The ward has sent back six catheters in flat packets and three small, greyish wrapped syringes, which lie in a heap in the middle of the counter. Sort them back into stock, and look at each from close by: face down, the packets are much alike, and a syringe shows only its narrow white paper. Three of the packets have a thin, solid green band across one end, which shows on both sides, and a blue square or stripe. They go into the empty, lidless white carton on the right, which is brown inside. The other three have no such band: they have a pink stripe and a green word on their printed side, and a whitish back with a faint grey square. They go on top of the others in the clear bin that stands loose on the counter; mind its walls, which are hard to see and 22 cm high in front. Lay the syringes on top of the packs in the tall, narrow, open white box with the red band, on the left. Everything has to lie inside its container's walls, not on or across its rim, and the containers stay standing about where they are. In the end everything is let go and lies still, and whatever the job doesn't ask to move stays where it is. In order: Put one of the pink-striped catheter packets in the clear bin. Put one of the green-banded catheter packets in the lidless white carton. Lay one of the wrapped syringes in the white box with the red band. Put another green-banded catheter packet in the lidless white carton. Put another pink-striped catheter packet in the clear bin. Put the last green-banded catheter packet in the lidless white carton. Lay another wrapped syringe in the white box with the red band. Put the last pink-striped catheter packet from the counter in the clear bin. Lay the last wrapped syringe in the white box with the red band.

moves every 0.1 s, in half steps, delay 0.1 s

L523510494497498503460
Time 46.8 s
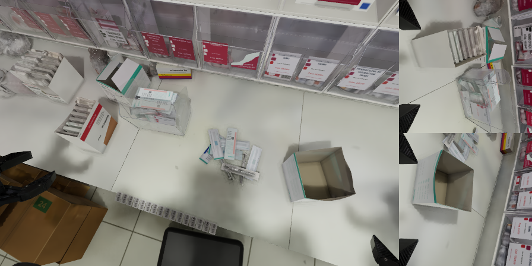C566 R599635251483559579598499521103e567645154 L386637293545558568584499446104e380646191

L546522487493496504460
L588536483489494507460
L613546481489494507466
L585526486491500506482
L541518498497500505491e471468482
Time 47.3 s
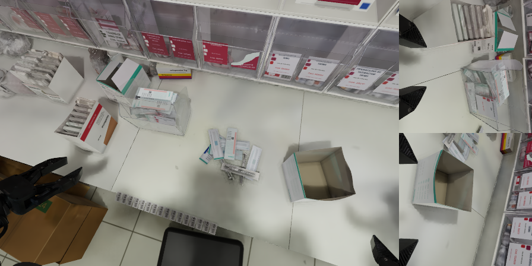C566 R599635251483559579598499521103e567645154 L405645290541564565585498448054e380645190

L540510496496492507500
L536504497489490507500
L573514497482486511500e362334507
L612516502476484512500e330282553
L658526497469478509500e323258629
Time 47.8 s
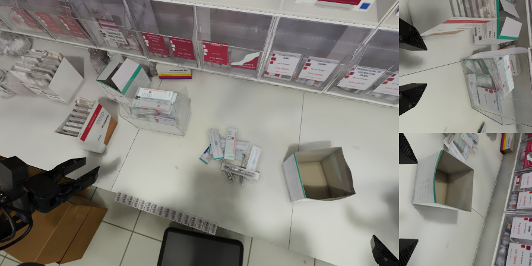C566 R599635251483559579598499521103e567645154 L413646293535565567586505450051e369633192

L690542495459472508500e341246730
L709564489446466507500e384236830
L712588482434460510500e459230911
L704616478424458518500e555242952
L698630477424460526500e653272947
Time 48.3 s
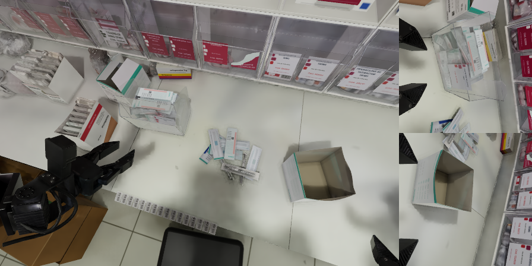C566 R599635251483559579598499521103e567645154 L446640302536566565588497453051e354600222

L690628487430462535500e730306908
L689618498440464539500e784342851
L697604508448468539500e816382786
L709588513455474535500e823424721
L721564519465480527500e807466655
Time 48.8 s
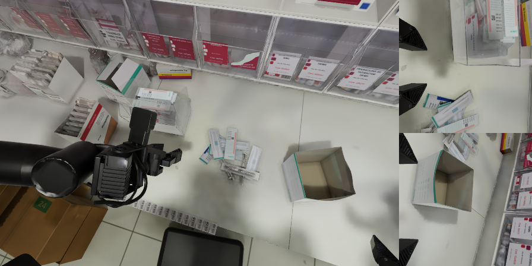C566 R599635251483559579598499521103e567645154 L476655305516589543596496472051e381577272

L712542517473484517500e762500597
L688526512477490508500e706528551
L632516509484496502500
L588512514488494501500
L560506508492496502500
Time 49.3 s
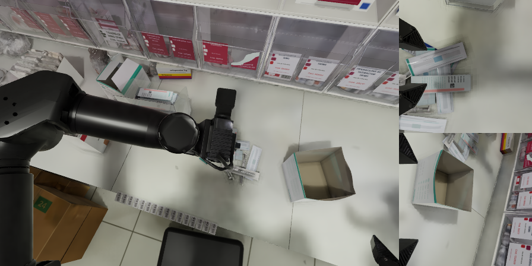C566 R599635251483559579598499521103e567645154 L512662311505596527598500483051e424577289

L547502505e538540503
L525502500e515536505
L513506493
L503500495
L504496499
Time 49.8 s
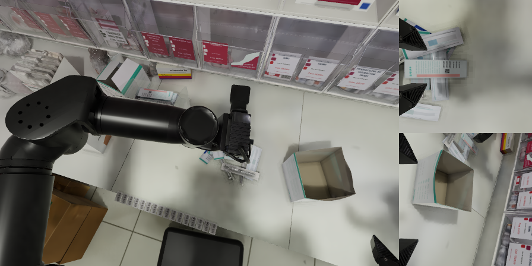C566 R599635251483559579598499521103e567645154 L517662311504597526599501483051e431582289

L504498499
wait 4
L505512519498498499500
L508524541
L509540555
L508552558e524548498
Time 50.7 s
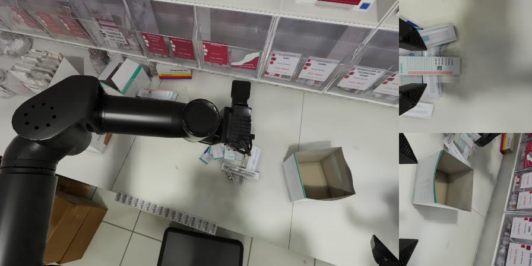C566 R599635251483559579598499521103e567645154 L520665318506597525599498483051e433585289

L503556545e522554499
L505554528
L505540513
L501530506
L496520501
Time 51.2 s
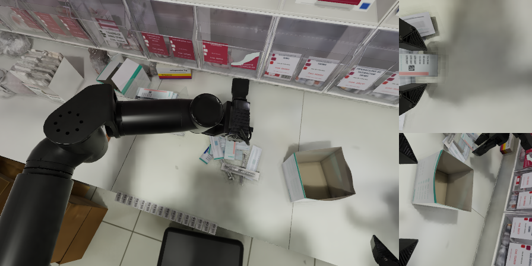C566 R599635251483559579598499521103e567645154 L521675325505597525599499484051e437592289

L496512499e500514500
L496506501e498512500
hold
L497500503
L497500503
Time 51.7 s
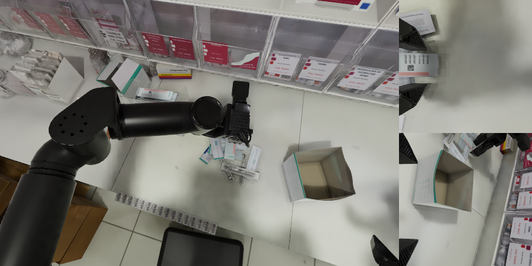C566 R599635251483559579598499521103e567645154 L521676325505597525599499484051e437594289

hold
hold
hold
L500500500500500500469
L500500500500500500469
L500500500500500500476
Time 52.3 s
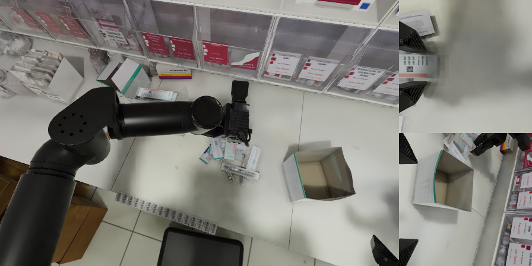C566 R599635251483559579598499521103e567645154 L521676325505597525599499484036e437594289

L500500500500500500485
L500500500500500500485
L500500500500500500485
L500478500
L500454500
L504436501
L504432501
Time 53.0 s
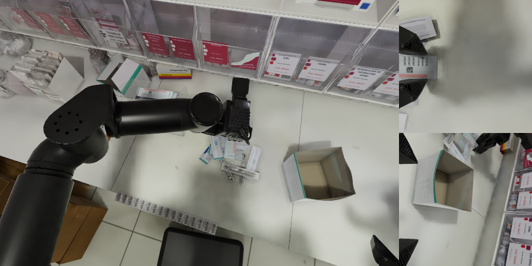C566 R599635251483559579598499521103e567645154 L520670325504597525599500484036e436592289

L502456501
L502480501
hold
hold
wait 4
R500500500500500500460 L497476503502508500490
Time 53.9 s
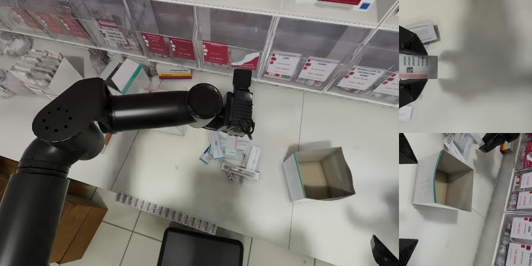C566 R599635251483559579598499521103e567645154 L521664325505597525599500484036e435587289

R500500500500500500460 L493452504504520499490
R500500500500500500460 L486410512509534496490
R500500500500500500464e503488485 L481386515511544493490
R479498513496500499481e520482491 L477368522513548493490
R462496523489502497490 L475364523513548493490
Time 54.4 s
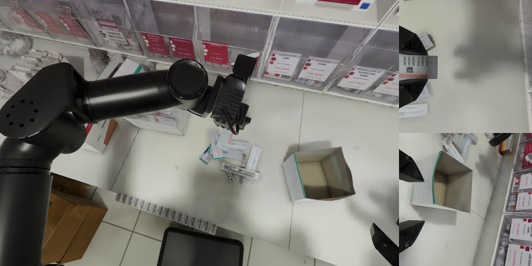C566 R598635251484560579598500520053e569643154 L517644325516595526588499452036e428578289

R425490549485500495500 L467374526512548491490
R448500548488498495500 L461386528512550489490
R475506535491496496500 L472432521507528494490
R450490524490500500500e583380470 L491472513503504497490
R415480541481504496500e624304476 L480472509505522495490
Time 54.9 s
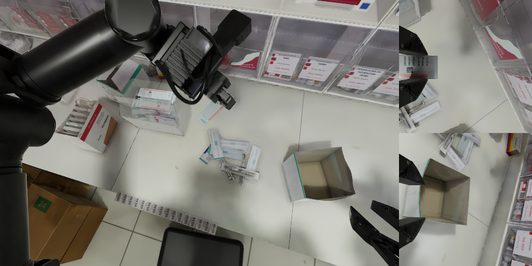C566 R589637261484566573598500521050e582634157 L511623330529592527569499428036e421568287

R373472561474506494500e651236505 L457446517508544490490
R329470582466506494500e668204565 L435436530505548486490
R293468597460508497500e671192638 L432450527501550487490e434494491
R266480606451514502500e659204717 L414466529500558492490e405466473
R249502612442520506500e632232793 L386468538501568498490e385450460
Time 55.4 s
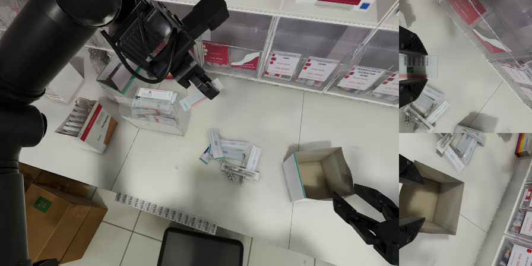C566 R578635272488571570596489527050e597610163 L502614334544588518542497409036e414567286

R243534611432526508500e591272852 L349482549502580508490e386450455
R247566604423528506500e542314889 L314498549501592520490e398460459
R263600592418528499500e486362896 L292526540499598537490e420474466
R284622579420522493500e431410872 L270554529497598554490e441488477
R310628566432514490500e392456812 L281598514497584563490e458506489
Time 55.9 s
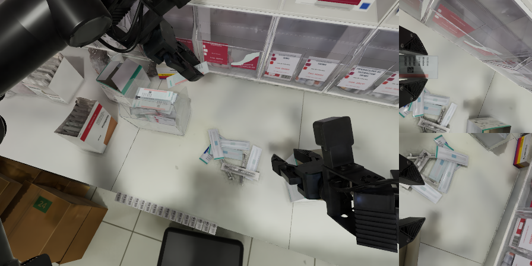C566 R541638295491587548598500518050e605581206 L489611346551586506506503400036e403564283

R340618563446506490500e370484745 L306628508497564563490e473522498
R381592551463502492500e381502664 L381640502495528540490
R417568549474502494500 L462626497495506514490
R435550536481502496500 L492602494
R445542530483502498500 L493588496
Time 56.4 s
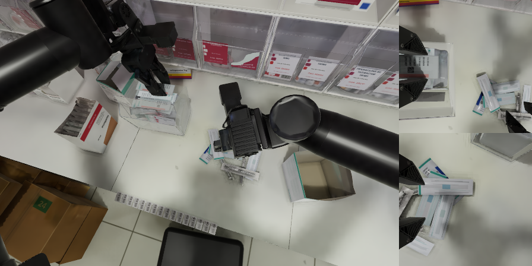C566 R512658310497598520599499515050e582577250 L466637347526596494478500402036e398569283

R461530518487502499500 L493564496
R472524511489502498500 L493550496
R486512501494502499500 L493530498
R493506496 L493516498
R497502495 L493508498
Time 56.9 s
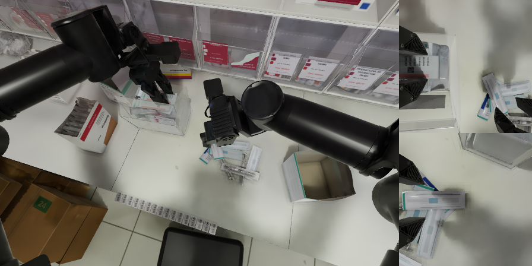C566 R506663313498599515599499515050e572579258 L465646347526596494478499402036e397574284

R498502492 L494508499
R498502492 L494508499
R499502494 L494508499
R499502496 L496506499
L498504500
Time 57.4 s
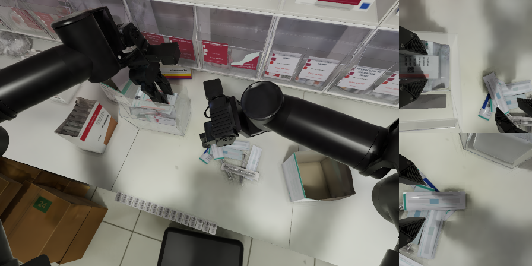C566 R506663313498599514599500514050e572579258 L465646347525597493478499402036e397574284

hold
hold
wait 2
R496512519 L500500500500500500514
R495526538 L500498500500500500511
R492542551 L500498500500500500509
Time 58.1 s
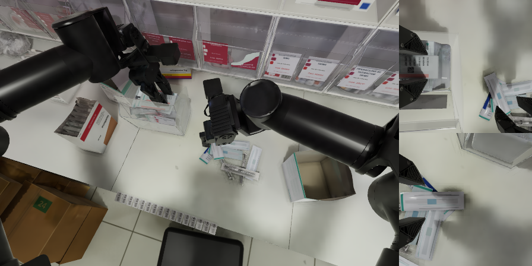C566 R505665316498599514599500515050e569581259 L465647347525597493478499402043e397574284

R492552553498498500500 L500496500
R495552538 L500476500
R498546527 L500456500
R499536515 L503422503
R499528506 L503400503
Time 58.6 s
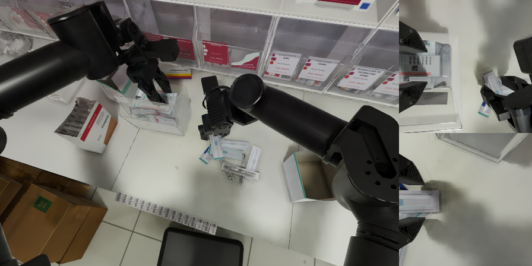C566 R504676325498599514599500515050e560586264 L464640346524597492478497403046e398571283

R500516502 L505390505
R502506500 L506390507
L507412504
Re504512499 L507434504
Re504512499 L506464501
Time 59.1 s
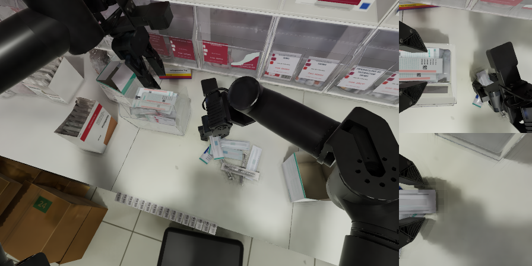C566 R504678325498599513599500516050e559588264 L464620346524597492478498402046e400563281

L505482503
L504490501
R503500503 L504492499
L506494499
L506492499
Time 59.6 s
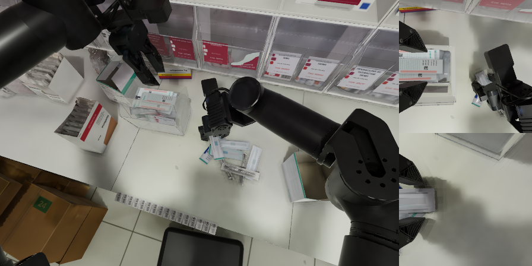C566 R504678326498599513599500515050e559589264 L464618347524597493478498402046e401562281

L504494499
L502496500
hold
hold
hold
R500500500500500500470
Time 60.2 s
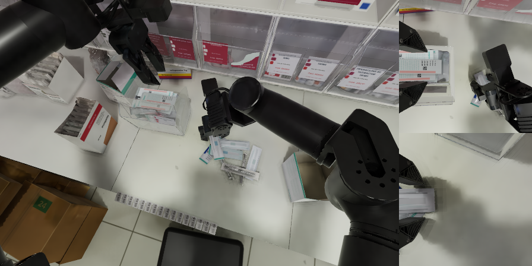C566 R504678326498599513599500515050e559589264 L465617347525597493478499402046e401562281

R500500500500500500470
R500500500500500500476
R500500498500500500485
R500500498500500500485
R500500498500500500485
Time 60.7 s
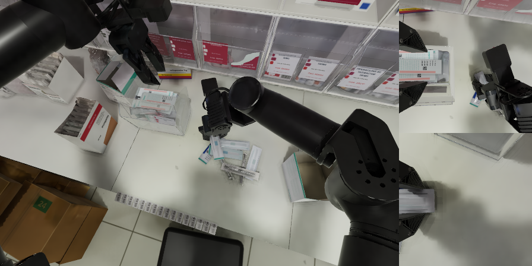C566 R504678326498599514599500515036e560588264 L465617347525597493478499402046e401562281

R500478500
R500456500
R500436502
R499430504
R499456504
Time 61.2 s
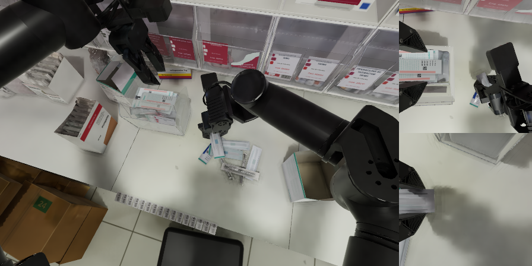C566 R504668325498599513599500515036e560585264 L465617347525597493478499402046e401562281

R499482504
hold
hold
hold
R517480492507494502490 L500500500500500500479
R535462483515488505490 L500500500500500500479
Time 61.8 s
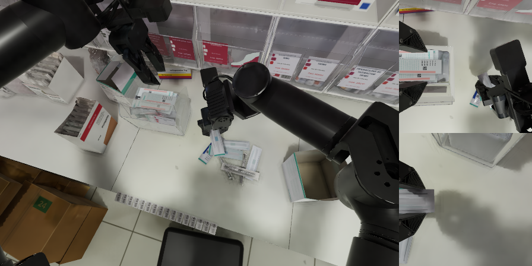C566 R505665325497599515599500517036e565582260 L465617347525597493478499402042e401562281

R563436472524482507490 L500500500500500500483
R579420460527476508490 L500500500500500500493
R594412453525472508490 L519496483
R599414449523472509490 L535492465
R607424448518472508490 L564494439501504498500
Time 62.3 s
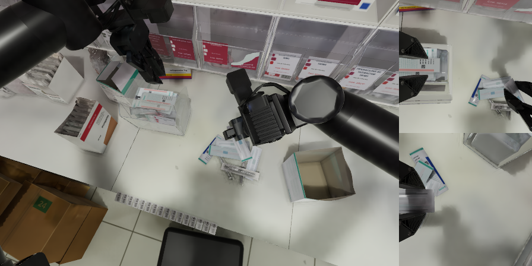C566 R525648315486594532592501538036e589578243 L468617343525597493479498402025e401561281

R611432447514472507490 L582500423501506496500
R616446443507472502490e558490400 L590520413499506496500
R617456441500470500490e545490405 L592538412500506498500
R621474438492472494490 L588560413500506498500
R624488435489470488490 L582572414499506496500
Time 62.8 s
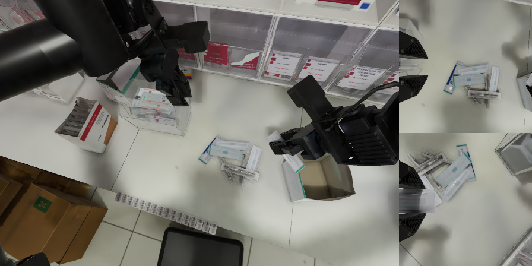C566 R553637301476592530579501561036e604577220 L489623324528596493476500403025e404562282

R616514435484474485490e522500429 L575584420497506497500
R611534432479474482490e517498434 L574590423497508497500
R585572444482480484490e514510454 L572598423498506499500
R552604459485488487490e508522475 L568600424496506499500
R517622475491496496490 L563594429495506497500
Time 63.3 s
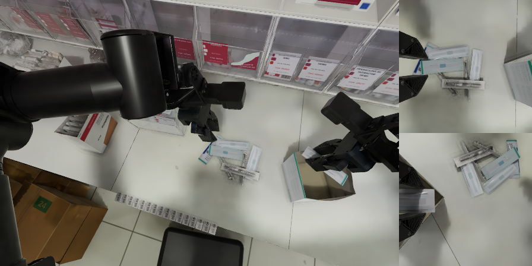C566 R573649290483597516569500573035e608579209 L507644306531595492473501404025e412572287

R502620491 L557588437495504497500
R499608488 L547572446
R500590490 L538560454498504499500
R500564492 L527542469
R498546492 L521532474
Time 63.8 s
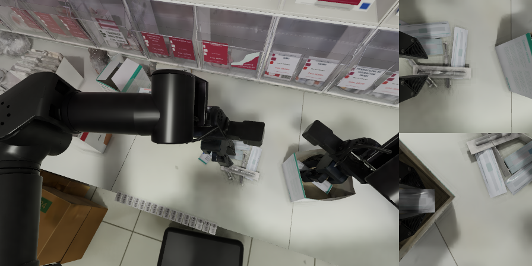C566 R574672290483597516568500573035e608585208 L517660296532594491471500404025e420583290

R497524497 L513516485
R498510499 L504506493
hold
hold
hold
R500500500500500500514 L508518498500502500500
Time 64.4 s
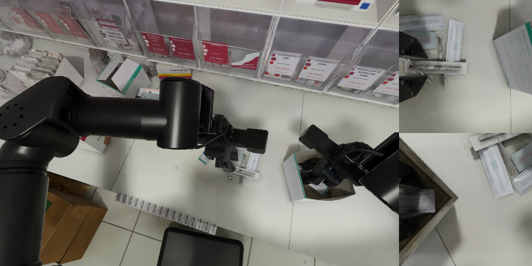C566 R573674289483597515568501573035e608586209 L519661294532594490470500404025e423586290

R500500500500500500511 L516534496500504500500
R500498500500500500509 L517552492498506500500
R500496500 L514560488
R503472497 L510556489
R507448494 L508548490
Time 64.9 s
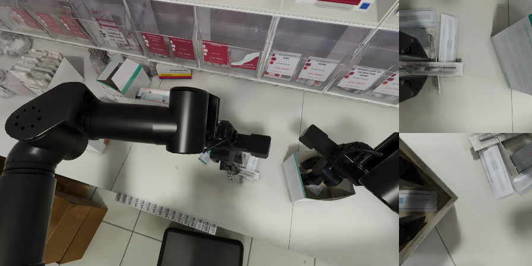C566 R573673288483597514568502573045e608585208 L523670293533594489468500405025e425590290

R513408495 L503536495
R515382494 L499528496499502502500
R516372498 L498518499
R516374496 L498512499
R514402497 L498508499
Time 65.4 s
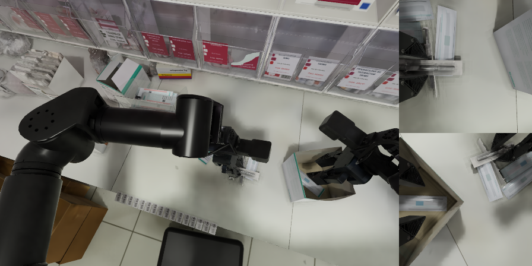C566 R576648285482598513568502573045e609580204 L524675292533594488467500406025e427593290

R510428500 L496508499
R506464499 L496508499
R504488501 L496508499
R502498500 L498506499
hold
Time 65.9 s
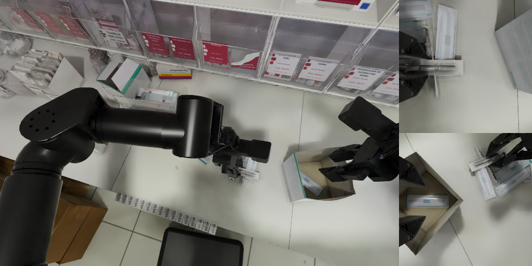C566 R577639285483597515568501573045e609578203 L524675292532594488467499406025e427593290

hold
hold
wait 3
L500500500502500500475
L500500500502500500475
L500500498500500500483
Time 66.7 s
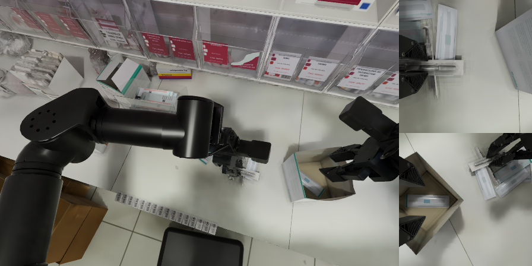C566 R578639285483597515568501573045e609578203 L524676292532594489467500406010e427593290

L498498500500500500491
L498498500500500500491
L500500500500500500491
L500476500
L500454500
L507432504
L508428506500500498491
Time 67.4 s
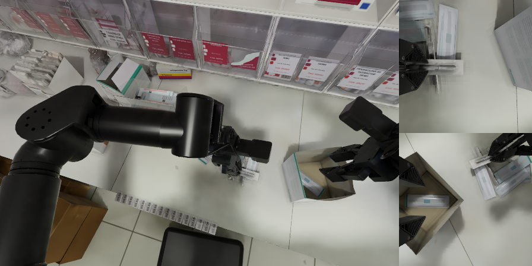C566 R578639285483597515568501573045e609578203 L523670291531594488467499406010e427590290

L507452504
L508478506
L504492501
L504494499
L504494499
L504494501
L504494501
L504496499
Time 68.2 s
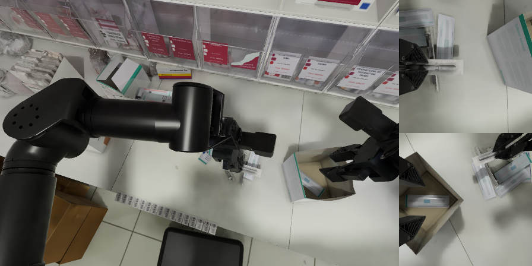C566 R578639285483597515568501573045e609578203 L523664292532594488467499406010e427587290

hold
hold
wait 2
L476492502499492496491
L450484504499482494491
L408476510498470492491
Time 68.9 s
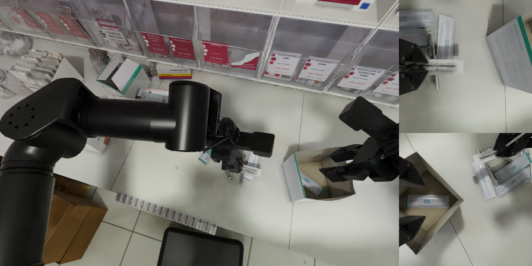C566 R578639285483597515568501573045e609578203 L520662292534593489472499404010e420587289

L385468509498462490491
L369462513498458492491
L366462514498456492491e355484453
L364462516501454494491e353466437
L355462522503454497491
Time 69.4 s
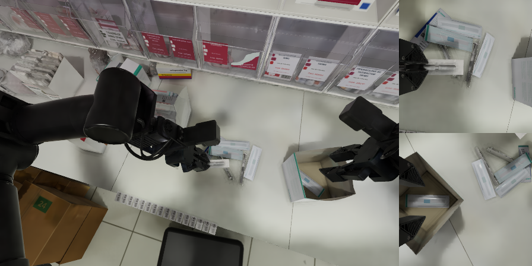C566 R578639285483597515568501573045e609578203 L490653293543590502508498400010e390589281

L356464518501454498491
L360462517501454498491
R477496508502496501500 L362458517502454500491e398476391
R455492517505490505500 L362458517502454500491e411482388
R419494530506482507500 L361460521500454502491
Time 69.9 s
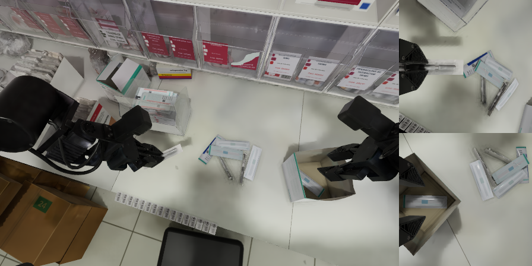C566 R574638287481597517566500575045e608576206 L456643296540590518545498410010e364584259

R396500537506478509500e484470553 L359462522500452502491
R385514542503474505500e476468572 L363466531499450502491
R389524545502474501500 L362470535497450503491
R385542542498472499500 L368476548495450503491
R384552538495474497500 L372480558493450504491
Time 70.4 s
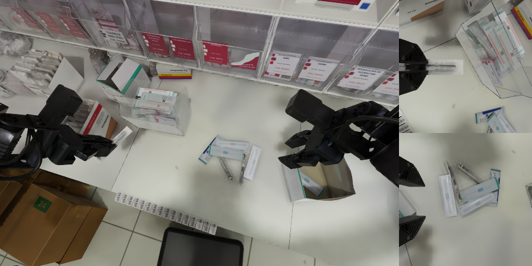C566 R546641297474595515549500587045e601572222 L422633305526591532577500436010e353585242

R385562536494474493500 L385488571491452504491
R389566535496474491500 L396496583488454503491
R403566532495476489500 L421514581486460503491
R416564526493480487500 L436528575486468503491
R431554521495484487500 L460550549488480503491
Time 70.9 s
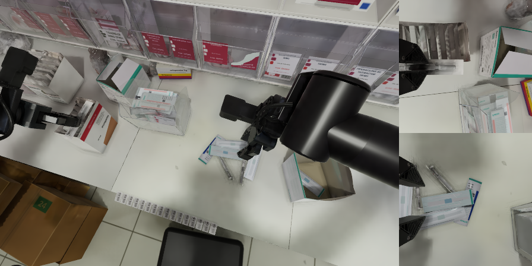C566 R521656307480598507530499595045e586572245 L399632324512594532595499469010e355585245

R440546516495486489500 L474566529488486503491
R460534514496490491500 L490560509490494502491
R471526507496494493500 L496548501492498502491
R486514503 L499528496
R496508501 L499514496
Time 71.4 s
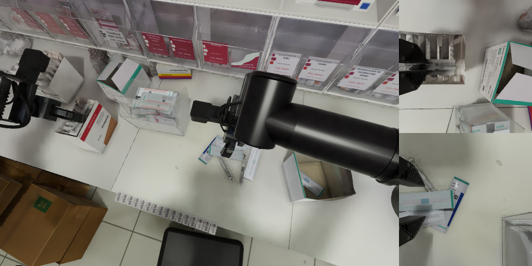C566 R512662309486599503522500598045e574573255 L396643328509596527597498475010e357585250

R502506501 L497508497
R500504500 L497506497
L497506497
L500506498
L500504498
hold
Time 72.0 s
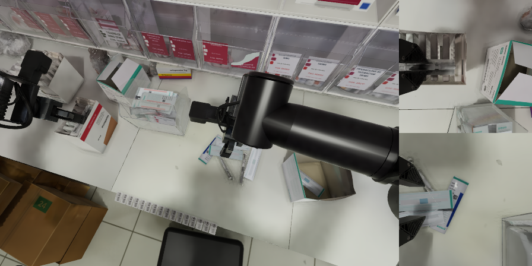C566 R512663309487599503522500597045e574575256 L396643328509596527597498475010e357586250

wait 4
R486514501502496508500 L498502499500500502514
R472528503503494514500 L498500499500500502508
R467542500502494518500 L498500499500500500506
R465546500502494518500 L500498500
R475544498501496512500 L502474500
R483540498502498508500 L502450500504500499500
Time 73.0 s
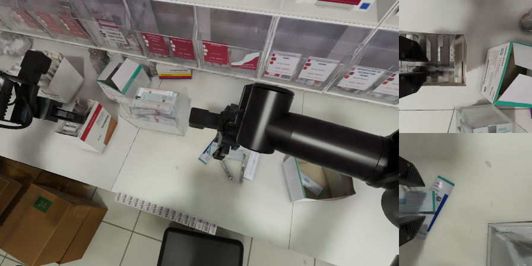C566 R504672310474596504517500599045e576581255 L395642327508596526597498475017e357585250

R492528502 L502436508508500498500
R498522499 L501436506508500498500
R500510502 L499460506
L501480506
L501494504
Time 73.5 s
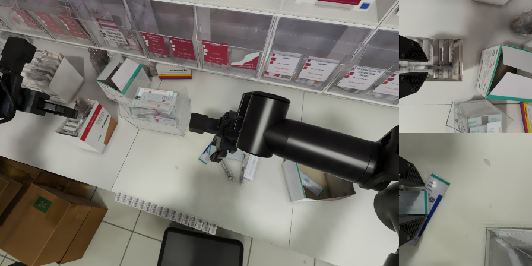C566 R503676310472596505517499599045e576585256 L395632328509595529597498475017e357584250

L501494504
L502494501
L502494501
L502494501
L500496502
L500496502
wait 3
R500500500498500500474
R500500500498500500474
R499502496498500500479
R498504492498500500484
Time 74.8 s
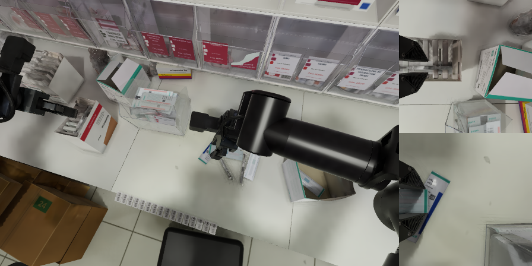C566 R503676311472596506517499599036e576585256 L395632328509595530597498475017e357583250

R498504492498500500484
R498502492498500500484
R499480494
R501458494
R499436504
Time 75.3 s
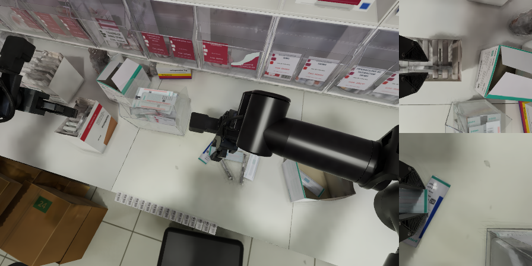C566 R503674309472596503517502599036e576584256 L395632328509595530597498475017e357583250

R499424513506500501490
R499448513506500501490
R498472511
R499488506
R499490506
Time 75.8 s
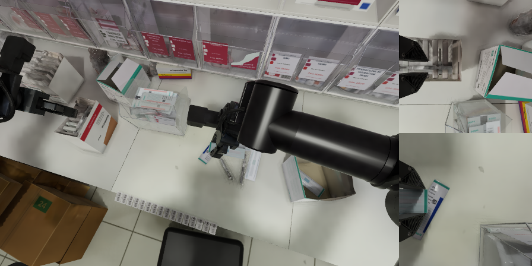C566 R503666310473596505517500599036e577579255 L395632328509595530597498475017e357583250

R498490507
R498490507
R499492506
R501496504
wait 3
R514480497500504500490 L521500485506508499533
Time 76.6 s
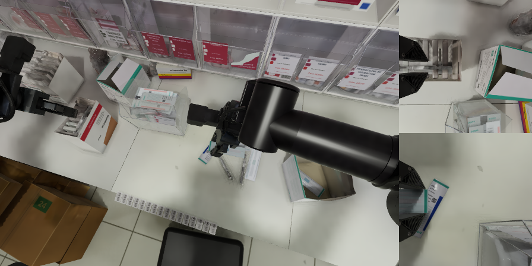C566 R503665310472596505517500599036e578578253 L395632328509595530597498475017e356584248

R529460493500508498490 L544500471512514497533
R557432488501516498490 L576502449515526494526
R573416480500522500490 L597502433517532494510
R592412480502526500490 L613502430515536494500
R600418478502528500490 L618504433513538495500
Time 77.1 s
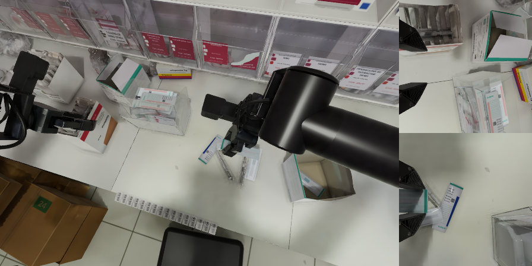C566 R518649306474596508532500595036e586572245 L416631317521590538589499454049e354585243

R609432474501528498490 L624504441511540495500
R616440470501528498490 L627502447509540494500
R619458465500528500490 L631502456505540497500
R625472466500528500490 L633502462502540500500
R627494465500528498490e544500409 L638506473499542502500
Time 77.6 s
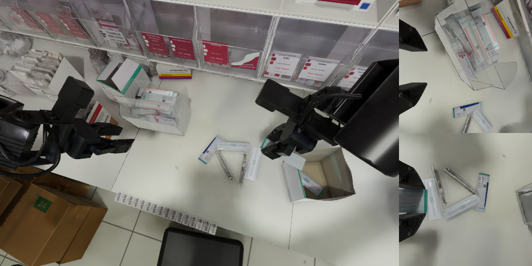C566 R547636298478596514554500584036e599569226 L448631305538586535568499427049e359582251

R623504464500526498490e536506411 L639508481499542502500
R606524468500522498490 L640520493497542505500e593456605
R586540473500518500490 L637532498494542510500e611458603
R553572479498510500490 L626552511495542514500
R529596485496506501490 L623564516495544514500
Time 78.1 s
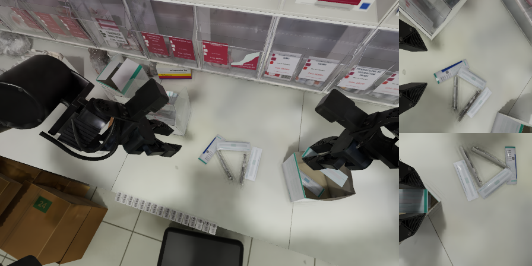C566 R571643293482596519567498574036e607574210 L482636306543588518538501408049e382576274

R511612487 L616580519492542516500
R503614489 L610584523494542518500e648506559
R500600490 L596586524494538518500e633502538
R500584490 L576588527496534519500
R500560492 L558576525498526517500
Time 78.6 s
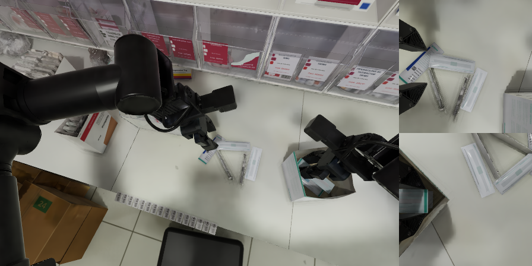C566 R572667292482597519568499573036e608581208 L507654314535594502504501400049e412577288

R500544492 L542570519498520517500
R499524494 L527552516499514513500
R499512496 L517540510500510510500
R500504498 L503524505499504506500
L496514501
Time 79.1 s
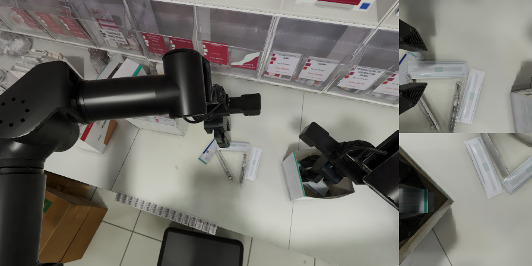C566 R572672291482597518568499573036e608583209 L515664317527596498492500400049e428578289

L492510502
L492510500
L494510499
L494510499
L494506499
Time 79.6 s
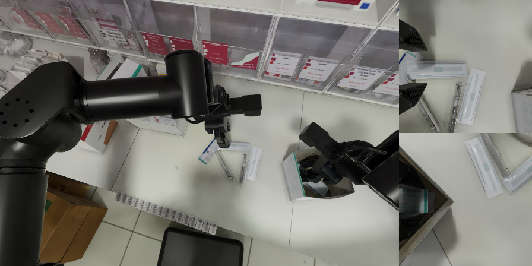C566 R572672291482597517568500573036e608583209 L515665318526596498492500400049e429578289

L496502501
hold
hold
hold
hold
R500500500500500500514 L512518497
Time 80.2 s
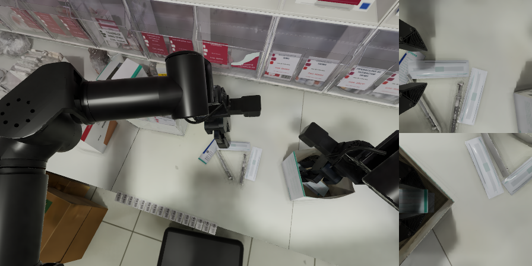C566 R572672291482597517568500573036e608583209 L514665317526597497492500400049e430579289

R500498500500500500511 L525534494502498500500
R500498500500500500509 L534552488500496500500
R500496500 L537556483
R503474497 L530550487
R507450494 L522544489500498500500
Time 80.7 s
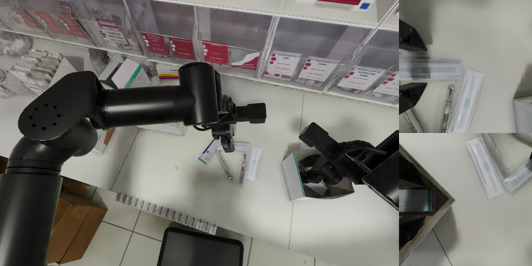C566 R572671290482597516568501573045e608582208 L521675316526597499494500400049e435584289

R517412492 L511534495
R520388489 L506524492
R500500500500500500500 L500500500
R500500500
R501498479492500502500
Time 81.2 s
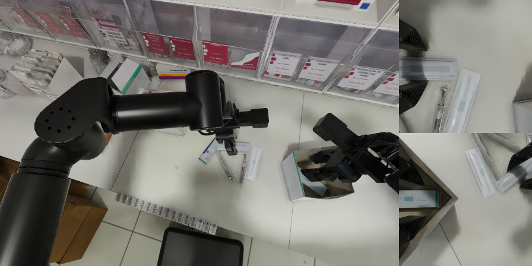C566 R573662286481597513568504573045e609580205 L522679316526597499495501400050e437587289

R508474506
R502496501
hold
hold
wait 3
L500500500500500500471
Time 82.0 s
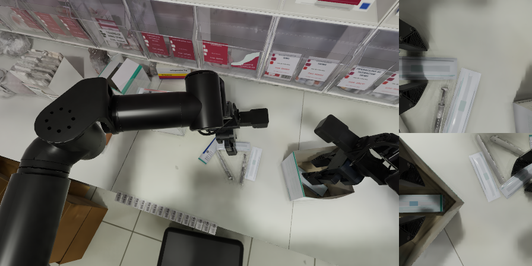C566 R574658287481597515568502573045e609580205 L522679316526597499495501400050e437587289

L500500500500500500471
L500502498500500500476
L499502496500500500485
L499502496500500500485
L499502496498500500485
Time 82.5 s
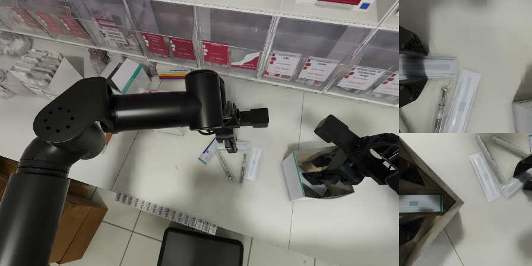C566 R574658287481597515568502573045e609580205 L522678317526597500495502400036e437586289

L500480498
L500456498
L505434505
L510422506
L510446506
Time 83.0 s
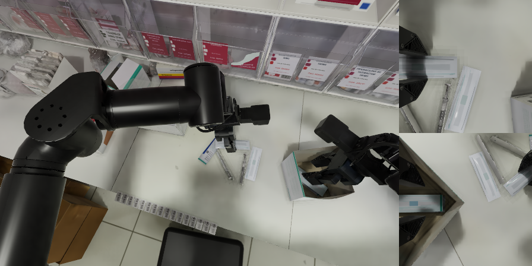C566 R574658287481597515568502573045e609580205 L521670316524597498495499400036e437583289

L510472506
L509490502
L508492500
L507492502
L507492502
L506492501
L504494501
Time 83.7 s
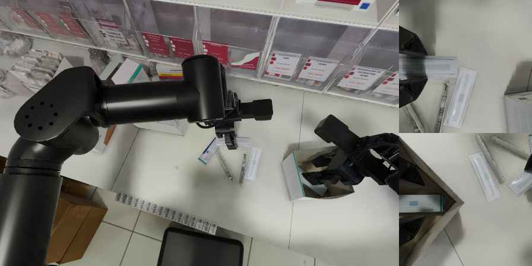C566 R574658287481597515568502573045e609580205 L522667316525597499495500400036e437580289

L502496501
hold
hold
R500498500 L495474503
R500496500 L489450507500502500490
R502472500 L480410513502504500490
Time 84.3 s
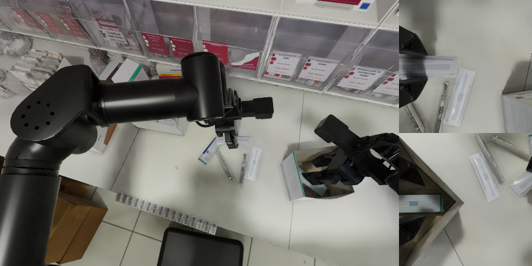C566 R574658287481597515568502573045e609579204 L521663316526597498495500400036e435576288

R505448497 L473384517502504500490
R504422501502496500500 L465368525504504499490
R500410502502494500500 L459366528504506499490
R477424514503482497500 L442376534504506501490
R454444523503470495500 L426386543502504501490
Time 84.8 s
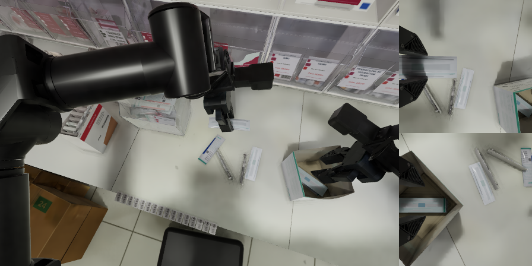C566 R574642287480597513564502577045e607575206 L513633320526596496488500401036e427561284

R427476528501456496500 L407406551502504501490e436458481
R413496533499448496500 L395420558502504501490e430472482
R409514534497446495500 L385448559500504502490
R409524534497446495500 L377466562502504501490
R411534534499446496500 L369488564
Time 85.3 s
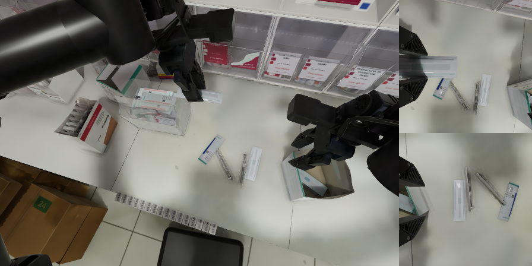C566 R552640295480598505524500597045e602569219 L489614332526597496481501402036e412554280

R413538533499446496500 L367502565498500500490
R413542531497446495500 L375516561498502500490
R411544532499446494500 L384526557
R413548531499446496500 L409552540499500502490
R413550531499446496500 L431570531
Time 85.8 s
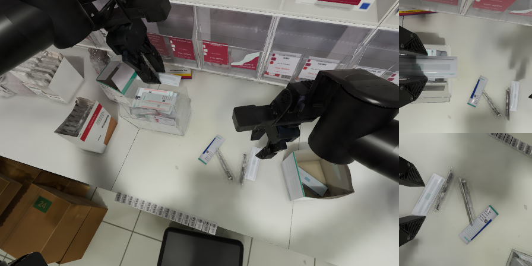C566 R530649304483599497475499597045e590568238 L462617347526597497478503402036e398558278

R413552533499446496500 L462596513
R413552531500446498500 L479612505
R421548529500450498500 L490606494e487550513
R427544528501456498500 L490592494e491546513
R438536523501464498500 L499564494
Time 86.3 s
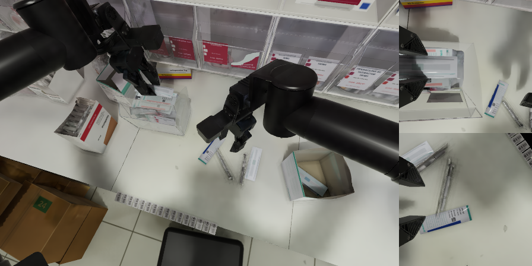C566 R511660312489599492434499575045e575574255 L457638349525597497479502402036e394567280

R447528519500470500500 L499546496
R463520515500478500500 L500524498
R472516511500486500500 L500512498
R484508504500494500500 L500504498
R492504502
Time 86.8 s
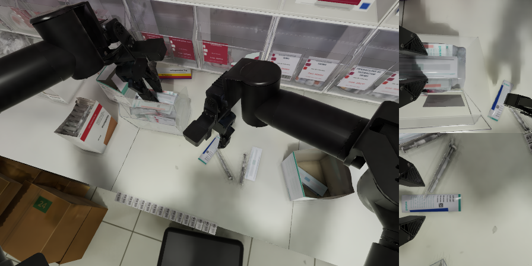C566 R503665315492599490422500563045e565578261 L457644349525597496479501402036e393570281

hold
hold
hold
hold
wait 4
R491516488 L498500500498502500514
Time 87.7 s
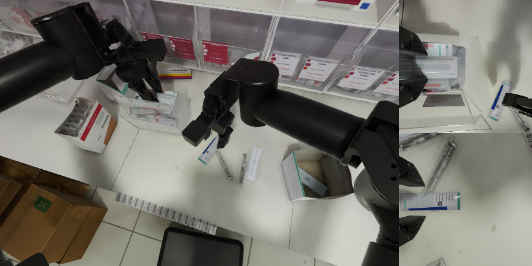C566 R502665315492599490422500563045e564579262 L457644349525597496478501402036e393571281

R482532478 L498500500498502500511
R476548469 L500498500500500500509
R478556468
R483552473496498501500 L500478500
R489546480 L498458500
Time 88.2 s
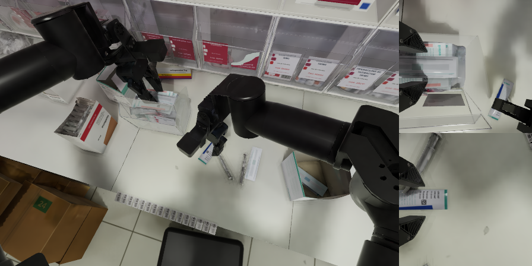C566 R497675309491599490422500563045e563582262 L457643348525597495478500402045e393569281

R496534491 L499426502
R499526494e502526501 L503406503
R500514500e504522499 L506396507
R500506498 L505400505
R501504498 L505422505
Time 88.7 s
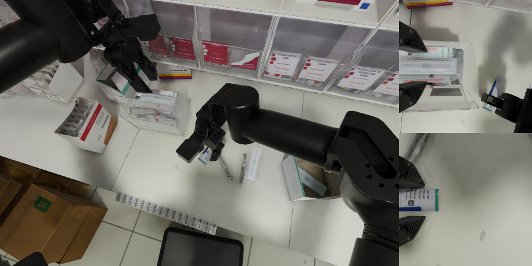C566 R496679309491599489422500562046e563586263 L456624348524597494478500402045e395564279

R501504498 L505440503
R501504498 L504466501
R501504498 L502482501
R501504498 L502492501
R501504498 L502494501
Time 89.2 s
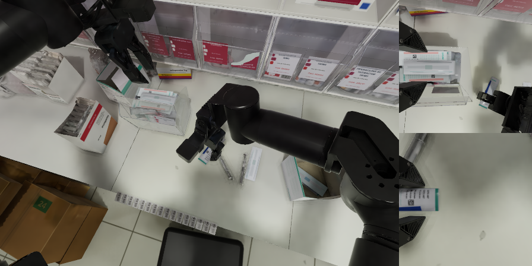C566 R496679309491599489422500562046e563586263 L456617349525597495478501402045e396560279

R501504498 L502494500
R501504498 L502494500
R501504498 L502496500
R501504498
R501504498
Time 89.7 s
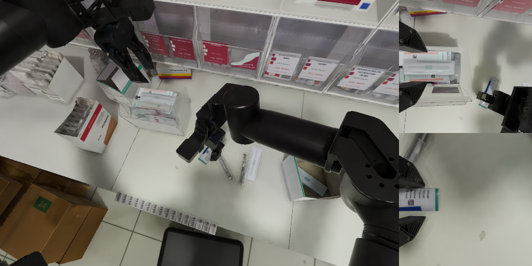C566 R496679309491599489422500562046e563586263 L456617349525597495478501402045e396560279

R501504498
R501504498
R501504498
R501504498
R501504498500502500473
R501504498500502500473
R501502498500500500478
R501502498500500500485
R501500498500500500485
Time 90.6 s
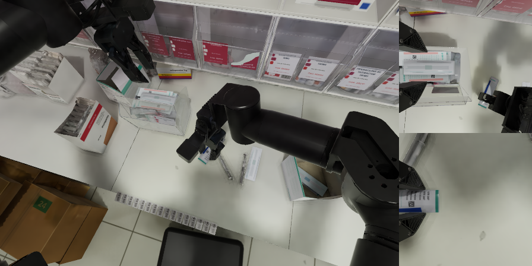C566 R497679308491599490422500562035e564585262 L456617349525597495478501402045e396560279

R501500498500500500485
R501478498
R502454500
R499432504
R498426507
R499454504
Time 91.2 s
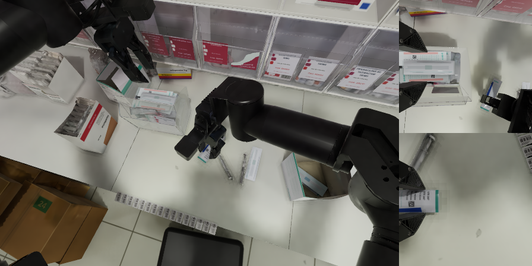C566 R496669308491599489422500562035e565582262 L456617349525597495478501402046e396560279

R501482504
hold
hold
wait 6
R521482493 L516498488498492492477
R539466484 L531494476497486486477
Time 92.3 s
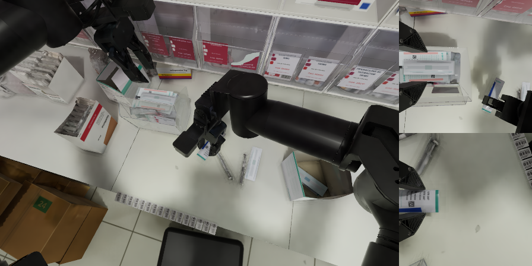C566 R498666307491599489422500562035e568578259 L458617348527596495480501402041e395560278

R569440477 L554490452497474480482
R587426469500502502490 L575488437498462476493
R603418467502504501490 L586492422500458475500
R607420464502504501490 L589498417501456479500
R611430459502504500490 L589514415500454484500
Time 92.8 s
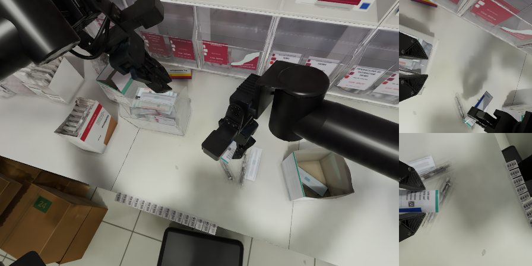C566 R520649299491599489423500564035e584572246 L477615333545589508515501401023e391561276

R616438460 L592524414501452487500
R621452456502504501490 L595544409500444492500
R625462456502506501490 L604558395499434496500
R629480455 L606578386496424501500e541488515
R629490455500504500490 L597604382492412508500e565490523
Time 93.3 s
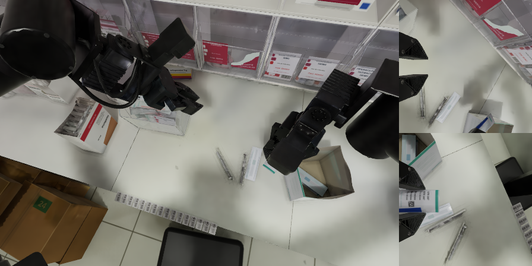C566 R550638287491599490425500566035e601573224 L498618320552582524541501409023e395564279

R619510457 L581632382485406516500e593500537
R608524464502506501490 L563656384479406524500e624516546
R578556473 L545672388476418526500e646536549
R555580481e510518473 L545668395477432524500e658554542
R523602486e503514497 L546642409480448519500e649562528
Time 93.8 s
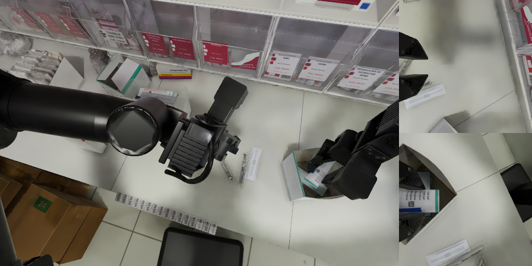C566 R573647279490599491426498567035e608579210 L517642303525587542587498451023e415567285

R513610493 L547614423480464513500
R501600494 L539582449485472508500
R501586494 L529570460487476507500
R500560498 L520552471489484507500
R501544498 L511540479491490506500
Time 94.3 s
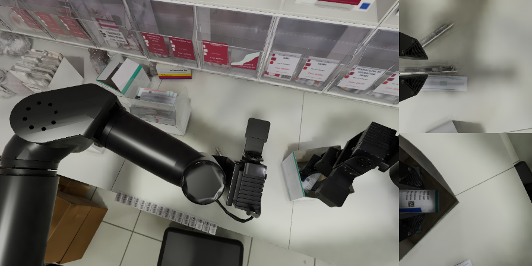C566 R574669279490599491427499568035e608583211 L527660290511593535597499475023e438578288

R500522500 L502522491495494503500
R500510498 L495514497e502518501
L492508502e499514502
L496506501
L498502500
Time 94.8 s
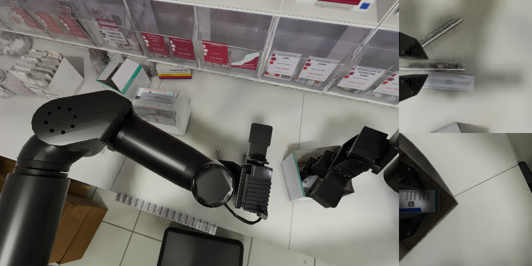C566 R574671278490599490427499568035e607583212 L527663289509594533597499477023e441582288

hold
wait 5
R500500500500500498514 L501514514
R500498500500500498511 L503530528
R502496500500500500509 L501548537
R502496501 L497560538
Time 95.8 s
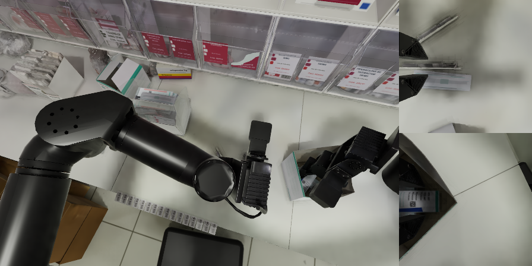C566 R574672278490599490426500568045e607583212 L528667293509594533597498477023e441585288

R503474503 L497556530
R505452505 L496550517e504540499
R509418510 L498538509e502536500
R509396512 L496532501
R510390516 L500514502
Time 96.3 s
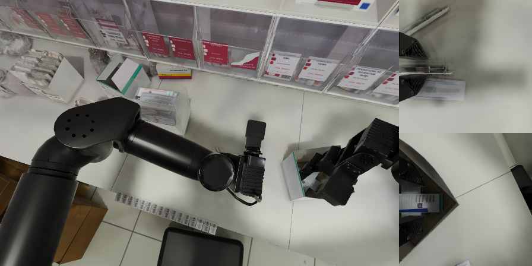C566 R575658278490599489426500568045e607581211 L528677298508594533597499477023e441591288

R510394516 L498508499
R509416512 L498504499
R507438511 L498504499
R503468505 L498504499
R501486504 L498504499
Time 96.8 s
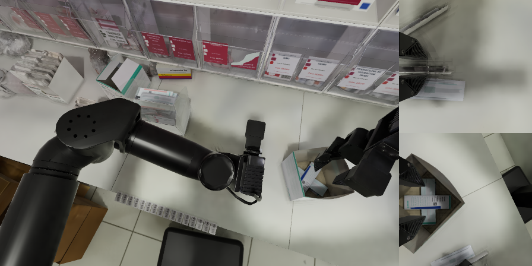C566 R577641281490599490427499568045e607577210 L528677298509594533597499477023e441591288

R500496502 L498504499
R500496502
hold
hold
hold
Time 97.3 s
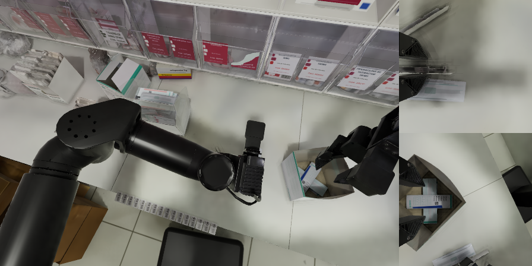C566 R577640281490599490427499568045e607577210 L528678298508594533597499477023e442591288

hold
L500500500500500502477
L500500500500500502477
L499500502500500502485
L499500502500500500490
L499500502500500500490
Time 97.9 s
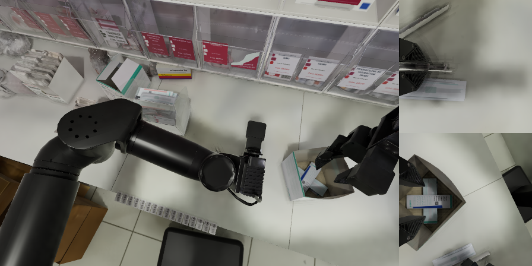C566 R577640281490599490427499568045e607577210 L528678298508594533597500477011e442590288

L498500500500500500490
L500478500
L498454500
L504434501
L507426502
L507452502
L507476502
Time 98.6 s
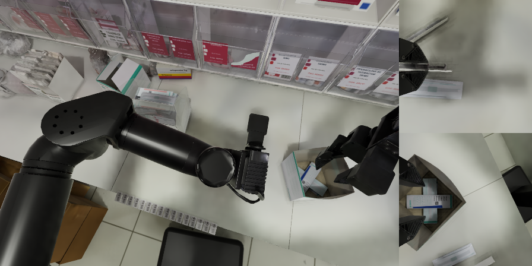C566 R577640281490599490427499568045e607577210 L527667298507594533597501477011e440586288

L504494499
L503494497
L503494497
L504494499
L504494499
L502496500
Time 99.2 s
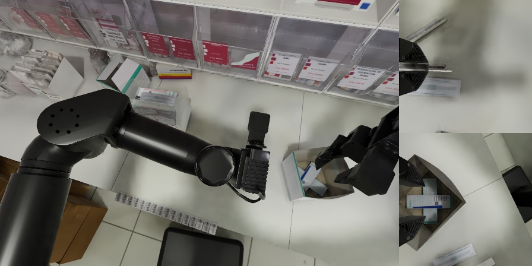C566 R577640281490599490427499568045e607577210 L528666298508594533597500477011e439585288

hold
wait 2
L477490499
L453482501
L415468506
L390458506
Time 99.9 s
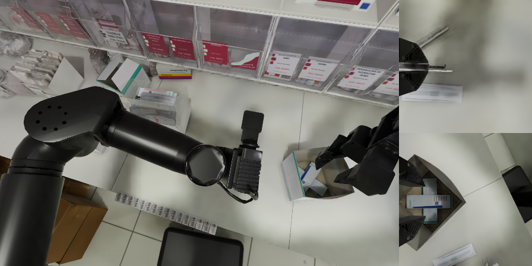C566 R577640281490599490427499568045e607577210 L519663297508594533597500476011e430583289

L374450508
L370448509
L370448509e362450465
L370448509e360450449
L367450511
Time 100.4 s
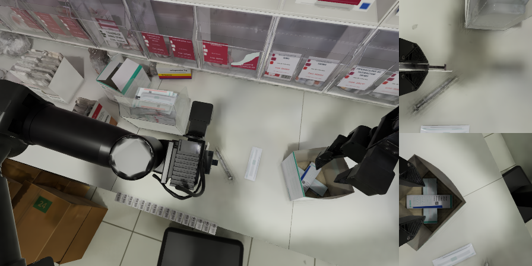C566 R577640281490599490427499568045e607577210 L488650298508594532597500476011e398575283

L367452509
L365454512
L366456514e374502397
L365458522e390512393
L369458527501498498490
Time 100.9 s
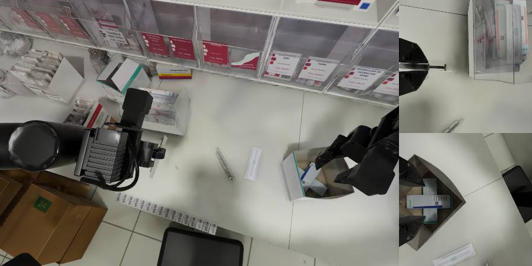C566 R577640281490599490427499568045e607577210 L456639300508594532597501475011e369574264

L367464538
L369470544
L371478552
L374482557
L378486564
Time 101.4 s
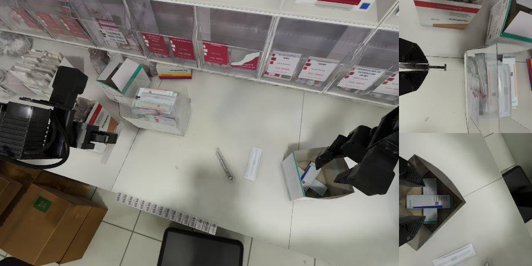C566 R577640281490599490427499568045e607577210 L424632310508594533597500474011e356581247

L381488572
L387492579
L390494582
L408508571
L424520561498500500490e516472525
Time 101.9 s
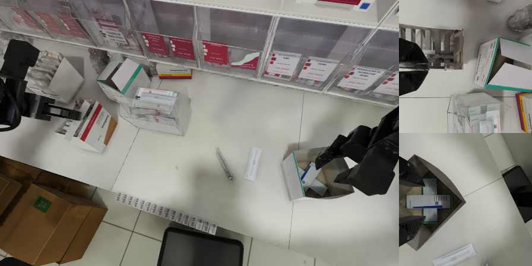C566 R577640281490599490427499568045e607577210 L396631329509594534597500476011e356581246

L452540540e509486512
L467550524
L485552508
L496542499
L500522498
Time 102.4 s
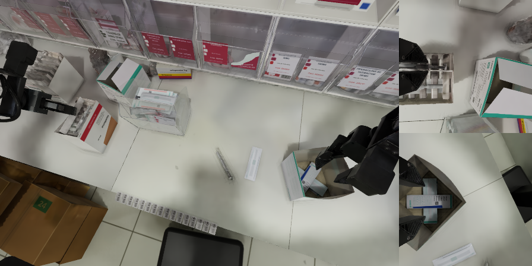C566 R577640281490599490427499568045e607577210 L389641335509594533597500475011e357580249

L500508498
hold
hold
R519492491498506500500 L500502500500500500514
R539486484498510500500 L500500500500500500508
R562478477499516502500 L500498500500500500506
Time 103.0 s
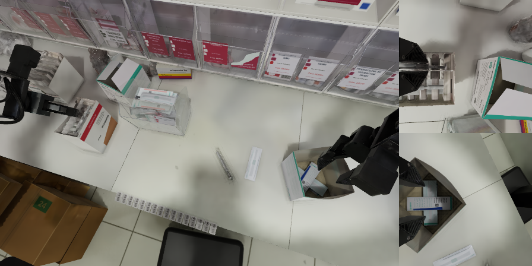C566 R581639279490599489429500570045e608577208 L389642335509594533597500475018e357581248

R572474472499520502500
R566476476499518502500 L504472499
R557478480499514504500 L507448496
R542484486499510502500 L533438492
R531490491500510502500e501492487 L555448483
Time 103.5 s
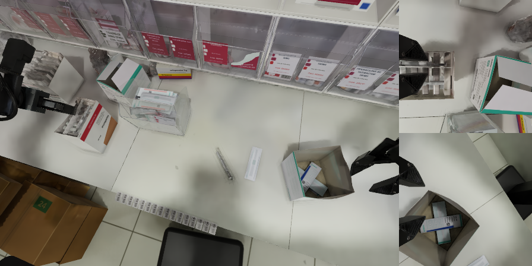C566 R595633274487598489438501578045e609579202 L392633333509594533597499476018e357579249

R513494495e500488492 L588478464500504502500
R508498498 L611500455
L624518443500506500500
L624526443
L624534441e512476514
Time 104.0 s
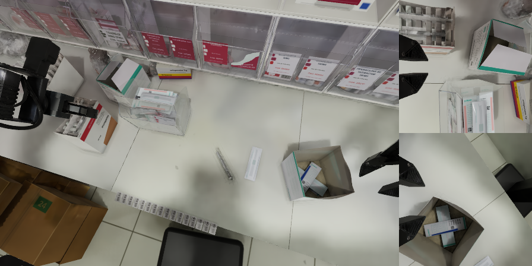C566 R597632273486598490440500580045e609578201 L419631324511593535597499474018e358576250

L626540441497506503500e523464525
L624536441499508504500
Re498484500 L624538441500508502500
Re496482501 L623548439499508502500
R504496499 L625548439499506502500
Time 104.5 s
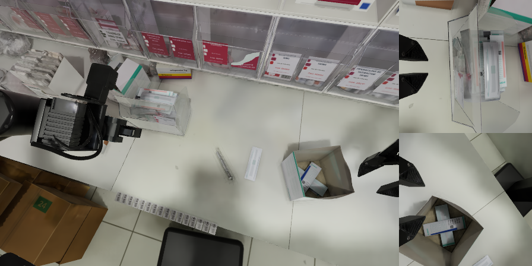C566 R597633273486598489440500580045e609577201 L450639311511593535596498472018e368569259

L628546440499508502500
L627546439499508502500
L625546439499508504500
L625548437499508504500
Re496480501 L627548439499508502500
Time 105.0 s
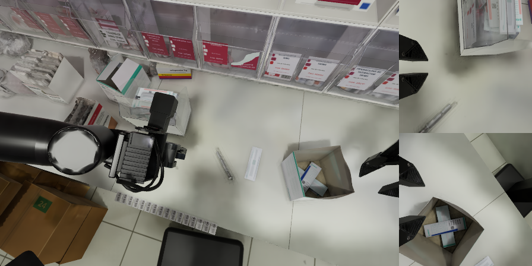C566 R597633273486598490440500580045e608575201 L482649299512593535595499470018e392563277

Re496478501 L627548439499508502500
L628546440500506502500e646548549
L627546439500506502500e643564538
L620546436496506501500
L612542442498506500500
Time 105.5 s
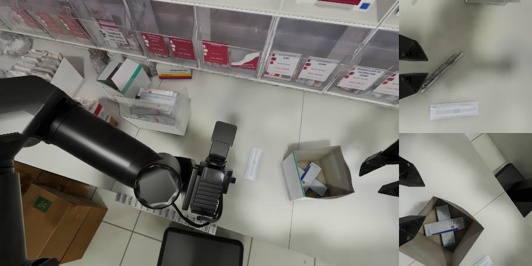C566 R597633273486598490440500580045e608573201 L512659287513593536594500467018e425570287

Re494476501 L593532457
Re493470504 L577526463e575554496
R503498497 L554518475500504500500e547552497
L539520474
L518510488
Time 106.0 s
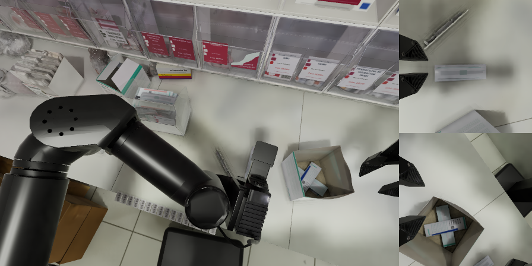C566 R597632273486598490440500580045e607570201 L529664279514593535593500464018e443579287

Re495484503 L507502494
Re495484503
hold
hold
hold
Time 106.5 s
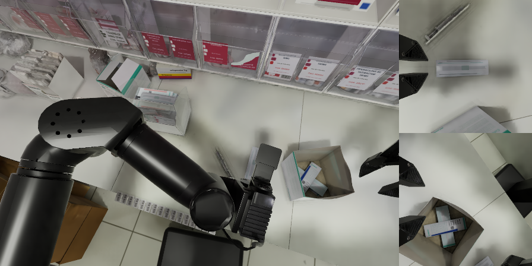C566 R597633273486598490440500580045e607569201 L530665279514593535593500464018e445580287

hold
hold
hold
hold
hold
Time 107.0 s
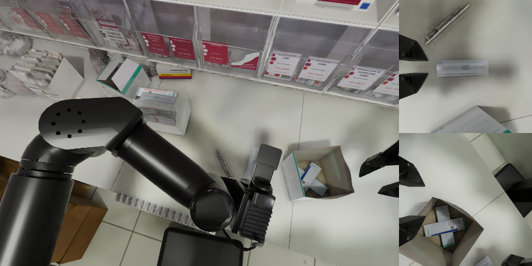C566 R597633273486598490440500580045e607568201 L530665279514593535593500464018e445580286

L508510517500498500532
L514518532500498500532
L518532547498496500525
L518544557499496502509e505546503
L515548554e503562503
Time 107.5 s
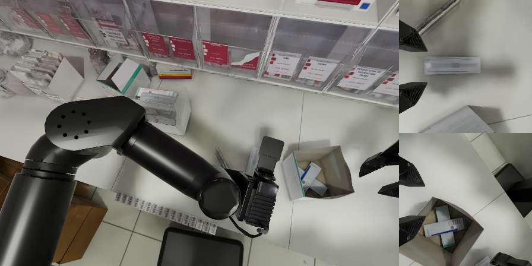C566 R597633273486598490440500580045e607568201 L534669288514592536594500465049e446584286

L513548538497496503500
L510542524
L508540515
L503532505
L500522502
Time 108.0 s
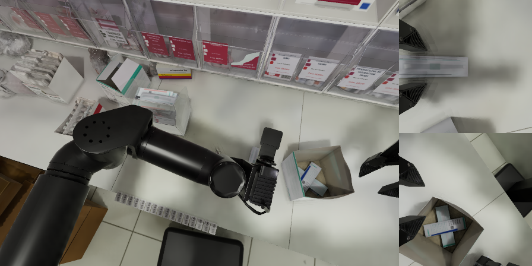C566 R597633273486598490440500580045e607568201 L537678295512593535594500467049e447596286

L500512500
L500506498
L498506499
L498506499
L498506499
L498506499
L498506499
L498506499
L498506499
L498506499
L498506499
L498506499
L498506499
L498506499500500500470
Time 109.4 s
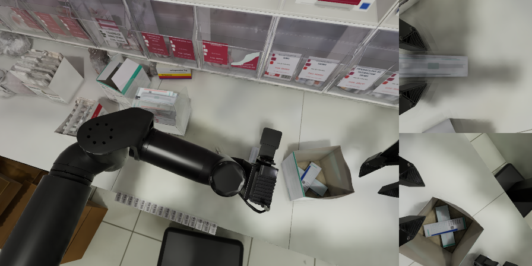C566 R597633273486598490440500580045e607568201 L537679295512593535594500467050e447598286

L498506499500500500470
L497506497498500500475
L497504495498500500486
L495504495498500500486
L495504495498500500486
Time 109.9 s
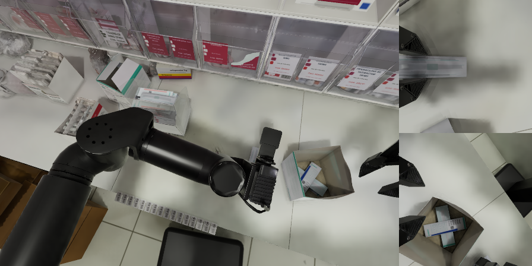C566 R597633273486598490440500580045e607568201 L537678295513593536595500467036e446598286

L497480497
L498458499
L503436503
L504428507
L503454505e500456502
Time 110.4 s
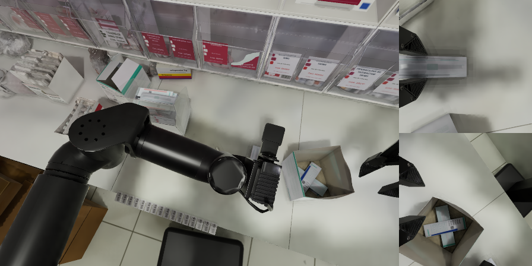C566 R597633273486598490440500580045e607568201 L537669294512593534595500468036e446594287

L501480506e500470500
L495496505
L494502501
L494504501
L494504501
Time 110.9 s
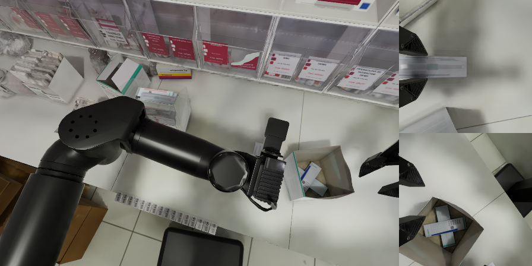C566 R597633273486598490440500580045e607568201 L537666295513593535595499467036e446590287

L496502501
hold
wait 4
L486482510506508499490
L470464522511516495490
L446434542515528492490
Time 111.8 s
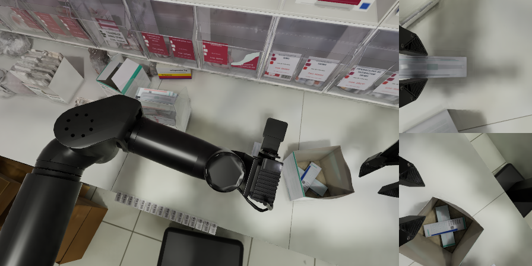C566 R597633273486598490440500580045e607568201 L535663296516591537592500462036e439586287

L430414552517536492490e383420510
L421396564518536489490e366414497
L415390568518538489490
L414394568514538490490
L419386567512538489490
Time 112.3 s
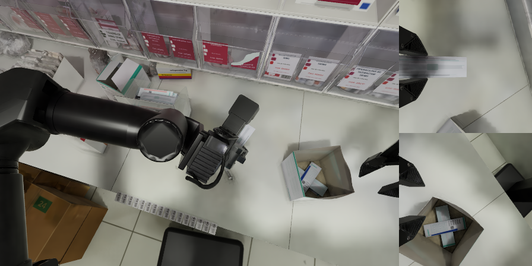C566 R597633273486598490440500580045e607568201 L516643307536586537572500431036e412572286

L420384569510538489490
L418386571508536490490
L413392572506538492490
L415402568505538495490
L445434546503520497490
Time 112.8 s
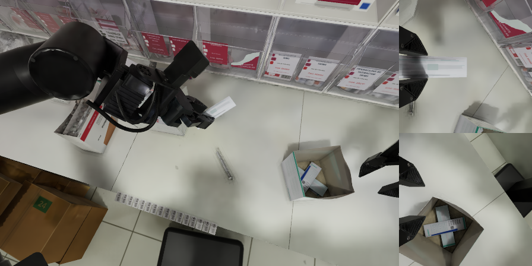C566 R597633273486598490440500580045e607568201 L495620322552582523541500409036e391565278

L441444547500524500490
L419446555499542502490
L400446573499544504490e476480477
L408462555498536509490e481478480
L384474565497542515490e488482484
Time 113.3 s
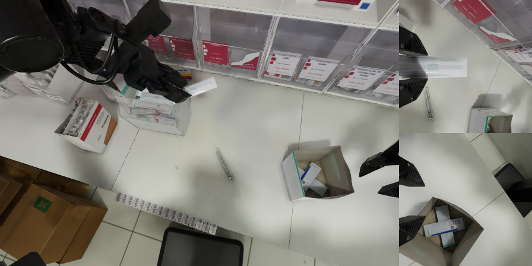C566 R597633273486598490440500580045e607568201 L482610332556583509517499402036e387564276

L412486546499530513490
L402512554500532518490
L394528565501538520490
L404558562501532522490
L424580551501524520490
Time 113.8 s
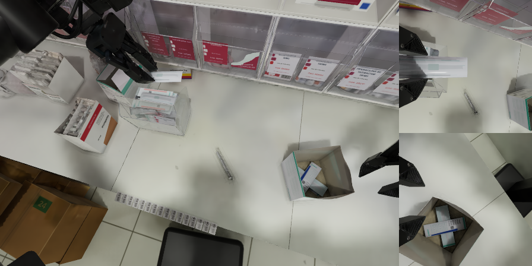C566 R597633273486598490440500580045e607568201 L457613346543590494485501401036e387564276

L458598529499514515490
L479610515498506509490
L492600502
L495588497
L497562497
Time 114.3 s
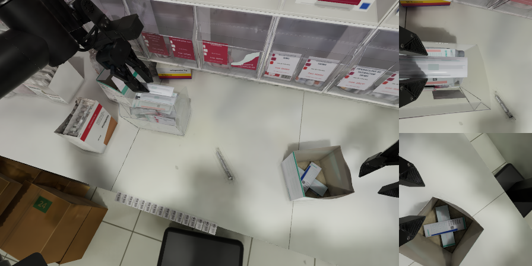C566 R597633273486598490440500580045e607568201 L452635350536593492478500403036e389571279

L497546497
L498522500
L498510500
hold
hold
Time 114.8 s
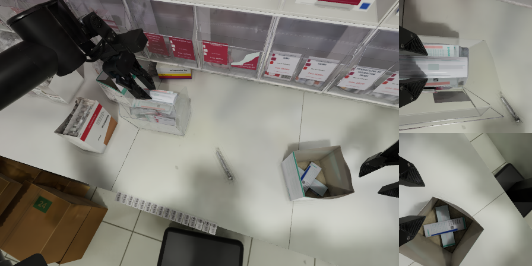C566 R597633273486598490440500580045e607568201 L452641350536593491477499403036e388574280

L500502502502498500514
L500500502502498500511
L500498498500500500509
L500494500
L500470502
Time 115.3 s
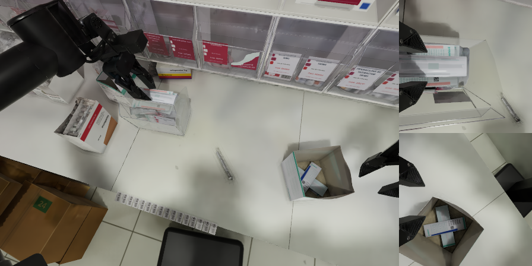C566 R597633273486598490440500580045e607568201 L451641350536593491478499402045e388573279

L502448501
L507414502
L508392500
L527394492504506499500
L540410480504510499500
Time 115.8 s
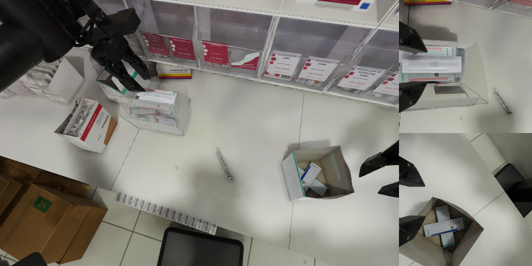C566 R597633273486598490440500580045e607568201 L452623349535593490477498403045e390567279

L568440457504518499500
L586458438504524499500
L603478424502530500500
L608484420502532500500
L608502418502536500500
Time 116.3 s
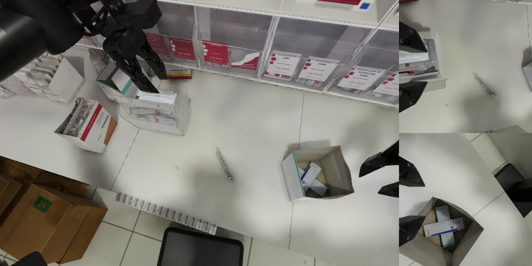C566 R597633273486598490440500580045e607568201 L472615334532593484458499409045e396562279

L608514418502538500500
L603538422500540500500
L599556423500540502500
L585580432500540502500
L576592439500540500500
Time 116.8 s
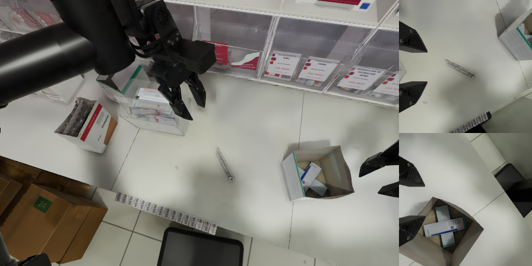C566 R597633273486598490440500580045e607568201 L495625316524594476430500429045e407564284

L560608449500538500500
L549618455498534500500
L533618467499528502500
L525612475499524502500
L518592479498520500500
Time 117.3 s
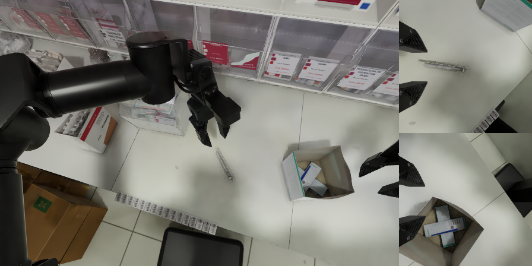C566 R597633273486598490440500580045e607568201 L506651308517594471413501452045e418575288

L514578482498516500500
L511554487498510500500
L508538490498508500500e515534503
L505520495e507524502
L509504494
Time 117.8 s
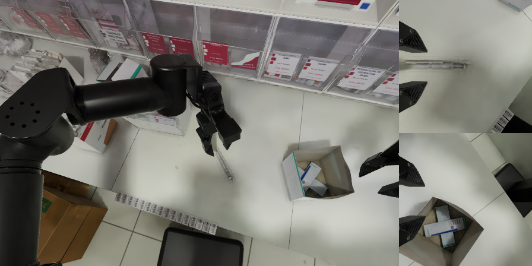C566 R597633273486598490440500580045e607568201 L507664305513594469408499460045e423583290

L508496498
L506496499
L506496499
L506496499
L504496499
hold
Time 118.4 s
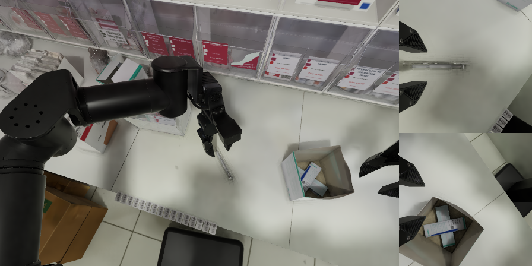C566 R597633273486598490440500580045e607568201 L508664305513594469408500460045e424584290

hold
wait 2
L507514486500500500479
L512530474500498500479
L512546466500498502483
L508556465500498502493
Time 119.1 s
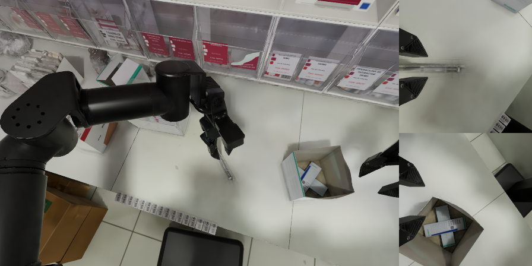C566 R597633273486598490440500580045e607568201 L511667302515594470409501459027e424586290

L505554470
L501548477
L497536488
L494530493e502526500
L495518497e500520500
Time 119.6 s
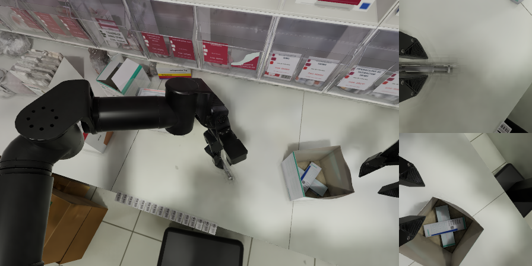C566 R597633273486598490440500580045e607568201 L512677297514594470409501459025e425589290

L499506496
hold
hold
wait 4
L500500500498500500476
L500500500498500500476
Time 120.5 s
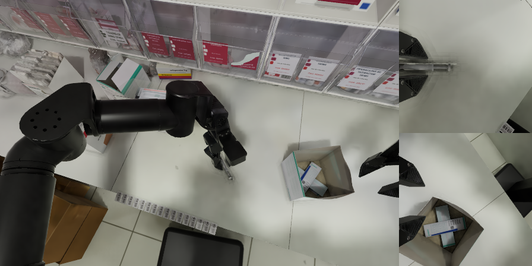C566 R597633273486598490440500580045e607568201 L512678297514594469409500459018e425591290

L502500500500500500483
L501500498500502500490
L501500498500502500490
L500500500500500500490
L500478500
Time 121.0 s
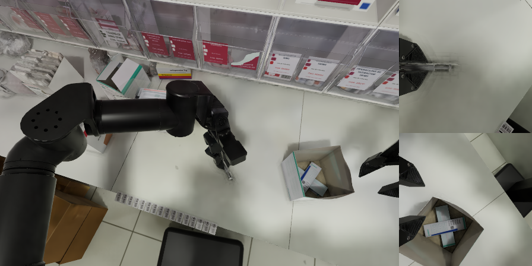C566 R597633273486598490440500580045e607568201 L512678297514594469409500459011e425590290

L500456500
L503436503
L503432503504500499490
L503456503
L500482502
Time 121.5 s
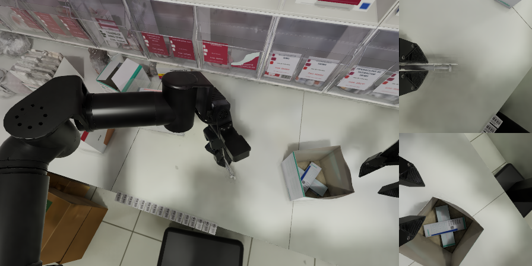C566 R597633273486598490440500580045e607568201 L513666297514594470409500459011e423586290

hold
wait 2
L484484500496490499490
L468470497491480496490
L447444500492464492490
L430428500490452492490
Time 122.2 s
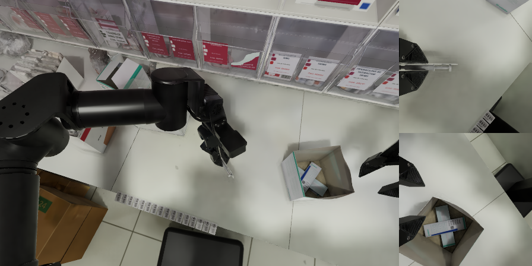C566 R597633273486598490440500580045e607568201 L507661295520592467416499446011e413582288

L418418503491448490490
L417418504493446489490
L411422505495444489490
L409426507498444490490
L406434512500444490490
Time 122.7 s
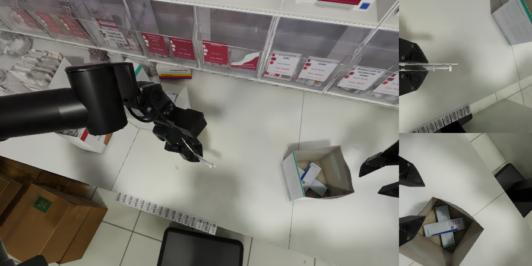C566 R597633273486598490440500580045e607568201 L486643295541588475451499413011e384577277

L407438514500446490490
L401446518500444492490
L398450520502442491490
L395458523502442493490
L394466528503442495490
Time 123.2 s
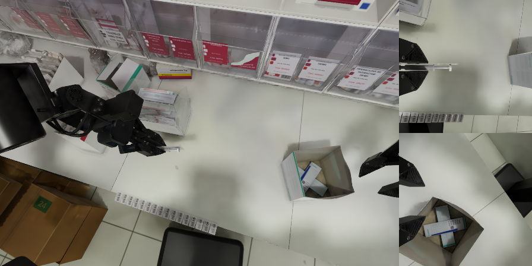C566 R597633273486598490440500580045e607568201 L462631298553585498499499400011e362578256

L391476533503444497490
L387484535504444499490
L386490540502442501490
L387492542500442502490
L388492548499444504490
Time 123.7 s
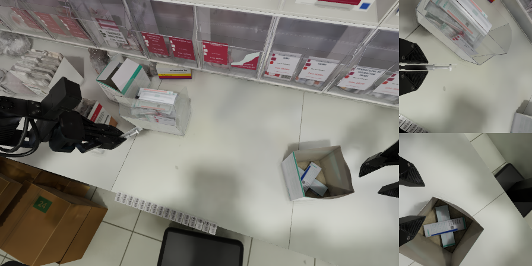C566 R597633273486598490440500580045e607568201 L433629307546585525548500412011e353583241

L390492549497444505490
L396494554493444506490
L397496558492444508490
L406502562487446507490
L412508562483446508490
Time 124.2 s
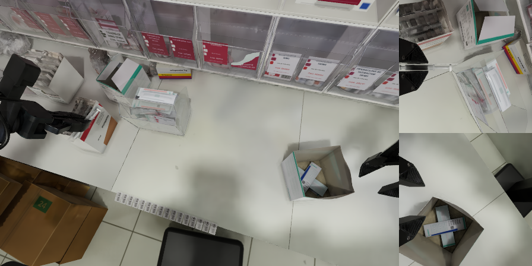C566 R597633273486598490440500580045e607568201 L407627320524589539584501446011e353583241

L424520559483454506490
L437530556483460506490
L456548539487472505490
L473564525488482503490
L486558510492492502490
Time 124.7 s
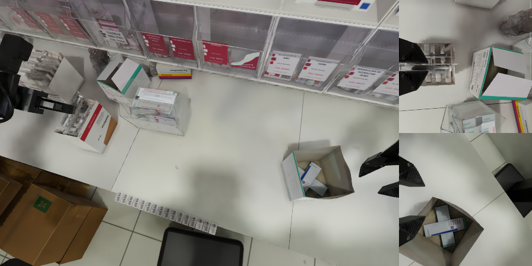C566 R597633273486598490440500580045e607568201 L393634332509594534596500474011e357581249

L494546501494496501490
L499524496
L497514497
L497508497
L498506499
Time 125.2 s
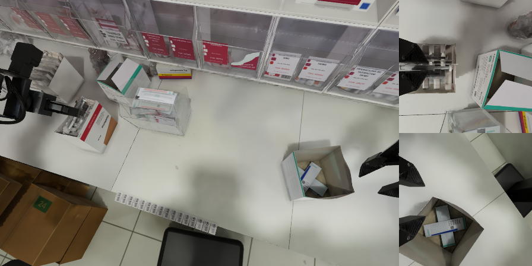C566 R597633273486598490440500580045e607568201 L392639333508594532597500475011e357582249

L498506499
L498506499
L498504499
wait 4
L500500500500500500514
L500500500500500500508
L500498500500500500506
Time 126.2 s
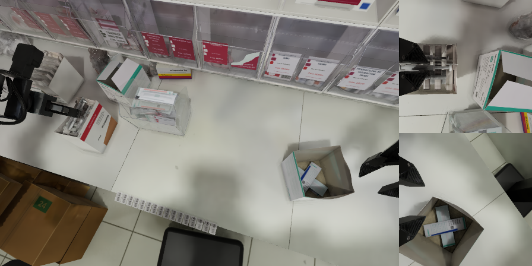C566 R597633273486598490440500580045e607568201 L392640332508595532597500475018e357582249

hold
L500474500
L500450500
L503438505
L503442505
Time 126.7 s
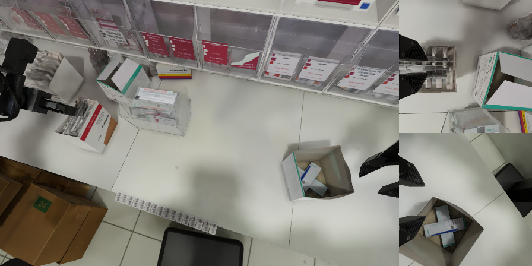C566 R597633273486598490440500580045e607568201 L392633332508595531597500476018e358581250

L501464504
L501486504
L500498500
hold
hold
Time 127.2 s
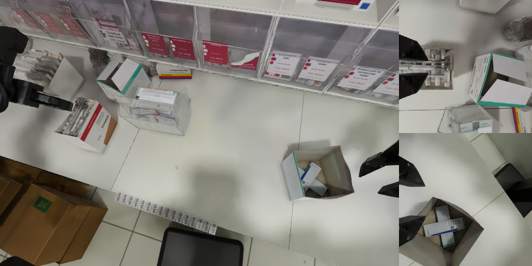C566 R597633273486598490440500580045e607568201 L392629333508595531597500476018e359579252

hold
hold
hold
hold
hold
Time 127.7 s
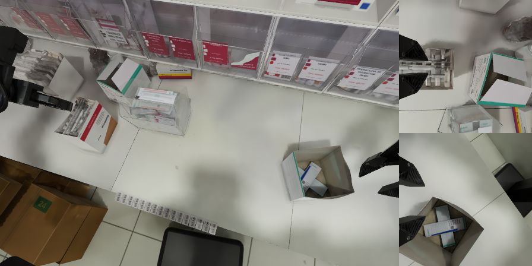C566 R597633273486598490440500580045e607568201 L392629332508595531597500475018e359579252

hold
hold
hold
hold
hold
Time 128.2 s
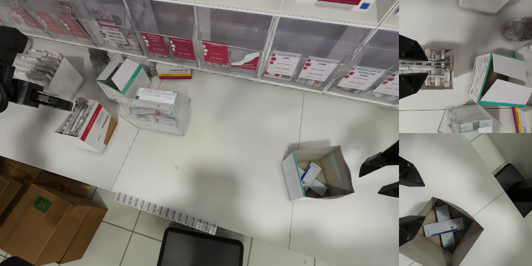C566 R597633273486598490440500580045e607568201 L392629332508595531597500475018e359579252

done
